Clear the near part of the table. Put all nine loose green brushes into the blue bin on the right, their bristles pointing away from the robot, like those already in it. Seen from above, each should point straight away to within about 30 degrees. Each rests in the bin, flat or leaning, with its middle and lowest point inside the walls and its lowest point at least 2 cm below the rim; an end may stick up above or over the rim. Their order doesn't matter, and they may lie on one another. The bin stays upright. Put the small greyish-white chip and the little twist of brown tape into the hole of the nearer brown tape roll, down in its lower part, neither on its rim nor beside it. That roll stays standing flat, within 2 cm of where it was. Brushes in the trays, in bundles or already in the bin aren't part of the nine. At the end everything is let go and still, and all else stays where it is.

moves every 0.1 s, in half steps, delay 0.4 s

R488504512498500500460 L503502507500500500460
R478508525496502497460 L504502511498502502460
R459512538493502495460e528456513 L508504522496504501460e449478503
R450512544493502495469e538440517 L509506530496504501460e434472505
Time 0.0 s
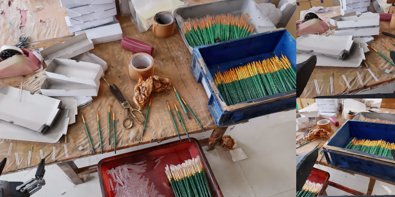C556 R611627334445529579583503556096e635640194 L412659318502525597600500498096e441671164

R444520543491500494481 L517512533491506503471
R444520543491500494491 L516510535491506503484
R440520543489500494500e539450543 L518506538493508505500e425468524
R438516540491500494500e539438543 L518510538491508505500e413452522
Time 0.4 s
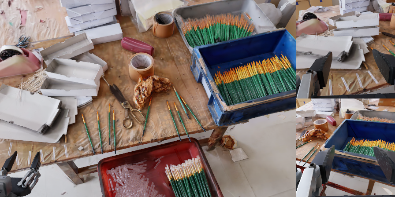C556 R606628341449533579584503554049e638636197 L414660322503527596600500497047e435669166

R439522534489500492500 L519518534487510506500
R438520532491502494500 L519516532487512504500
R434518529491502494500e531454558 L517512531487512506500e421444537
R431520527491500494500e530442562 L519514530485512506500e412426538
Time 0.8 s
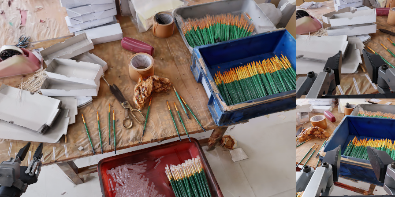C556 R595632350451540577586504552040e646628206 L417661329507533594600502492031e422664171

R431522523489500492500 L519518521483512507500
R432522519489502494500 L515518517483512507500
R428518516491502494500 L516514515485514508500e434416540
R427520512491500492500e514458584 L514514513485514508500e435396538
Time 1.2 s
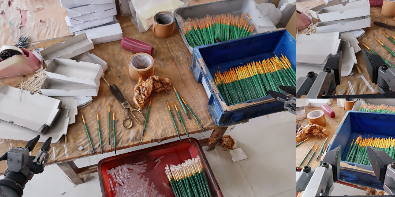C556 R583636357455547576587505549040e652620218 L421664335514543589598504483031e407654178

R428522508491500492500e510458587 L509520506482512509500
R430522506491502492500 L510518504483512507500
R426520506491500494500 L512514500485512508500e461390540
R426516506491500494500 L510514500485512508500e464364543
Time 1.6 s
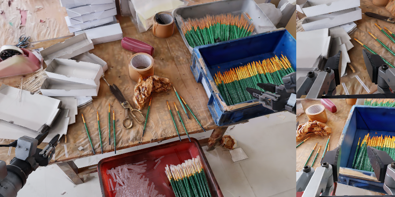C556 R570640362459555573589505546040e656614235 L425668338520554582596506473031e394639186

R430516508491502494500 L509520493482512509500
R428516508493502495500 L505518493483512507500
R432520509491502494500 L504518490482512509500
R434524509489502494500 L502522486482512509500e506408550
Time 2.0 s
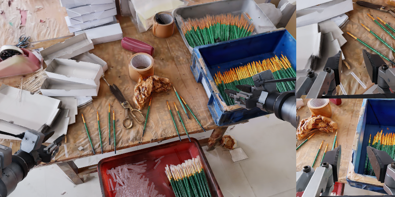C556 R557645363464562569590504543040e656610255 L429670338524564573593506463031e386617195

R443534513489504494500 L508516489485514508500
R449546512487504494500 L508514491485512508500
R464560510485506493500 L510514491485512508500
R476566510485506491500 L510514490483512507500e521430554
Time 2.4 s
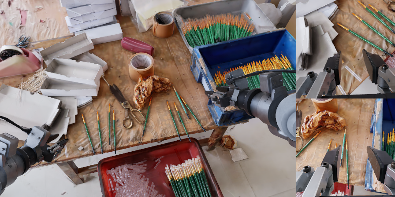C556 R543649365469569566591503541040e651609277 L431674336527573562589505454031e384591206

R490572509485506491500e471492542 L508514491483512507500e525428559
R499568508487506494500e479490529 L506514491485512508500
R503542505492504497500 L503510494491508503500
R501534504494502497500 L502506498493506503500
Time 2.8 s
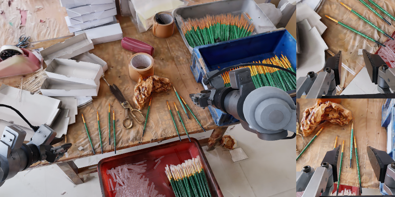C556 R535660367475576560593502537040e643609292 L434677333529581550584503446031e387579215

R501536504494502497500 L502506498493504503500e523460532
R502538502492502497500 L505504497493504503500e525458533
R502530502494502497500e490490512 L497506493493504505500
R500520502e492486511 L498504498
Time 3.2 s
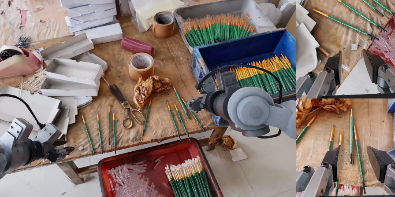C556 R535670368479581555594501534040e639608297 L435679332530586541580501440031e390570223

R502514502498502498500 L500502500498502502500
R502514502496502497500 L502502500e513480516
R500514502 L500500500498502502500e515478517
R500512502 L496502497
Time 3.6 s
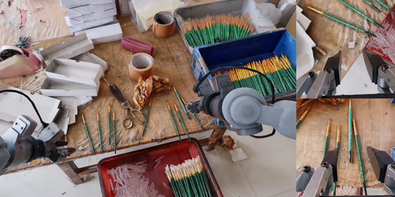C556 R535676368481583552594501533040e637608300 L436680331529588537579500438031e394564228

R500512500
R500512500498500498500 L500502500498502500500
R500512500e492490509 Le512486514
R498510500496500499500e495488507 Le512484512
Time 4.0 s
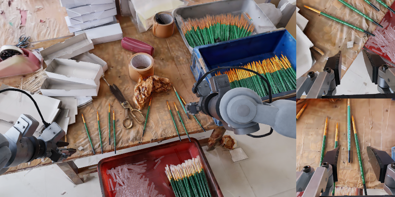C556 R536678369483584551595500532040e636608301 L436680331529589536578500437031e395562230

hold
hold
hold
hold
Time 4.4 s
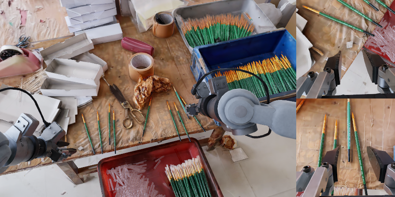C556 R536680369483585550595500532040e636607301 L437680331530589535577499436031e396561231

hold
hold
hold
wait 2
R499502504 L502502502
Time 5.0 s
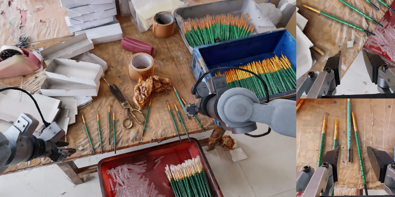C556 R535680369483585550595500532040e636606302 L436680331530589535577499436031e397560232

R499504508 L503506505
R501506508 L505508505500498502500
R501506504 L504504503
R499506504 L506504501
R499508506 L506508503
R499508508 L507508505
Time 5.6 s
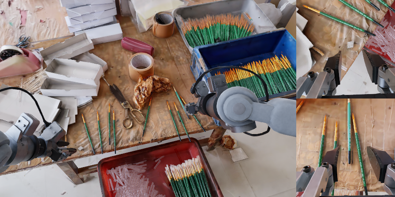C556 R535681370483585550595500532040e635606302 L436681332529589535578500437031e397560233

R499508506e495488503 L505506505
R499506506e495486503 L505506505500498500500
R500504510 L505506505
R500504510 L505508505
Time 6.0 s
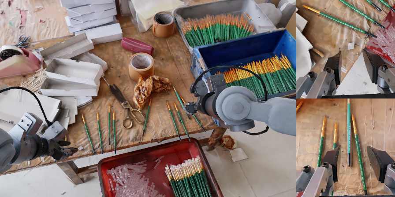C556 R535682371483585550595500532040e634606303 L437682332529589535578500437031e397560234

R501504508 L506506503
R499506506 L503506505
R499508508502498500500 L505506507500498500500
R499508508 L505508507e506496515
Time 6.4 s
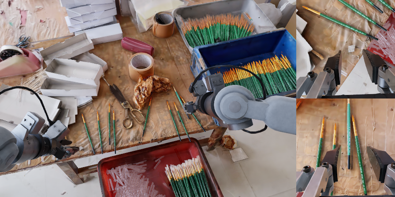C556 R534683373483585550595500532040e634605304 L438683333528589535578499438031e397560236

R501508504e495488505 L505506505
R501508506e493486505 L502508502
R500504510 L504508503500498500500
R500506510 L505508505
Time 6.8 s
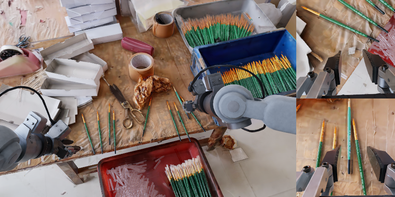C556 R534684374482585550594500533040e633605304 L439684334528589535579499439031e398561238

R499504508 L506506503
R499506506 L504508503
R499508506 L503508505
R501510504 L504510503500498500500
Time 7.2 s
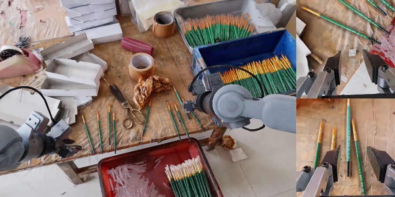C556 R534685376483585550594500533040e632604305 L440685335528589536580499439031e398561240

R501510504 L504508503
R500510502e495490505 L504508501
R500510502e495488505 L504508501
R502510502 L502510500
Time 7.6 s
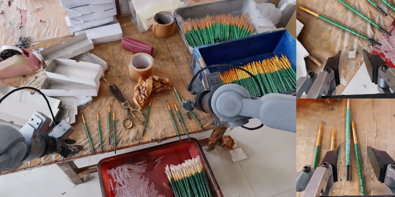C556 R534687377483585550594500533040e632603306 L440687336527589536580500440031e398561241

R502508502 L502508500
R500508500 L500508500
R500510500 L502510500
R500512500 L500510500
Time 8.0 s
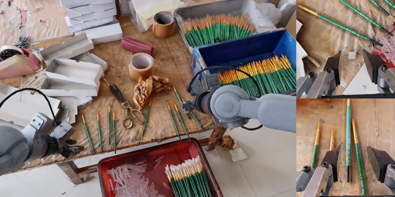C556 R534688377483585550594500533040e631603306 L440688336528589536580499440031e398562242

R502508500 L500508500
R500508500 L500506502
R500508500 L500508500
R500510500 L502508500
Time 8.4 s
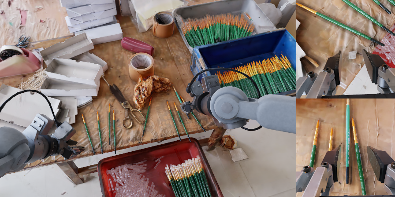C556 R534690377483585550594500533040e631603307 L440690336528589536580499440031e398562243

R502508500 L502508500
R502508500e495492503 L502508500
R502508500e495492503 L500508500
R500506502 L500508500
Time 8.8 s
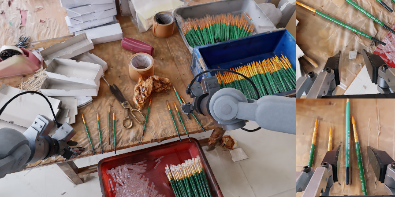C556 R533691377483585550594500533040e630603307 L440691336528589536580499440031e398563244

R500508500 L500508502
R500500500 L500500500
R500500500 L500500500
hold
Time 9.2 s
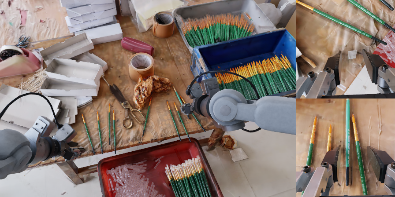C556 R533692377482585550594500533040e630603307 L440692336528589536580499440031e398564244

hold
R500504500 L502504498
R500506500 L502506498
R502506500 L500506500
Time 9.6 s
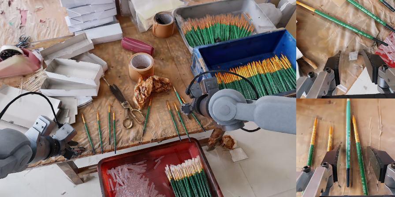C556 R533692377482585550594500533040e630602307 L440692337527589536580500440031e398564245

R502506498 L498506498
R502506498 L499504496
R502504498 L499504496
R502506498 L499506496
R502504498 L499506496
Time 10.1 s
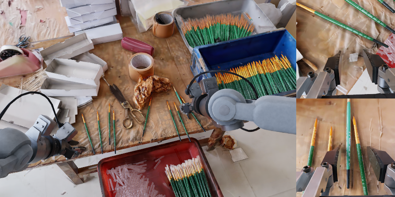C556 R533692378482584551594500533040e630602308 L441692337528589536580500440031e398564245

R502504498 L499504496
R503504496 L499504496
R503504496 L499504496
R502504498500500500460 L499504496500500500470
R502504498500500500460 L499504496500500500470
R503504496500500500473 L498504498500500500481
R504504499500500500490 L498504498500500500490
R502504498500500500490 L498504498500500500490
R502502498500500500490 L498504498500500500490
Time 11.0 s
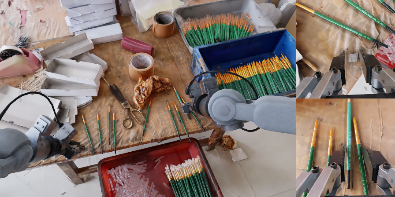C556 R533692378482584551594500533011e630603307 L441692337528589537580500440012e398564245

R503492494 L497492495
R503480492 L495480491
R501458492 L495460491
R499440494 L495444495
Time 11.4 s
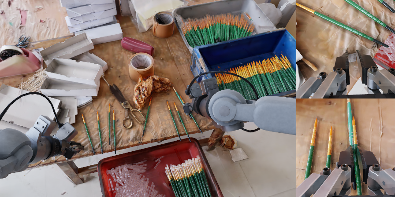C556 R533692377482584551594500533011e630602307 L440692337528589537580500440012e398563244

R496442497 L494450497
R496454497 L496460499
R496472501 L500478498
R495484503 L502490502
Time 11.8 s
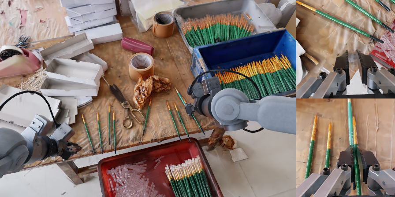C556 R535687375483585550594500533011e632601305 L439687334528589536580499440012e398561240

R495490503 L502496500
R495490503 L502496502
R495490503 L502496502
R495490503 L502496502
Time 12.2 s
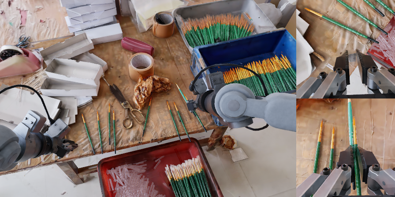C556 R535683374483585550594500533011e633600304 L438682334527589536580500440012e398559236

R497492504 L502496502
R498496502 L502496502
hold
hold
hold
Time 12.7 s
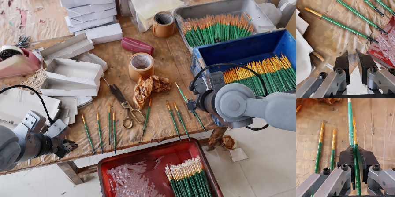C556 R534682374482584551594500533011e633600304 L438682334528589536580500440012e398559236

hold
R502488502 L508490514500496500490
R502476502 L516482525500494498490
R506458503 L524472541502492500490
R506446503 L526468551502490500490
R507440507502502500490 L533464554502492500490
R509440508 L531466556502490500490e537472543
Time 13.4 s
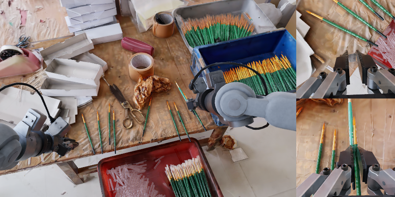C556 R534680375482584551594500533011e633599303 L441679337528588537581499442012e399558238

R516444511e507472485 L533470558502490500490e541472545
R522446516e509470481 L531474558504490503490
R535454520502504500490 L533480558504490501490
R541460523 L537484559502490500490
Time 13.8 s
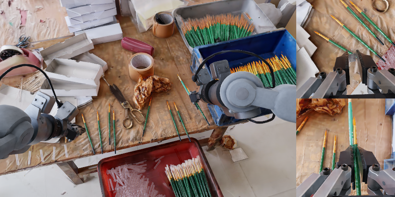C556 R536667375482584551594500533011e635595301 L448672349525588541586499449012e405555245

R547472524 L534488561502490500490e548486555
R548478526 L536490563502490500490e551488555
R552488529 L534496563502490500490
R552492529500504500490e514492476 L536500563502490500490
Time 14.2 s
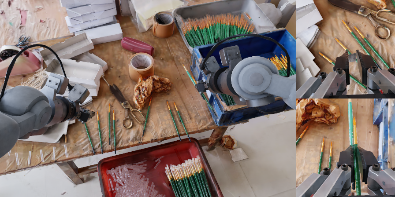C556 R542659378483584552595500532011e637593297 L454668359522587544590500456012e411552253

R554496529e514490476 L536502563502490500490
R556500528 L538502563502490500490
R558504528 L538502563502490500490
R560502528500504498490 L538502563502490500490
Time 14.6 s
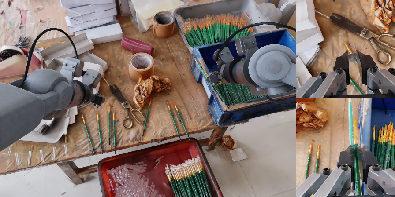C556 R551656383483584552595500531011e641592292 L461666371519586547593499463012e420551263

R560500528 L536502563502490500490
R556502528 L538502563502490500490
R560500528 L538502563502490500490
R560502528500504500490 L538502563502490500490e517544545
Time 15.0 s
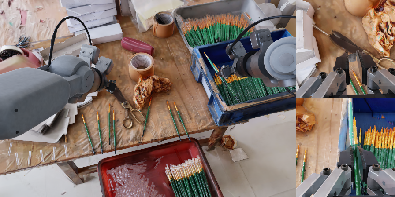C556 R561656389483583552595500531011e643587287 L469666384516585550596500470012e428554274

R560504528 L538502565502490498490e508554546
R558506528 L544502564503490496490
R558514526500504498490 L542500564502490498490
R556520526 L542500564502490498490e525558545
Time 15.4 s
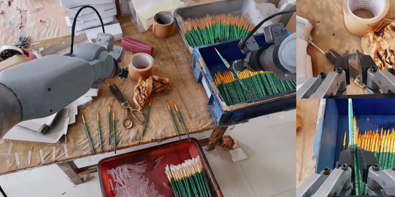C556 R571656394483583553595500530011e643580283 L476666397511585552598501478012e436559283

R547534520e494486501 L536510563502490498490e517572545
R543544520e487476506 L543524560503492496490
R540550515500504498490 L533544546
R533556512 L520558536e519574534
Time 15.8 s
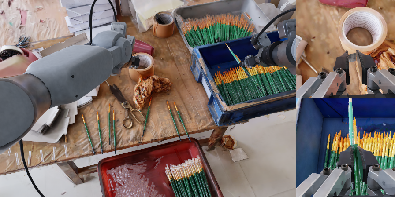C556 R582658400484583554596500529011e642578282 L484666411508584554599500486012e442570292

R522562504e483486517 L505568529e507580528
R520562503e478478521 L510574524
R518548501 L507558519
R516540501 L504542515
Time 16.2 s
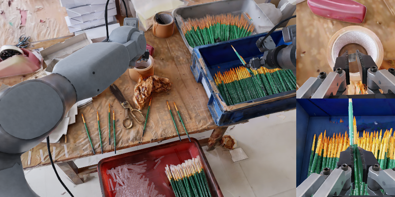C556 R588666403484582555596500528011e641576284 L489673419506583556599501488012e446581299

R508520503500502500517 L498520510500498500514
R504508501500502500517e491490505 L500510502500498500511e500516502
R502502500500500498514e491488503 L502502500500498500508e498510502
L502504498
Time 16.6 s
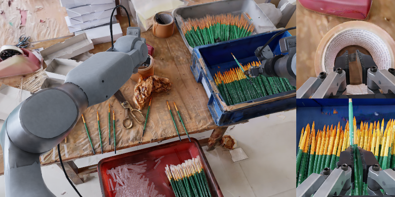C556 R590676404484582554596500528011e639575286 L490684423507583555599499488012e448591302

L500504498
L500504498
hold
R500496498 L499490494
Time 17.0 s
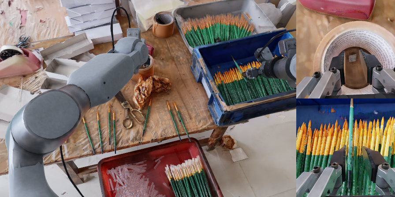C556 R591676404485582555596500527027e638575287 L491685424507583556599499489021e448593303

R500492498 L498474489
R500482500 L499452484
R500478500e484468499 L499442482
R500482502e479464503 L502458486
R504486503 L504466489e483488491
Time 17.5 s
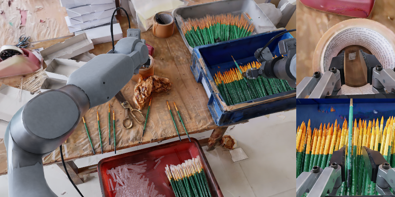C556 R591676404485582555596499527027e637573287 L490683423507583555599499490021e447591302

R504490501 L502470486e481490491
R500486500 L504468490
R500486500e482472501 L501472492
R500492500e477468504 L501480492
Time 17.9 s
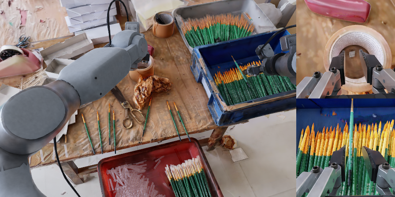C556 R591673404485583554596499527027e635569287 L489675419506583555599499490021e443586300

R504494501 L501484494
R502498500 L501486496
R500494502 L501486496
R500494500e483480503 L501486496
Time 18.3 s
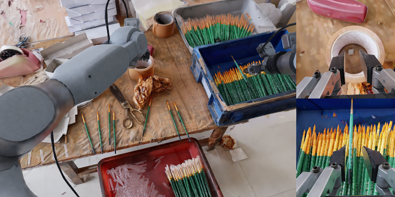C556 R591670404485582555596499527027e634567286 L490670418507583555599499490021e441584299

R500494500e481476503 L501486496
R504494503 L501486496
L500488498
L502492498
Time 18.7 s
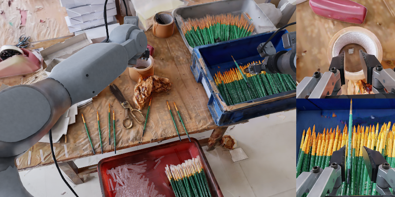C556 R591670404485583554596499527027e631564287 L490668417507583555599499490021e440582298

L500496498
hold
hold
L500496500
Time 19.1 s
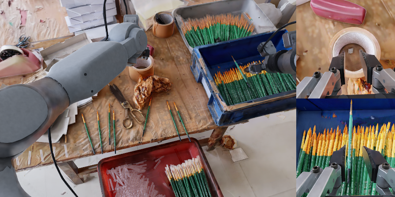C556 R591670404485583554596499527027e630562287 L490667416507583555599499490021e440582297

hold
hold
hold
hold
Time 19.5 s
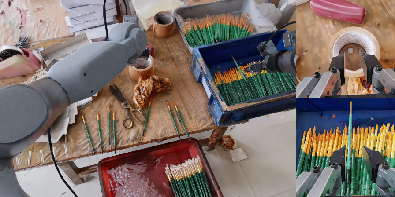C556 R591669404485583555596499527027e630562287 L490666416507583555599499490021e440581297

R493486495500500500524 L490500488
R487470492500500500524 L478500474498498502500
R474456483500500500516 L465500457498496502500
R468450476 L460500447498496500500
R457456468e473454479 L455504442496494499500
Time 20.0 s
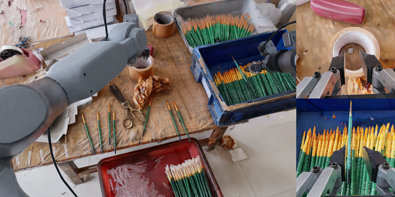C556 R591668404485583555596499527034e630561286 L489666415507583555599499490021e438580296

R451466465498498500500e467452482 L457504442496494501500
R450480461 L459504440
R448490459 L459504440498496500500e446494460
R438496457 L457504442496494499500e448496461
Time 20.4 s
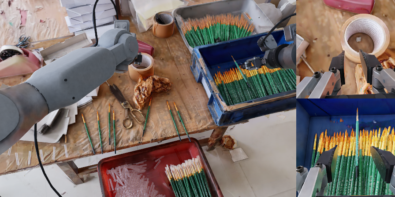C556 R583658399485582555596500526050e627555282 L479666405504584554600499495021e428577290

R436498457e475474492 L463502441496496499500
R439502455e475474494 L461500443498496500500
R443502456498496500500 L457504442498494500500
R441502455 L457504442496494499500
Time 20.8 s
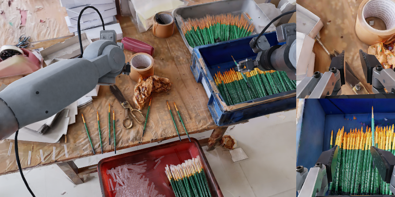C556 R575656392486583554597500526050e623549279 L471666394502585553600499498021e419575283

R440500459 L457502440496496501500
R438502457 L455502442498496502500
R439502455498498498500 L457504442498494500500
R439504455e502506511 L457506442498494500500
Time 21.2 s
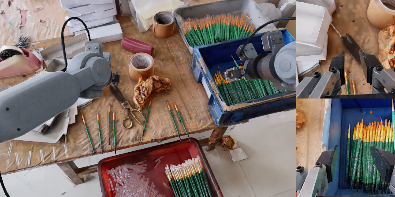C556 R564656384485583553596500527050e619545278 L462666383500586551600498503021e410573274

R438506457e509516516 L457506442496496499500
R436516457 L457508442496496501500
R440520457 L457512444498494502500
R446532458496498499500e494516535 L459518444498494500500
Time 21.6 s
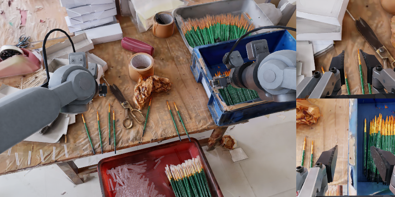C556 R551656375487584553596499527050e615543279 L452666370498587550600498507021e402573263

R450540459e501528545 L457522444496494499500
R451548463 L459526444496494499500
R455554464 L460530447496494499500
R465558470e491538555 L462538447496494499500
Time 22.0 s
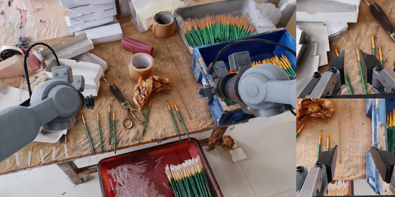C556 R542659369487584553596499527050e614545284 L444668361496587549599499511021e396574254

R470558473e502550557 L465538454
R477540478 L479526468498498502500
R481532481496498501500 L484522473498496500500e497498483
R484530487e505536531 L482522475e497498483
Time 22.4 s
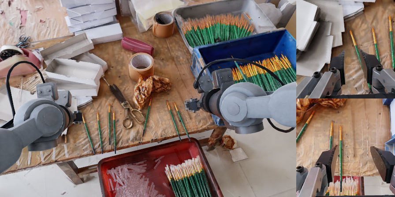C556 R534669363486584553596499527050e611549292 L435673350494588547599499515021e391578244

R484530489e508544534 L478524474498498502500
R484526489 L485520479498498500500
R489516492 L492512486
R493512493e509528516 L492510488498498500500
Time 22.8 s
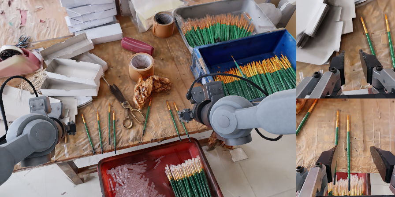C556 R530676360486585551596499528050e610555300 L431678345493588546598499517021e388580239

R493512493e513534516 L494510489
R491514490 L493510491
R493510493 L493508491
R495508495 L493508491
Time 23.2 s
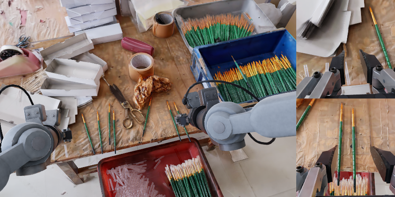C556 R528680359486585551596499528050e611561304 L429681342492589545598499519021e387581236

R493508495e510528512 L495508491498498500500e502492498
R493508495e514532513 L495508491e504490501
R493508493 L497506495
R497504495 L498506498
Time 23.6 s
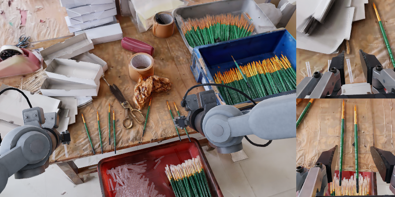C556 R527682358486585551596500528050e612565307 L427682340492589545598499520021e387581235

hold
hold
hold
hold
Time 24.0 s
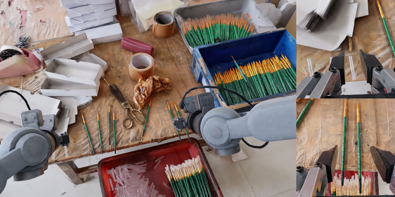C556 R526683358485585551596500528050e613568308 L427683339492589544598499520021e387581234

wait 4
R496510510 L498510510500506500495
R492520521 L499522520500512500495
R490534525 L492536521500512500500
R492544525e482538532 L493546519498512500500
R498540514e492538525 L495540507498506502500e506498523
R501528504 L494528501
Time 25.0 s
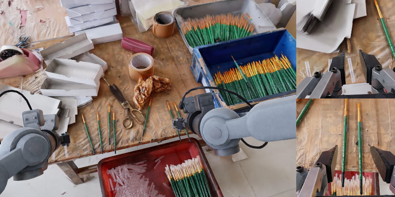C556 R526685359485585551596500528050e612570310 L427685341494589545599499515018e387581236

R500512502500502500460 L498512498500500500484
R500504502500502498460 L498504498498500500484
R500504498498500498462 L498502498498500500492
R502504498498500500481
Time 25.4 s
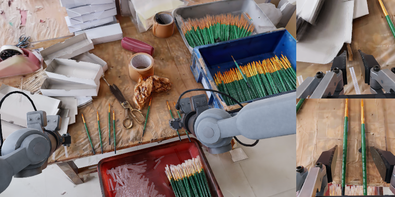C556 R524692362485585551596500528050e610574313 L426692344496589545600500510017e388582240

R502502500500500500489
R502502500500500500489
R502502498500500498489
R503490496 L513496496
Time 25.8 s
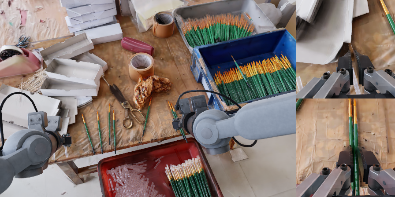C556 R524692362486585551596500527012e609575314 L426692344496589545600499510006e388582240

R503480494 L527490494
R501460492e530498481 L531468495
R500444490e539500476 L527446498
R495448491 L518442503
R495460493 L512448502
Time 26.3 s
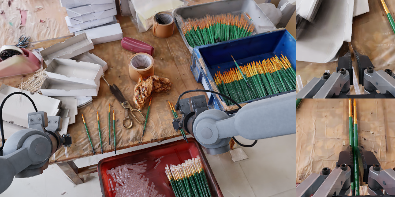C556 R525691362487585551596499527012e611574313 L428692343496590544599499511006e388581240

R497478495 L506470503e505480493
R496488499 L503486505e506484499
R498494502e509506497
R498496502 L504496503
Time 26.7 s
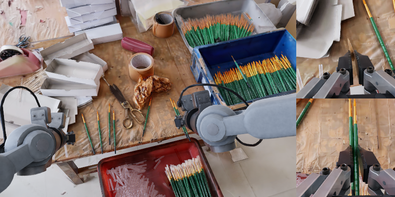C556 R526683359487585551596499527012e615573310 L432683342496590544600499510006e389578239

R498498500 L504496503
R498496502 L503496505
R498496502 L502496502
hold
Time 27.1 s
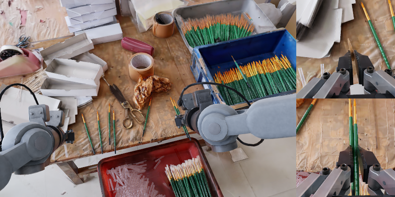C556 R525682359487585551596499527012e616573309 L432682342496590544600499510006e389576238

hold
hold
hold
hold
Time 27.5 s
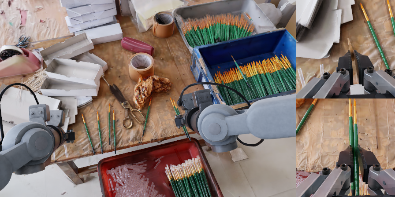C556 R525682359486585551596499527012e616573309 L432682342496589545600499510006e390576239

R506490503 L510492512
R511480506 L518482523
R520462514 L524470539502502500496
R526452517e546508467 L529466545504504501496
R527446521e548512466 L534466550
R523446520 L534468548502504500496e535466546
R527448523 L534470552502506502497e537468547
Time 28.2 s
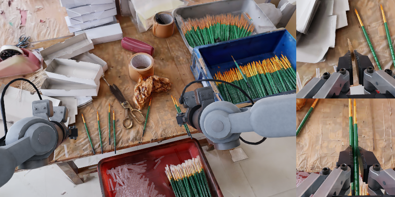C556 R527678360486585551596499528012e620573306 L436678346497589545600499509006e392573242

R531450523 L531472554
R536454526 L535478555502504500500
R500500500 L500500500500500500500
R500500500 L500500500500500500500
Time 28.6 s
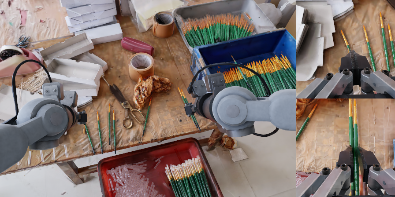C556 R533668364486585551596499528012e627574300 L443671356498588547600499505000e397568250

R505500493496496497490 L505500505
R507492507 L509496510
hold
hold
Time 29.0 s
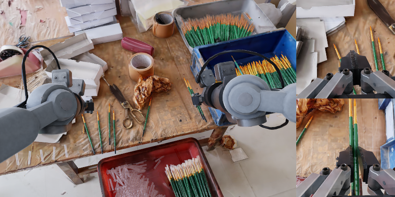C556 R536664365486585551596499528012e631575297 L446669360499588547600499504000e401566255

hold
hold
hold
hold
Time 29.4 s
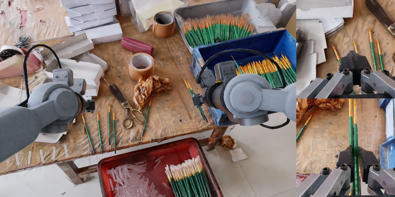C556 R537663366486585551596499528012e632575296 L447669361499588547600499504000e401566255

hold
R508488503 L498502500500500500517
R515476509 L496504497500500500517
R532468524 L495506493500498500514
R547466532 L495508491
R554476538504502503490 L494512487498498500500
R556484538 L492514486
R559494534 L492516485500496500500
R558494538 L492516485
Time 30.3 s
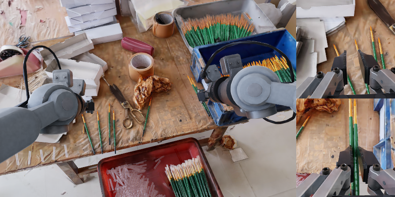C556 R542658369486586550596499529012e635577292 L447670361499588547600499504017e401566255

R558498538 L493518483498496500500
R559498536e516510476 L491516482
R559498536e514504476 L493516483498496500500
R561498537502504500490 L493516483
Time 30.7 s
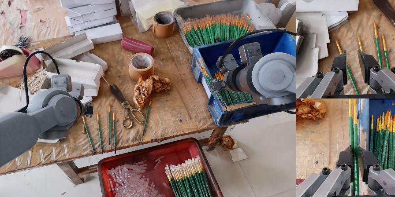C556 R554656376486585551596499529012e641581286 L445672358497588547600500506017e400567254

R561500537 L493516483500498498500
R559500536 L491518482500496500500
R562502539 L493518483
R565506537 L495516483498498500500
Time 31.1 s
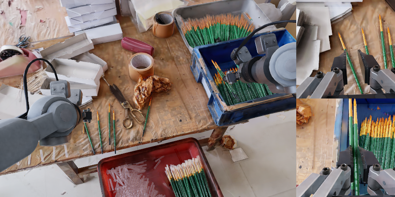C556 R565656384486584552596499528012e644583282 L444675355496589546600500509017e399568253

R559522532502502500490 L493516483498496498500
R555532532 L493516483e485520491
R543550523e493490505 L493518483498496500500e485522491
R535558518e486476510 L496514485
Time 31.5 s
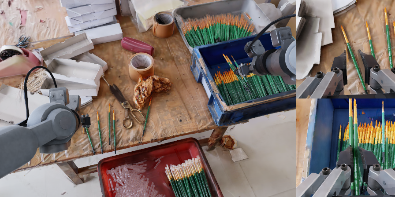C556 R576657391485584552596500528012e644580280 L442679352495589545599500511017e397570252

R530562513 L500510490
R523560510 L497508491500498500500
R511542504 L497506493
R508530503502502500490e482474511 L499504494
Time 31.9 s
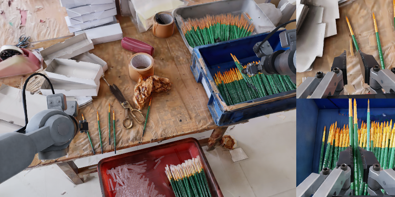C556 R585667396485583553596500528012e644579280 L440682349494589544599500514017e395572251

R507530505e477468514 L499504494
R509522497500500498517 L499504496
R505510497498500500517 Le492510497
R500502500500500500514 Le494510497
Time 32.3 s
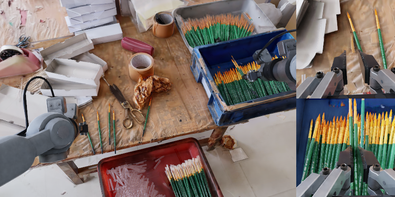C556 R587674398485583554596500527012e642578282 L440683348494590544599500514017e395573250

hold
hold
hold
hold
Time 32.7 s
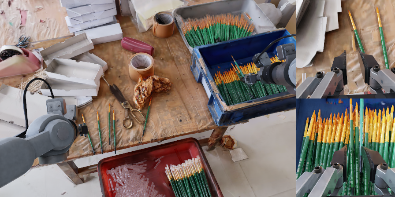C556 R588677398485583553596500527027e640575284 L439684347493590544599500515017e394574250

R498488500
R498478500
R500474502
R500486500e480464501
R500488500e475458504
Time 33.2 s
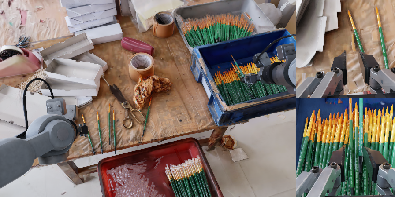C556 R588676398485583554596500527028e640574284 L439683347494589544599500515017e394574250

R506488501
R502488500
R500488500
R500488500e480468501 Le494512497
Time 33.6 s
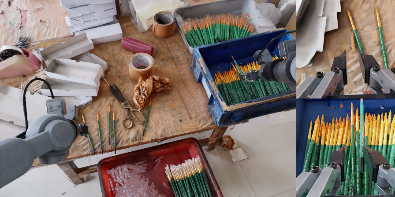C556 R588672398485583554596499527028e638571283 L439683347494589544599500515017e394574250

R502488500e473462502 Le492512497
R506490501
R504496501
hold
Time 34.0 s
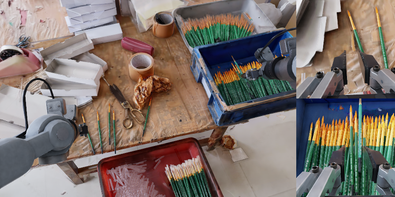C556 R587670398485583554596500527028e636567283 L439683347494589544599500515017e394575250

hold
hold
hold
hold
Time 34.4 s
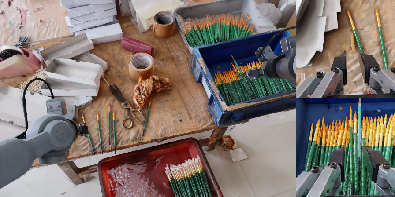C556 R588669398485583554596499527028e634563283 L439683347494589544599500515017e393576250

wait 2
R494484497500500500494
R487468496500502500494 L500502502500498500500
R471454491500506500500 L499502504
R458448487500506500500e465450492 L501502504
R444452482500504500500e454444496 L499502506500498500500
R444464480500506498500 L499504506
R435482477498506498500 L499506508500496500500
R427488477500504500500 L501506508
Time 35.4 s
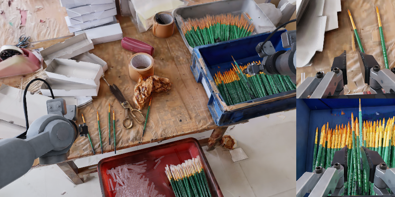C556 R583661396487583554597501523022e631559281 L439684347493590544599500515017e393576250

R427498475500504500500 L500506510500496500500e499514508
R429504474 L498506510e497516508
R427504474498502500500e482500523 L500508510502496498500
R429504474498504500500e487510528 L498508510502494498500
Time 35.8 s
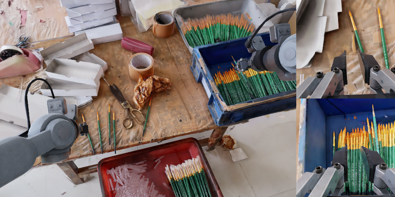C556 R570655392491583555599500516022e622550282 L439685349492590544599500517017e394577252

R423504475498504502500 L498510510
R425504473498504500500 L498510510500496500500
R427506475500504498500e483516538 L499510508
R429510474500504500500e508546550 L501510506
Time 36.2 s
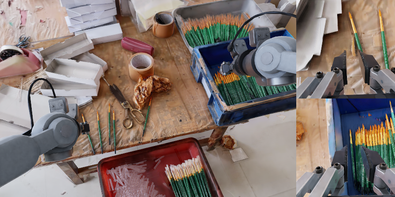C556 R556655388493584554599500512022e616549287 L439687350492589544598499520017e394579253

R426518471497504504500 L501508506500498500500
R425520473498504502500 L499508506
R427526474498504502500e493568566 L499508504e495516505
R429530474497504504500e481562564 L500508502e495518503
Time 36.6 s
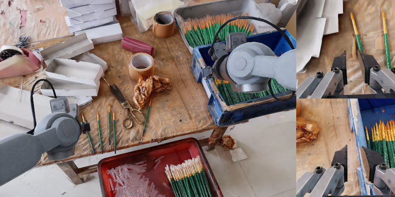C556 R543656383497584555600499507022e613553295 L439689351491589544598499522017e394580255

R433534475498504502500 L500508502
R435536477498504500500 L500506502
R439538479500506500500e453544553 L500506502
R441540480500506502500e455548551 L500506502
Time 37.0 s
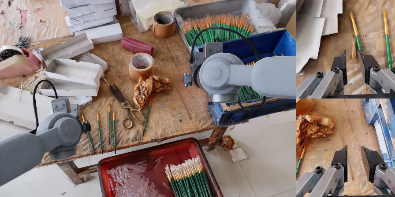C556 R530661379499584554600500503022e610563307 L439690352491589544598499522017e394581256

R439544477498504502500 L500506502
R441540480498506502500 L500504502
R443540480498506500500e446554542 L500504502
R446536483498506500500e456566541 L500504502
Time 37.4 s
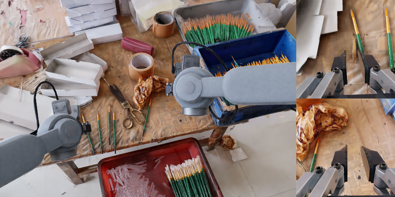C556 R518669375501584554600500498022e600571316 L439691352491589544598499522017e394582256

R462528483 L500504502e498512502
R469520489 Le496514501
R473518493500504500500e477542518
R471520491e476548520 L498502500
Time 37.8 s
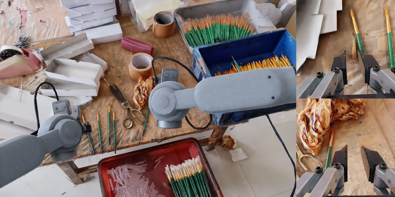C556 R508676372504585553600499494022e591578323 L439692352491589544598499522017e394583256

R473520489
R483510493
R489506496500502500500
R489506496e491526507 L498504500
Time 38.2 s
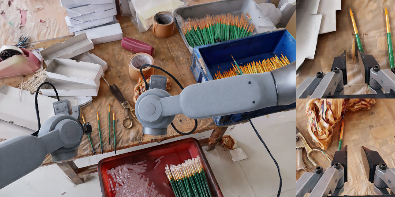C556 R503680370505585553600499493022e586584326 L439692352491589544598499522017e393584256

R489508496e493528507
R489510494498502502500
R490506496
R490504496
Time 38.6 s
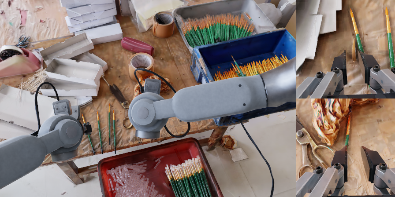C556 R500681369505585553600499492022e583588328 L439692352491589544598499522017e393584256

R492506497
R492504497
R496502497
Re502512502
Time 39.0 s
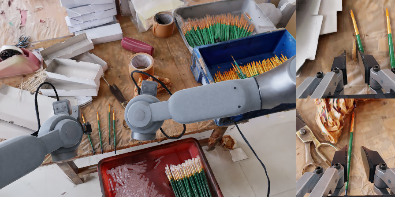C556 R498683368505585552600499491022e581591329 L439692352491589544598499522017e393584256

hold
hold
hold
hold
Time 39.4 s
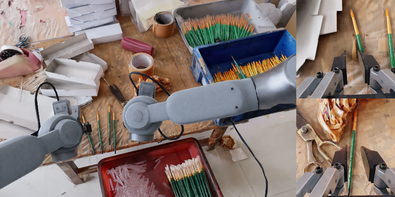C556 R497683368505585553600499491022e580592329 L439692352491589544598499522017e393584256

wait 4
R502512511500498500500 L500504498500498500484
R503522519500494500500 L500504498500498500484
R508538522500494500500 L500502498498500500492
R509546520500494500500 L502502498
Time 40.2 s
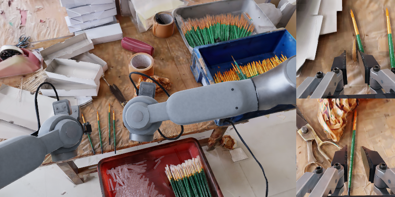C556 R497683368505585552600500491022e581593329 L439692352491589544598499522017e393584256

R507540509
R506528503
R502514502500500500478
R500506502500500500478
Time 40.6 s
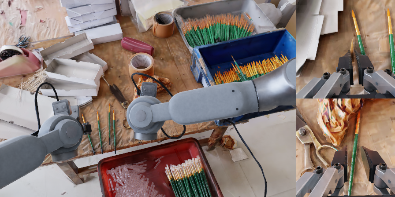C556 R497689372502585553600500496022e582595329 L439692352491589544597499523005e393585257

R500502500500500500489
hold
hold
hold
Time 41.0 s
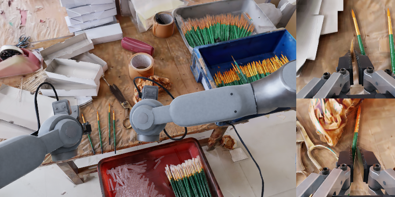C556 R498692372502585553600500496005e583597330 L439692352491589544597499523005e393585257

R500490498 L503490494
R501478494 L503480492
R500460490 L505458493
R498446489e509484495 L505442493
R495450491e507488497 L507446497
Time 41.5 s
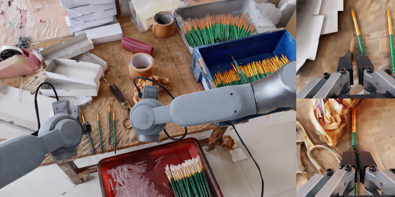C556 R498692372502585552600500496005e583597330 L439692352491590543597499523005e393584256

R495462493 L507458497e491500480
R499480496 L504476499e494506489
R500492500 L506488503
L504496501
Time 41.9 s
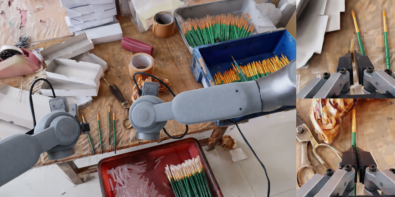C556 R498684370502585553600500496005e584594329 L439684349490590543597499523005e392582253

L504496501
L504496501
L502496502
hold
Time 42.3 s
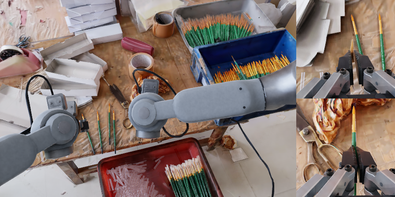C556 R498682369502585553600500496005e585593329 L439682349491590543597499523005e392582251

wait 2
R513490504 L508490512502502500496
R527480511500498500496 L514480523502504500496
R542468517502496500496 L526468537502506500496
R550462519502494500496 L531462546502506500496
R556460520 L536460553504508501496
R554462519500496500496 L533462554504508501496
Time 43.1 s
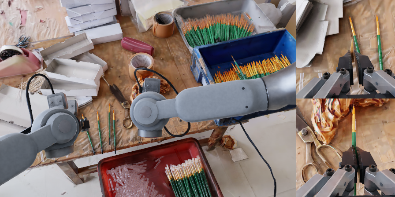C556 R502679371502585553600500497005e590592327 L442679352491589544598499521005e393581253

R551462521502494500496 L536466553502508500496e522498538
R553460521502494500496 L537470555504508501496e524502541
R556462520500494500496 L539478555504506501496
R555462522500496502496 L539482555502508500496
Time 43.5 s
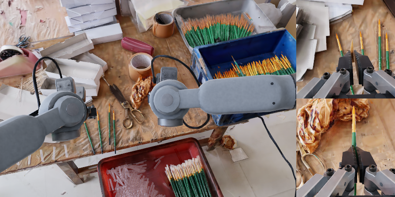C556 R513671375500585553600499501005e603589322 L449672361494589545599499515005e398578260

R555464522502496502496 L539486557502508500496
R555464522502496500496 L537490559502506500496
R557470522502494500496 L541496558502506500496
R559474524 L541498558502506498496
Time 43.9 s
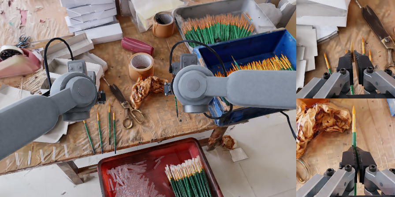C556 R523665379498585553600499505005e614588316 L456668371496588547599499510005e403577267

R565482525500496500496 L539502557502508500496
R565486525500494500496 L537502559502508500496
R570490528 L541500558502506500496
R568494528500498502496 L539500557502506500496
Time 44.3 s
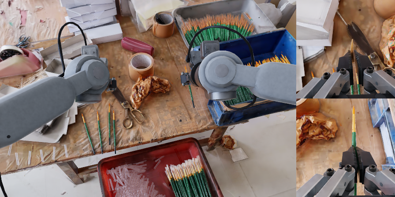C556 R535658383495584554600499509005e625588309 L464666382498587549600499505005e410577276

R568498528500496502496 L541500558502506500496
R571502526500496500496 L537502559502506500496
R569502526502496500496 L541500558504508499496
R569502526e526502464 L539500557504506499496
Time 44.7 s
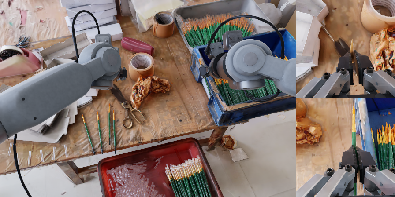C556 R548656388493584554599500514005e634591301 L472666393501587550600499500005e418579284

R571506526500498500496e522496465 L539502557502506500496
R571506526500496500496 L541502558502506500496
R569520524500496500496 L537510557502504500496
R571528524500496498496 L535518555502504500496e564518531
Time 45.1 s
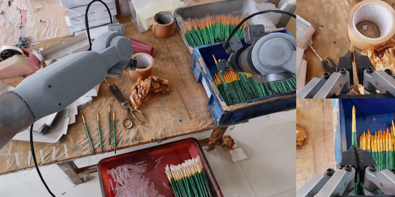C556 R563656394490583554598500518005e641593292 L481666406504586551600499494005e429582292

R562546519e503478482 L525540543e554524527
R552554517498498498496 L511556532
R534564512500494500496 L502568523
R529572507 L503568519
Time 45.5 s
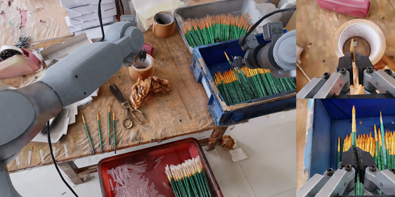C556 R574659398487583554597500523005e644590287 L489668416506585552599499490005e438586298

R522566502498498500496e493490507 L500554514
R514552502e488478510 L500540510
R511524504500498498517 L501520506500502500514
R506508501500500500517 L502508502500502500511
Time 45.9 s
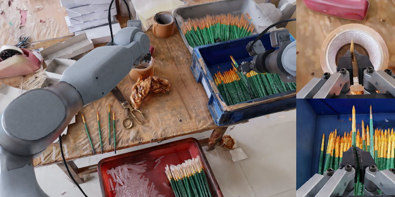C556 R582672401485583554597500526005e644588286 L491681421506585552599499490005e445593302

R502502502500500500513 L500502502500500500508
hold
hold
L502502498
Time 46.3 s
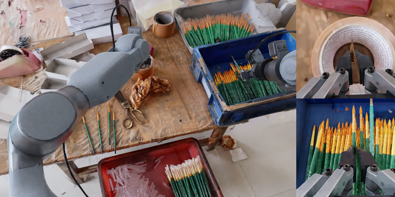C556 R583676401485583554596500527018e643588286 L491684422506585552599499489014e447596303

hold
R500496500 L501488496
R500490500 L501476492
R500482500 L498454489
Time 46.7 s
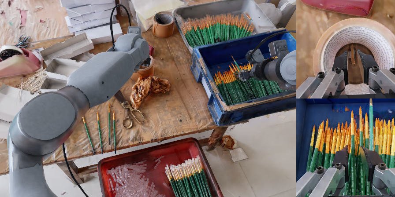C556 R583676401485583554596500527021e643587286 L491684422506585552599499490015e446595303

R500478500e490466498 L496446489
R500482500e486460500 L499458494
R504484501 L499466494
R502488498 L498470489
R498486500 L497468493
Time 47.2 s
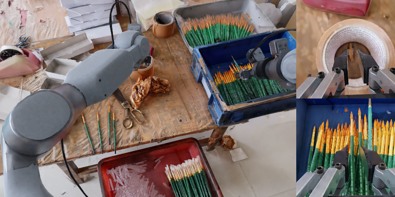C556 R583674401484583554596500527021e643586286 L491678420506585552599499490015e445592302

R498488500e484462501 L499474494
R498490500e479454503 L499480494
R504492501 L497482495
R502496498 L496484497
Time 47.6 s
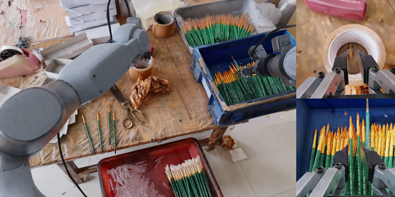C556 R583671401485583554596500527021e641580286 L491672418506585552599499489015e443588300

R500496498e484472501 L498486498e501482496
R498496498e479462503 L499486496e501482496
R502496498 L496486497
R500496498 L498488498
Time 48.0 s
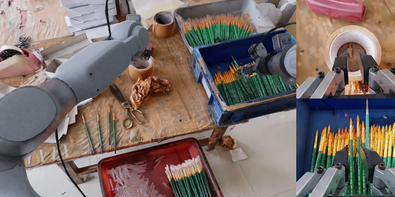C556 R583670401485583554596500527021e639575286 L490669417506585552599499489015e442586299

L496492499
Re483476503 L496494499
Re483476503 L498496500
L498496502
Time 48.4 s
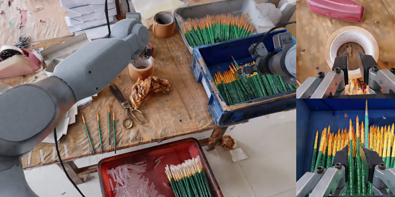C556 R583669401485583554596500527021e636571286 L491667417506585552599499489015e442584299

L496496501
L496496501
L498496502
hold
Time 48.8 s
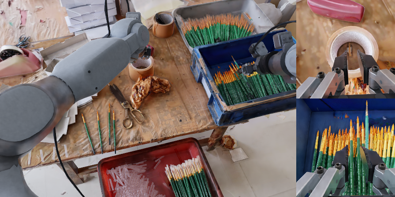C556 R583669401485583554596499527021e635569286 L491667416506585552599499489015e442583299

hold
hold
hold
hold
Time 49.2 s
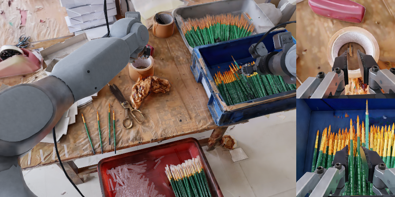C556 R583669401485583554596500527021e635569286 L490667417506585552599499489015e442583299

R494484497500502500521 L490496490502500500540
R487468496500502500521 L479492480502500500540
R471452489500500500514e475458492 L465486466502502500540
R460446485500502500500e467446490 L460482459504502501536
R453454480 L457482454504502499524
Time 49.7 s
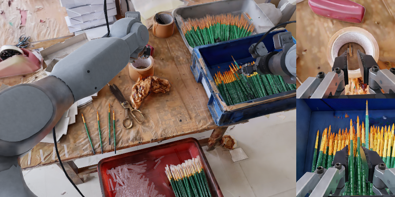C556 R583668401485583554596500526027e634567286 L490666416506585552599499489026e440582297

R445466475 L459486453504502499512
R436478473500500498500 L457486452
R431486474500502498500e458462507 L457486452502502500500e459462455
R430498470e460468511 L457486454504502501500e464458451
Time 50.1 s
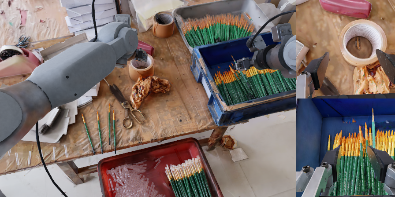C556 R576659398486583554597500525041e629559285 L482662409507583555599499489078e430578291

R432502468 L453488452504502501500
R432504468498500500500 L454492450504502501500
R430502470 L455494452
R430502470500500500500 L458498450502504500500e466476448
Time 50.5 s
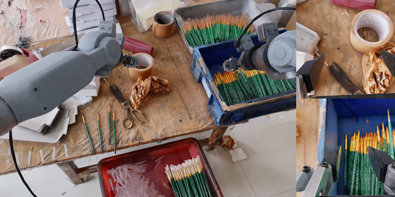C556 R563655393488583554597500523041e623553285 L473659400508582557599499488080e420573282

R430502468498502500500e487510526 L457498452504504499500e467476444
R430504468e491518531 L449500451
R426506469 L454502450504500501500
R430508470500500500500 L456502450
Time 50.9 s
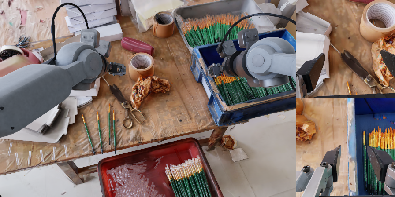C556 R548656386489583554598499521041e616550289 L463656390509580559599499486080e410569270

R432508470e477518539 L458506448502502498500
R432510470e486532544 L455504452504502499500e470496438
R428514468498502502500 L455506452e474494439
R428514468 L454504450502502500500
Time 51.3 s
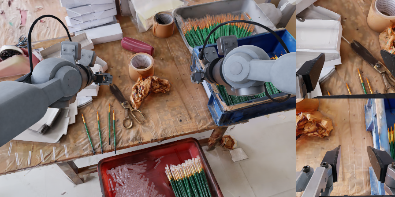C556 R536656381489584554598500520041e612551294 L454656381509578561599500486080e403567260

R426514469 L454502450504502499500
R428516468e480558557 L456504450
R428516468498502502500e472556556 L458504450502502498500e477510433
R428516470 L457502452e481510432
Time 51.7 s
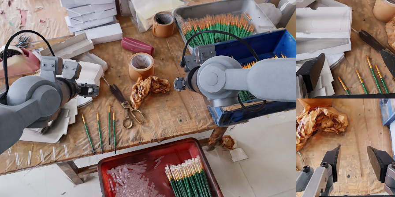C556 R523658375491584554598499518041e607556303 L444656372510577564599500485080e397568247

R428514472 L453504452504500499500
R434512473e450540542 L455504452
R432514472500502500500e446544542 L458506450502502498500e484528426
R430514472 L459500455504502499500e488528427
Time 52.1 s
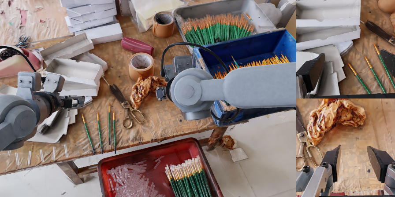C556 R509661369492584553599499517041e600565313 L435656363511575565599500484080e391572233

R430514472498502502500 L455502452504500499500
R435514475e442546531 L457502452
R435516475e442558533 L459502453505502497500
R434526471498502502500 L459498455507502497500e493584422
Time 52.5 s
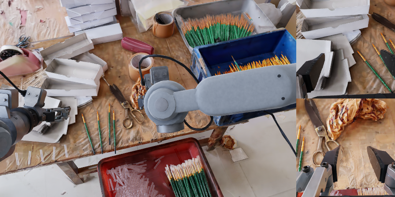C556 R494665362493584553599499516041e588573321 L424656352512573568598500483080e386581216

R435530475 L459500455505500497500e502572427
R441536478498504500500e438554520 L459496456
R450536481e446564519 L462498459505502497500
R466528484 L469498470e531396473
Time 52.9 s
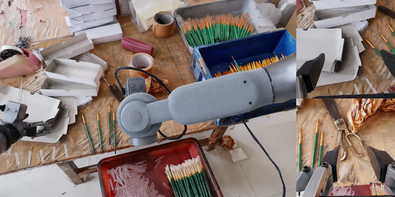C556 R483668358493584553599499514041e576580326 L415657343513571569598500482080e385590203

R475522490 L463508469e529414485
R477524494 L474510471500500500500
R477528492500502500500e475538506 L472508473
R483522495e481538507 L477506478
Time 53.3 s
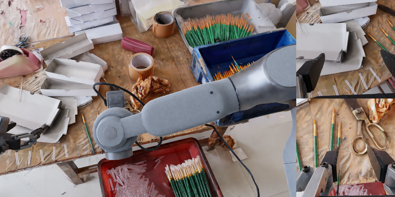C556 R473675353494585553599499513041e565587329 L409655337515568572598499481080e388588193

R487516494 L484502487
R489510496 L488502490
R490510498 L490500490e511480498
R492510499 L489502492e509482497
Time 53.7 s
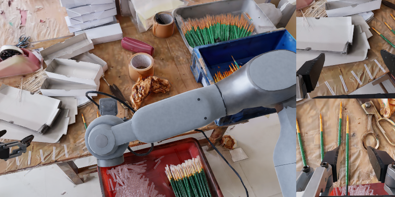C556 R469680352494585553599499512041e560592329 L404656332515568572598499481080e392577190

R496510499 L491504492502500500500
R494510499 L491504490
R494510499e493520503 L491504490
R494510499e495520503 L493502493
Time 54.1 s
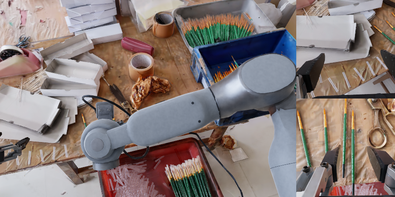C556 R467681351494585553599499512041e558595329 L402656330515567572598499481080e394574189

R496508497498502502500 L495502495
L494500497
hold
hold
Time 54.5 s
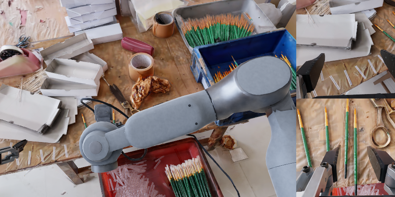C556 R466683350494585553599499512041e557596330 L401656329515567573598499481080e395573189

hold
hold
hold
R498510514
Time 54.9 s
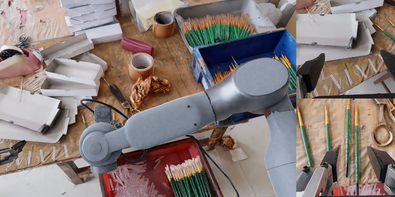C556 R465683351494585552599500512041e557598330 L401656329515567573598499481080e395573188

R496520526
R499536528
R500546524
R502540512
R502530502
R498514498500500498460
R500506498500500498460
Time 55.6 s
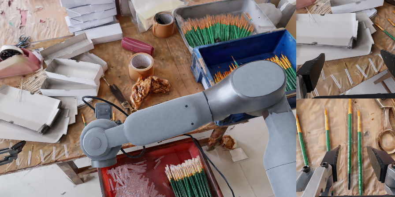C556 R465690356494585553599500511041e556601330 L401656329515567573598499481080e395573188

R502506498500500498472e502510500
R502504498500500500490e502510500
R501504496498498500489
R501504496498498500490
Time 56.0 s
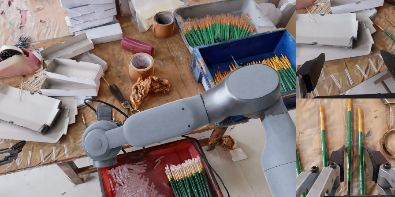C556 R464692356494585553599500511012e556603330 L401656329515567573598499481080e395573188

R501492494
R502480490
R502460490
R500446490
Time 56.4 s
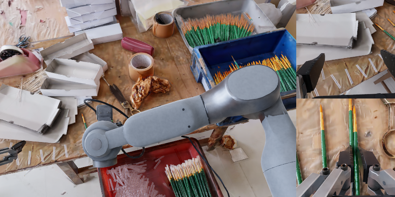C556 R464692356494585553599500511012e556603330 L401656329515567573598499481080e395573188

R497450491
R497460493
R498478498
R498490502
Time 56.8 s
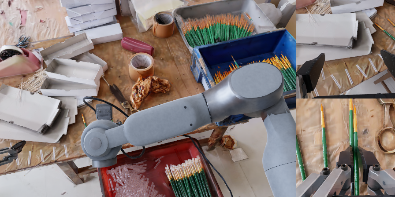C556 R465685354495585552599499511011e557600330 L401656329515567573598499481080e395573188

hold
hold
hold
hold
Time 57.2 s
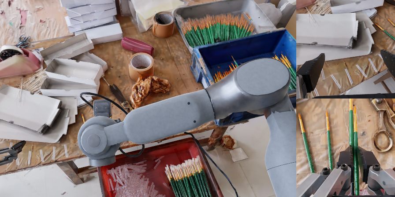C556 R465682353494585552599500511011e557598330 L401656329515567573598499481080e395573188

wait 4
R511488504
R523476508
R534462514
R542454515502498500490
R550454519
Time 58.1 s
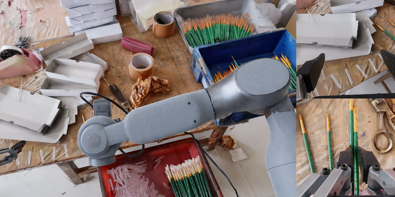C556 R466681353494585552599500512011e559597330 L401656329515567573598499481080e395573188

R552458517502496500490
R554464519
R554470519e563468488
R557476520500498500490e565470487
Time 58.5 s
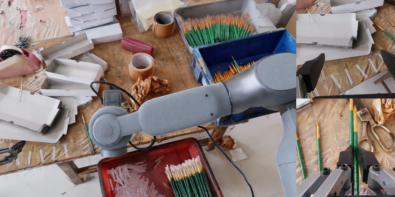C556 R474673357494585553599500512011e568593330 L401656329515567573598499481080e395573188

R563480523
R563484523500498500490
R561488521
R563488523500498500490
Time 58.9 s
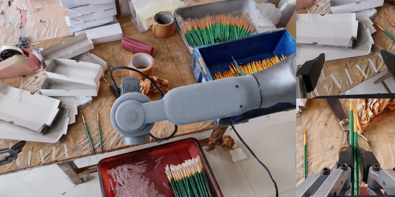C556 R487666362493584553599500514011e584589328 L401656329515567573598499481080e395573188

R563488521
R563488523502498500490
R563488523e564488468
R563488521e563488466
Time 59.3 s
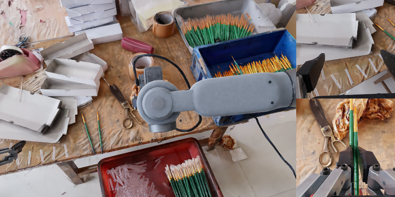C556 R499663366492585553599500516011e596587324 L401656329515567573598499481080e395573188

R565486523500498500490
R563488523
R565488523500498500490
R561488523
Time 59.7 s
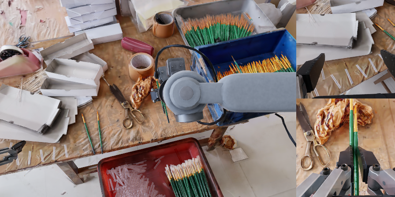C556 R513660371491584553598500517011e611587318 L401656329515567573598499481080e395573188

R563490523
R563492523502498500490
R565492525
R565496523
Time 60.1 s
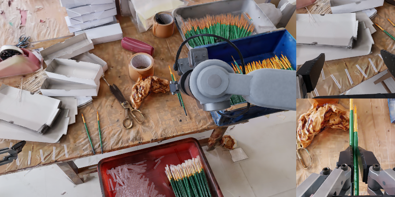C556 R525658375490584553598500519011e622588311 L401656329515567573598499481080e395573188

R565494525
R567496525500500500490e537504460
R564498527e535502459
R567500525500498500490
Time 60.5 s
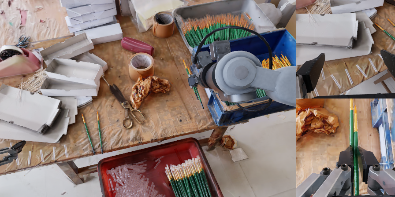C556 R539656381489584554598499521011e632591302 L401656329515567573598499481080e395573188

R567500525
R569500526
R566500527500500502490
R566504527
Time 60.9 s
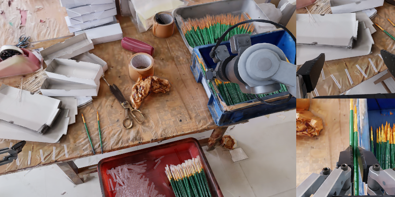C556 R551656385488584554597499523011e638593296 L401656329515567573598499481080e395573188

R571506526500500500490
R569518524
R569528524502500498490
R554546517
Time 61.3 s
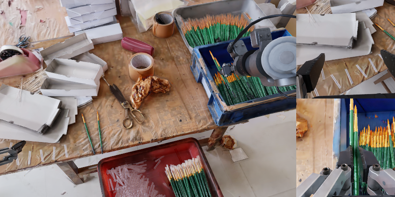C556 R563656390486583553597501524011e643593288 L401656329515567573598499481080e395573188

R546556514e503500492
R529564511498498500490e498494502
R525564508
R513542504
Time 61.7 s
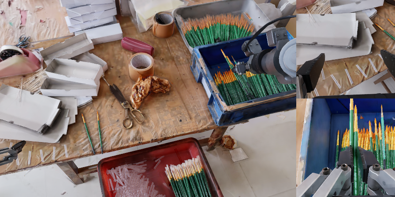C556 R576663395486583554597500526011e645588283 L401656329515567573598499481080e395573188

R510534502
R510532504e491480507
R508526501e489472506
R508508501500500498517
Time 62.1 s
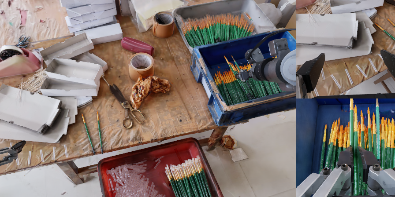C556 R580672396486583554596500527011e645588283 L401656329515567573598499481080e395573188

R504498503502500500517
R502500502500500500514
hold
hold
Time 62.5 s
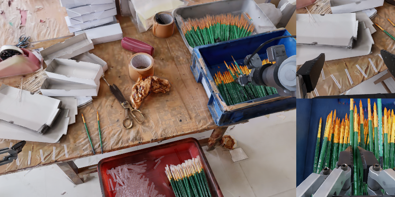C556 R581676396486583554596499527018e644586284 L401656329515567573598499481080e395573188

hold
hold
R500484500
R500470500
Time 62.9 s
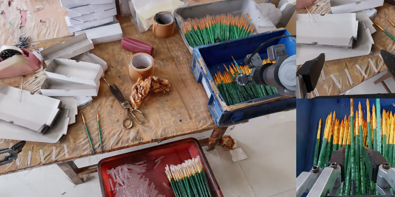C556 R581676396485583554596500527027e644586284 L401656329515567573598499481080e395573188

R500460502
R498458502e491462492
R498472502e491466494
R502488502
hold
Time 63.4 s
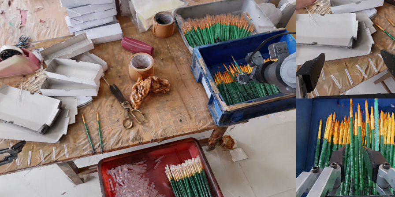C556 R581672396486584553596499527027e644584283 L401656329515567573598499481080e395573188

hold
hold
R492484497502500500538
R487468496500500500538
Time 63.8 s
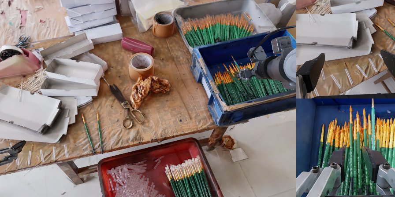C556 R581669396486583554596499527027e643581283 L401656329515567573598499481080e395573188

R471454489500498500526e483454495
R461442489502496500508e474438496
R452452484
R447464479
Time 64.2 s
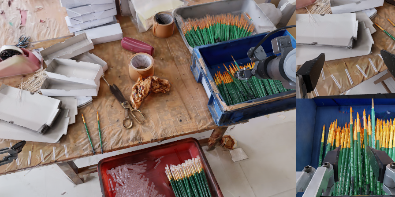C556 R580667395486583553596500526057e642579282 L401656329515567573598499481080e395573188

R435478475e462446508
R431484476500496498500e456440511
R438496473
R438498473
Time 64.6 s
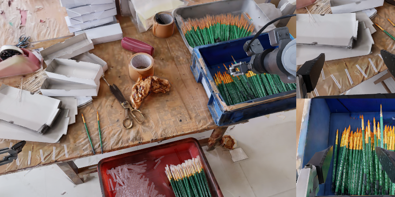C556 R571658392485583553596500527065e638569282 L401656329515567573598499481080e395573188

R432500472500496500500
R430500472
R432502472e458470521
R430502472500496500500e458474521
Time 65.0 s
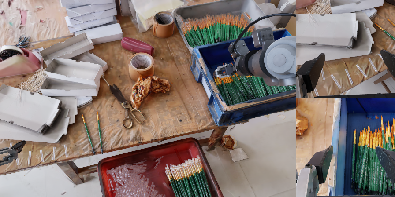C556 R556656387485583553596500528065e629560286 L401656329515567573598499481080e395573188

R432504472
R431506474498496498500
R432506472
R431506474e474508534
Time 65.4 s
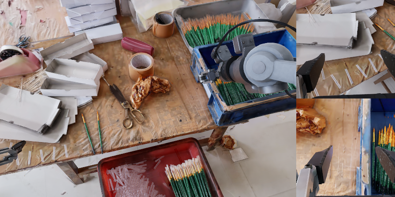C556 R544656382484583553596500529065e622556289 L401656329515567573598499481080e395573188

R432508472500496500500e481518537
R428510472
R430510472
R432510472e467516539
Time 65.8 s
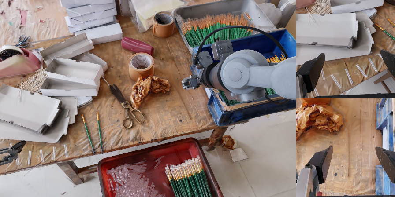C556 R530657377484584552595499530065e613553295 L401656329515567573598499481080e395573188

R432512472500496500500e474530544
R428512470
R430510472498496500500
R431508476e462530542
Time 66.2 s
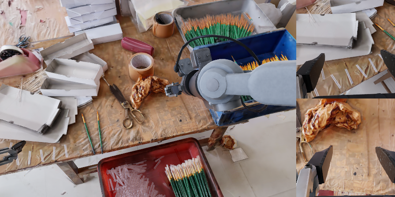C556 R518659372484584553595498531065e607554301 L401656329515567573598499481080e395573188

R433508478e468544547
R428512472497496504500
R427510474
R433508476e453538539
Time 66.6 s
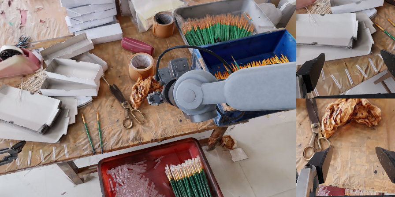C556 R503661366484584552594498533065e597558310 L401656329515567573598499481080e395573188

R433508476e456552543
R428512472
R427510474500496502500
R431508476e448546530
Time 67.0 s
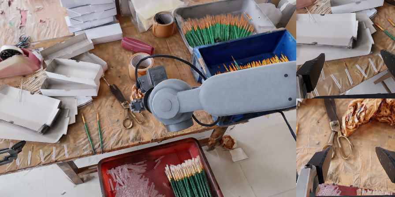C556 R490664361483584551594499534065e588564317 L401656329515567573598499481080e395573188

R435512477e450560534
R430518472
R433522475498498500500
R437524477e446558521
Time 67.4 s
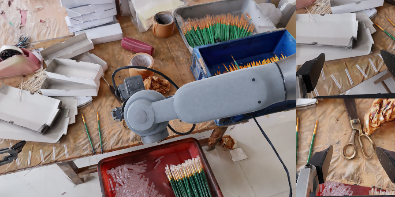C556 R478665357482584551593498536065e578570322 L401656329515567573598499481080e395573188

R443532480500498500500e453576525
R445540477
R466524486
R475520492e482546509
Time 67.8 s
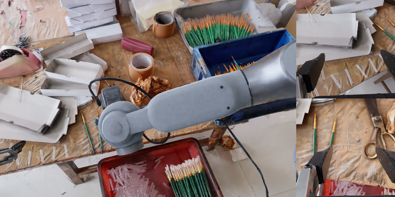C556 R464671351482584551593498537065e566580326 L401656329515567573598499481080e395573188

R477522494498500502500e484554509
R474530483
R479518492
R485512495
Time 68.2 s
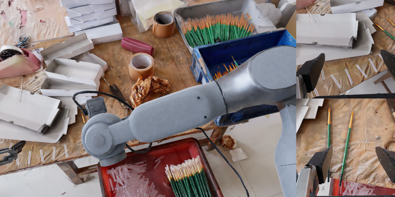C556 R458675350481584551593498537065e559589328 L401656329515567573598499481080e395573188

R490510498e491526503
R490510498e493530503
R489512494
R490508496
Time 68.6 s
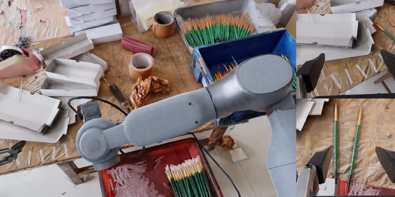C556 R453680347480585549593500538065e556595329 L401656329515567573598499481080e395573188

R492506499
R492508497
R492508497
R494506499
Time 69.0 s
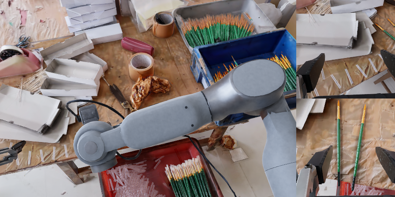C556 R452682347481585549593500538065e555599330 L401656329515567573598499481080e395573188

R496502501
hold
hold
hold
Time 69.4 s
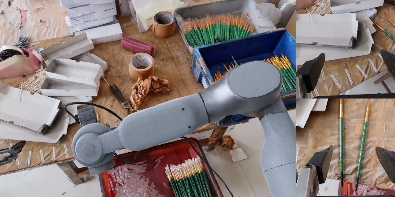C556 R451683346480585549593500538065e553600329 L401656329515567573598499481080e395573188

R496512510
R493522519
R494538523
R494546521
R500538510
R502526502e498528502
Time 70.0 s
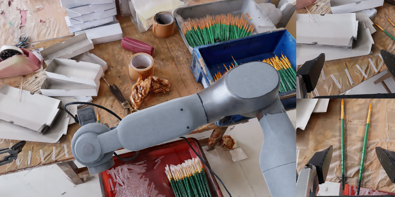C556 R449686349480585549593500538065e553602329 L401656329515567573598499481080e395573188

R498512500500500500460e500522500
R500506498500500500460
R504504501500500498460
R504504499498500498466
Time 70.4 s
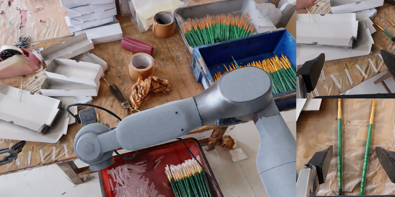C556 R449692351480585550593500538065e552605329 L401656329515567573598499481080e395573188

R504504499498500498477
R504504499500500498489
R504504499500500500489
R504504499498500500489
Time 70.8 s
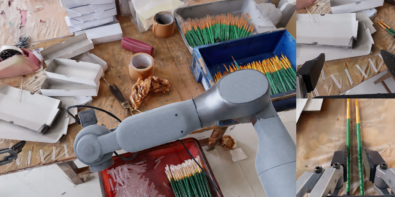C556 R448692351480584550593500538012e552607330 L401656329515567573598499481080e395573188

R505492497
R505480493
R504460490
R502442490
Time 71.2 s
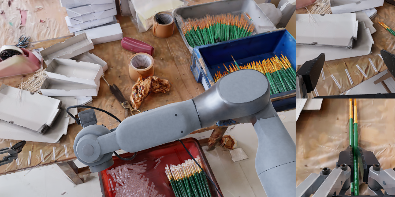C556 R448692351480584550593500538012e552606330 L401656329515567573598499481080e395573188

R501448494
R499460496
R500478498
R498486500
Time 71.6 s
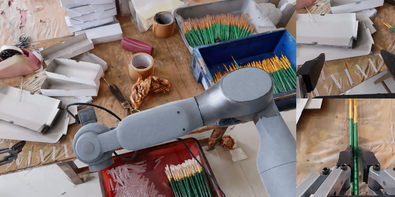C556 R450687348481585548593499537012e553604330 L401656329515567573598499481080e395573188

R500494502
R500494502
R500494502
R498494502
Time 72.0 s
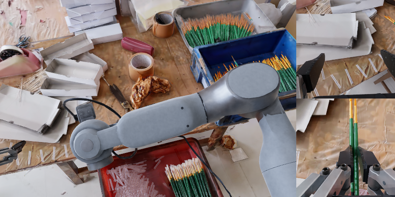C556 R450682348481585549593500538012e554601330 L401656329515567573598499481080e395573188

R498494502
hold
hold
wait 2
R511488504
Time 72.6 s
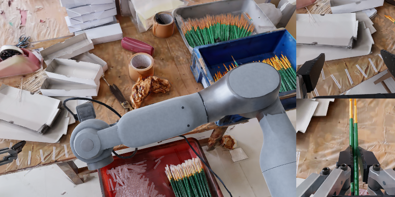C556 R450682348480585549593500538012e554601330 L401656329515567573598499481080e395573188

R523476508
R536462514502502500490
R544456514
R550456517
R554460517
R557468520500502500490
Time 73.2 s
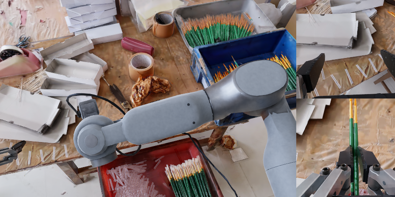C556 R456676350481585550593499537012e561598330 L401656329515567573598499481080e395573188

R558472518
R561478521e562472492
R563482521502502500490e563472488
R567488524
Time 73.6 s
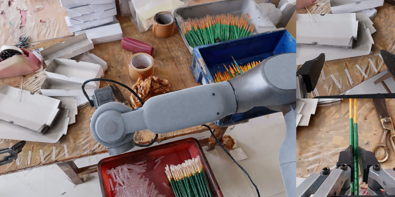C556 R466669354481585550593499536012e571594330 L401656329515567573598499481080e395573188

R564492519
R565492521
R565492521500502500490
R565494521
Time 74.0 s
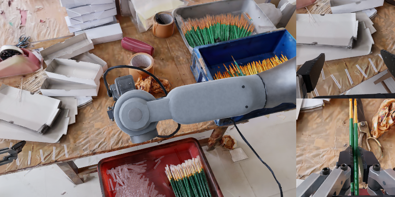C556 R478665359481584551594499535012e584590328 L401656329515567573598499481080e395573188

R563494521
R565492521500502500490e559488474
R565490523e558488471
R565490523
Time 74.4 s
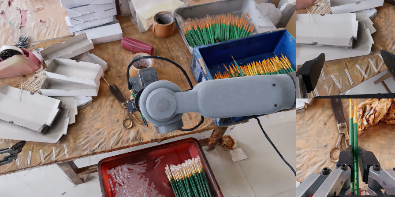C556 R494662364482584551594499535012e599589324 L401656329515567573598499481080e395573188

R567492524500502500490
R565494521
R565494521500504500490
R565492521
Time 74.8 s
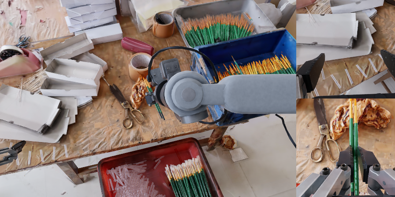C556 R505660368482584551594500534012e610589319 L401656329515567573598499481080e395573188

R565492523
R565492523
R565494523
R567494525500504500490
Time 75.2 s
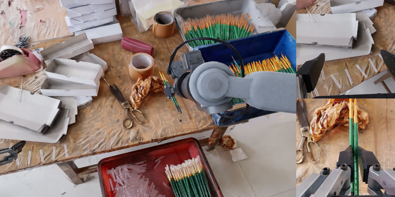C556 R520658374483584552595499532012e623591311 L401656329515567573598499481080e395573188

R567496525e537496462
R567496525e535496459
R571496526
R571500526500504500490
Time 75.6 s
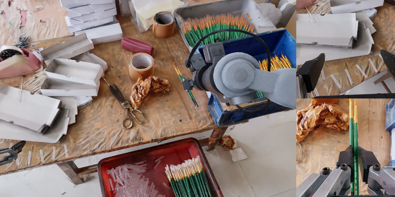C556 R532656378483584552595499532012e631592304 L401656329515567573598499481080e395573188

R569502526
R567502525
R569502526500504502490e521476461
R571504526
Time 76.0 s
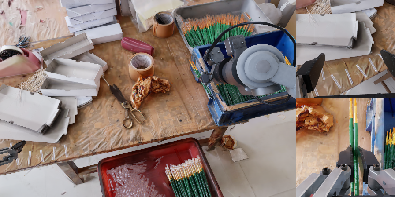C556 R547655383484583553595499531012e639593295 L400656329515567573598499481080e395573188

R573506526
R573518526500506498490
R569528526500506498490
R552548517
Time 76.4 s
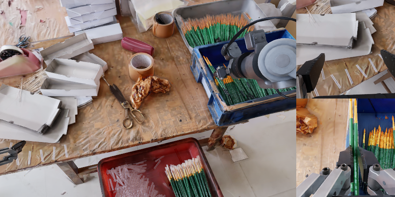C556 R558656387483583553595500531012e643592289 L400656329515567573598499481080e395573188

R546558514
R533568510500504500490
R523568506e495490503
R512548500e491478505
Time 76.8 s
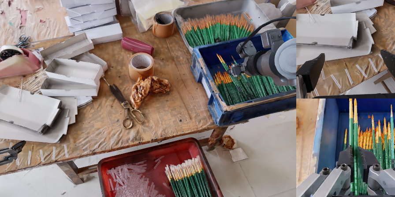C556 R570660392484583554596499529012e645588284 L400656329515567573598499481080e395573188

R514534500
R511532506
R508528501
R504514499498502500517e493482505
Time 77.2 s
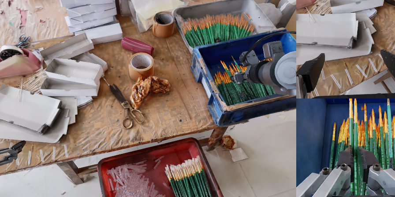C556 R575672393485583554596500528012e645589284 L400656329515567573598499481080e395573188

R500502500500502500517e493482503
R502500502500500498514
hold
hold
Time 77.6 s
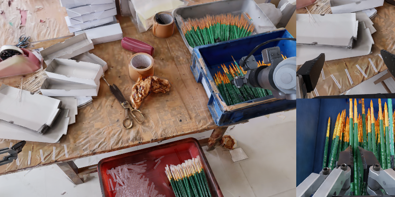C556 R576677394485583554596500527014e645588285 L400656329515567573598499481080e395573188

hold
hold
R502486500
R502470500
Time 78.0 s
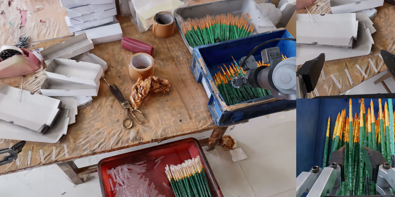C556 R576676394486583554596499527028e644586285 L400656329515567573598499481080e395573188

R502460502
R499458504e495470491
R500474502e493472495
R504490503
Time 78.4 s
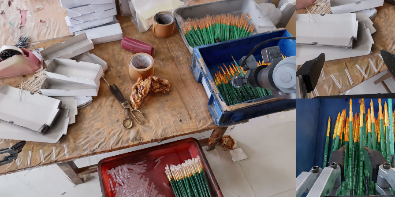C556 R576674394486583553596499527028e644585285 L400656329515567573598499481080e395573188

hold
hold
hold
R501484496502500502540
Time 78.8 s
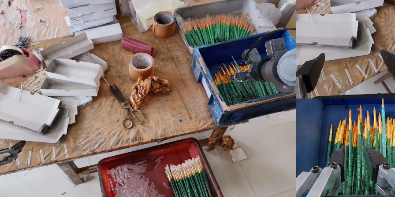C556 R577669394486583554596499527028e643582283 L400656329515567573598499481080e395573188

R503470492504500503540
R508452489508502501540
R509440485510502502522e517492460
R505434483510502504511e513488458
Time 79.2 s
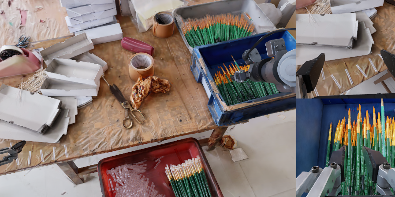C556 R576668394485583554596500527039e644582282 L400656329515567573598499481080e395573188

R509434483510502502500
R509436481510502504500
R507436483510502504500e515506462
R502444486508500503500e505484468
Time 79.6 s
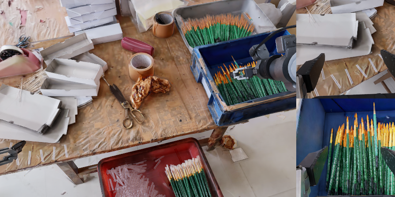C556 R578657392485579559597499525080e647584275 L400656329515567573598499481080e395573188

R506454489506500501500
R503478492
R498494498e499492496
R500504498e498490500
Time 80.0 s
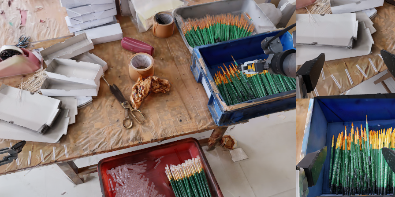C556 R580644389484575564597500524080e650585268 L400656329515567573598499481080e395573188

hold
hold
hold
hold
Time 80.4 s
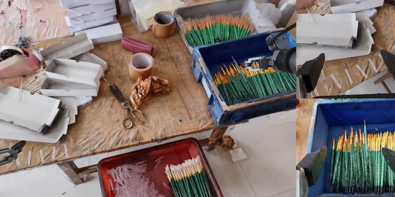C556 R581641388484574565597500524080e651584266 L400656329515567573598499481080e395573188

hold
hold
hold
hold
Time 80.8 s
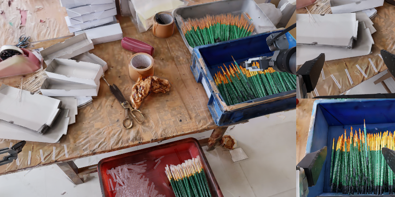C556 R581642388484574565597500524080e651583266 L400656329515567573598499481080e395573188

hold
hold
hold
hold
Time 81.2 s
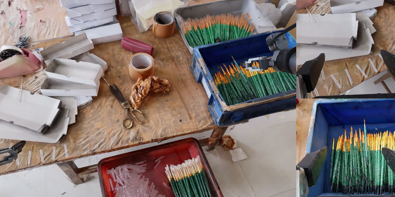C556 R581641388484574565597500524080e651583266 L400656329515567573598499481080e395573188

hold
hold
hold
hold
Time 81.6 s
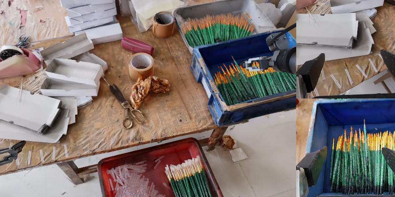C556 R581641388484574565597500524080e651583266 L400656329515567573598499481080e395573188

done
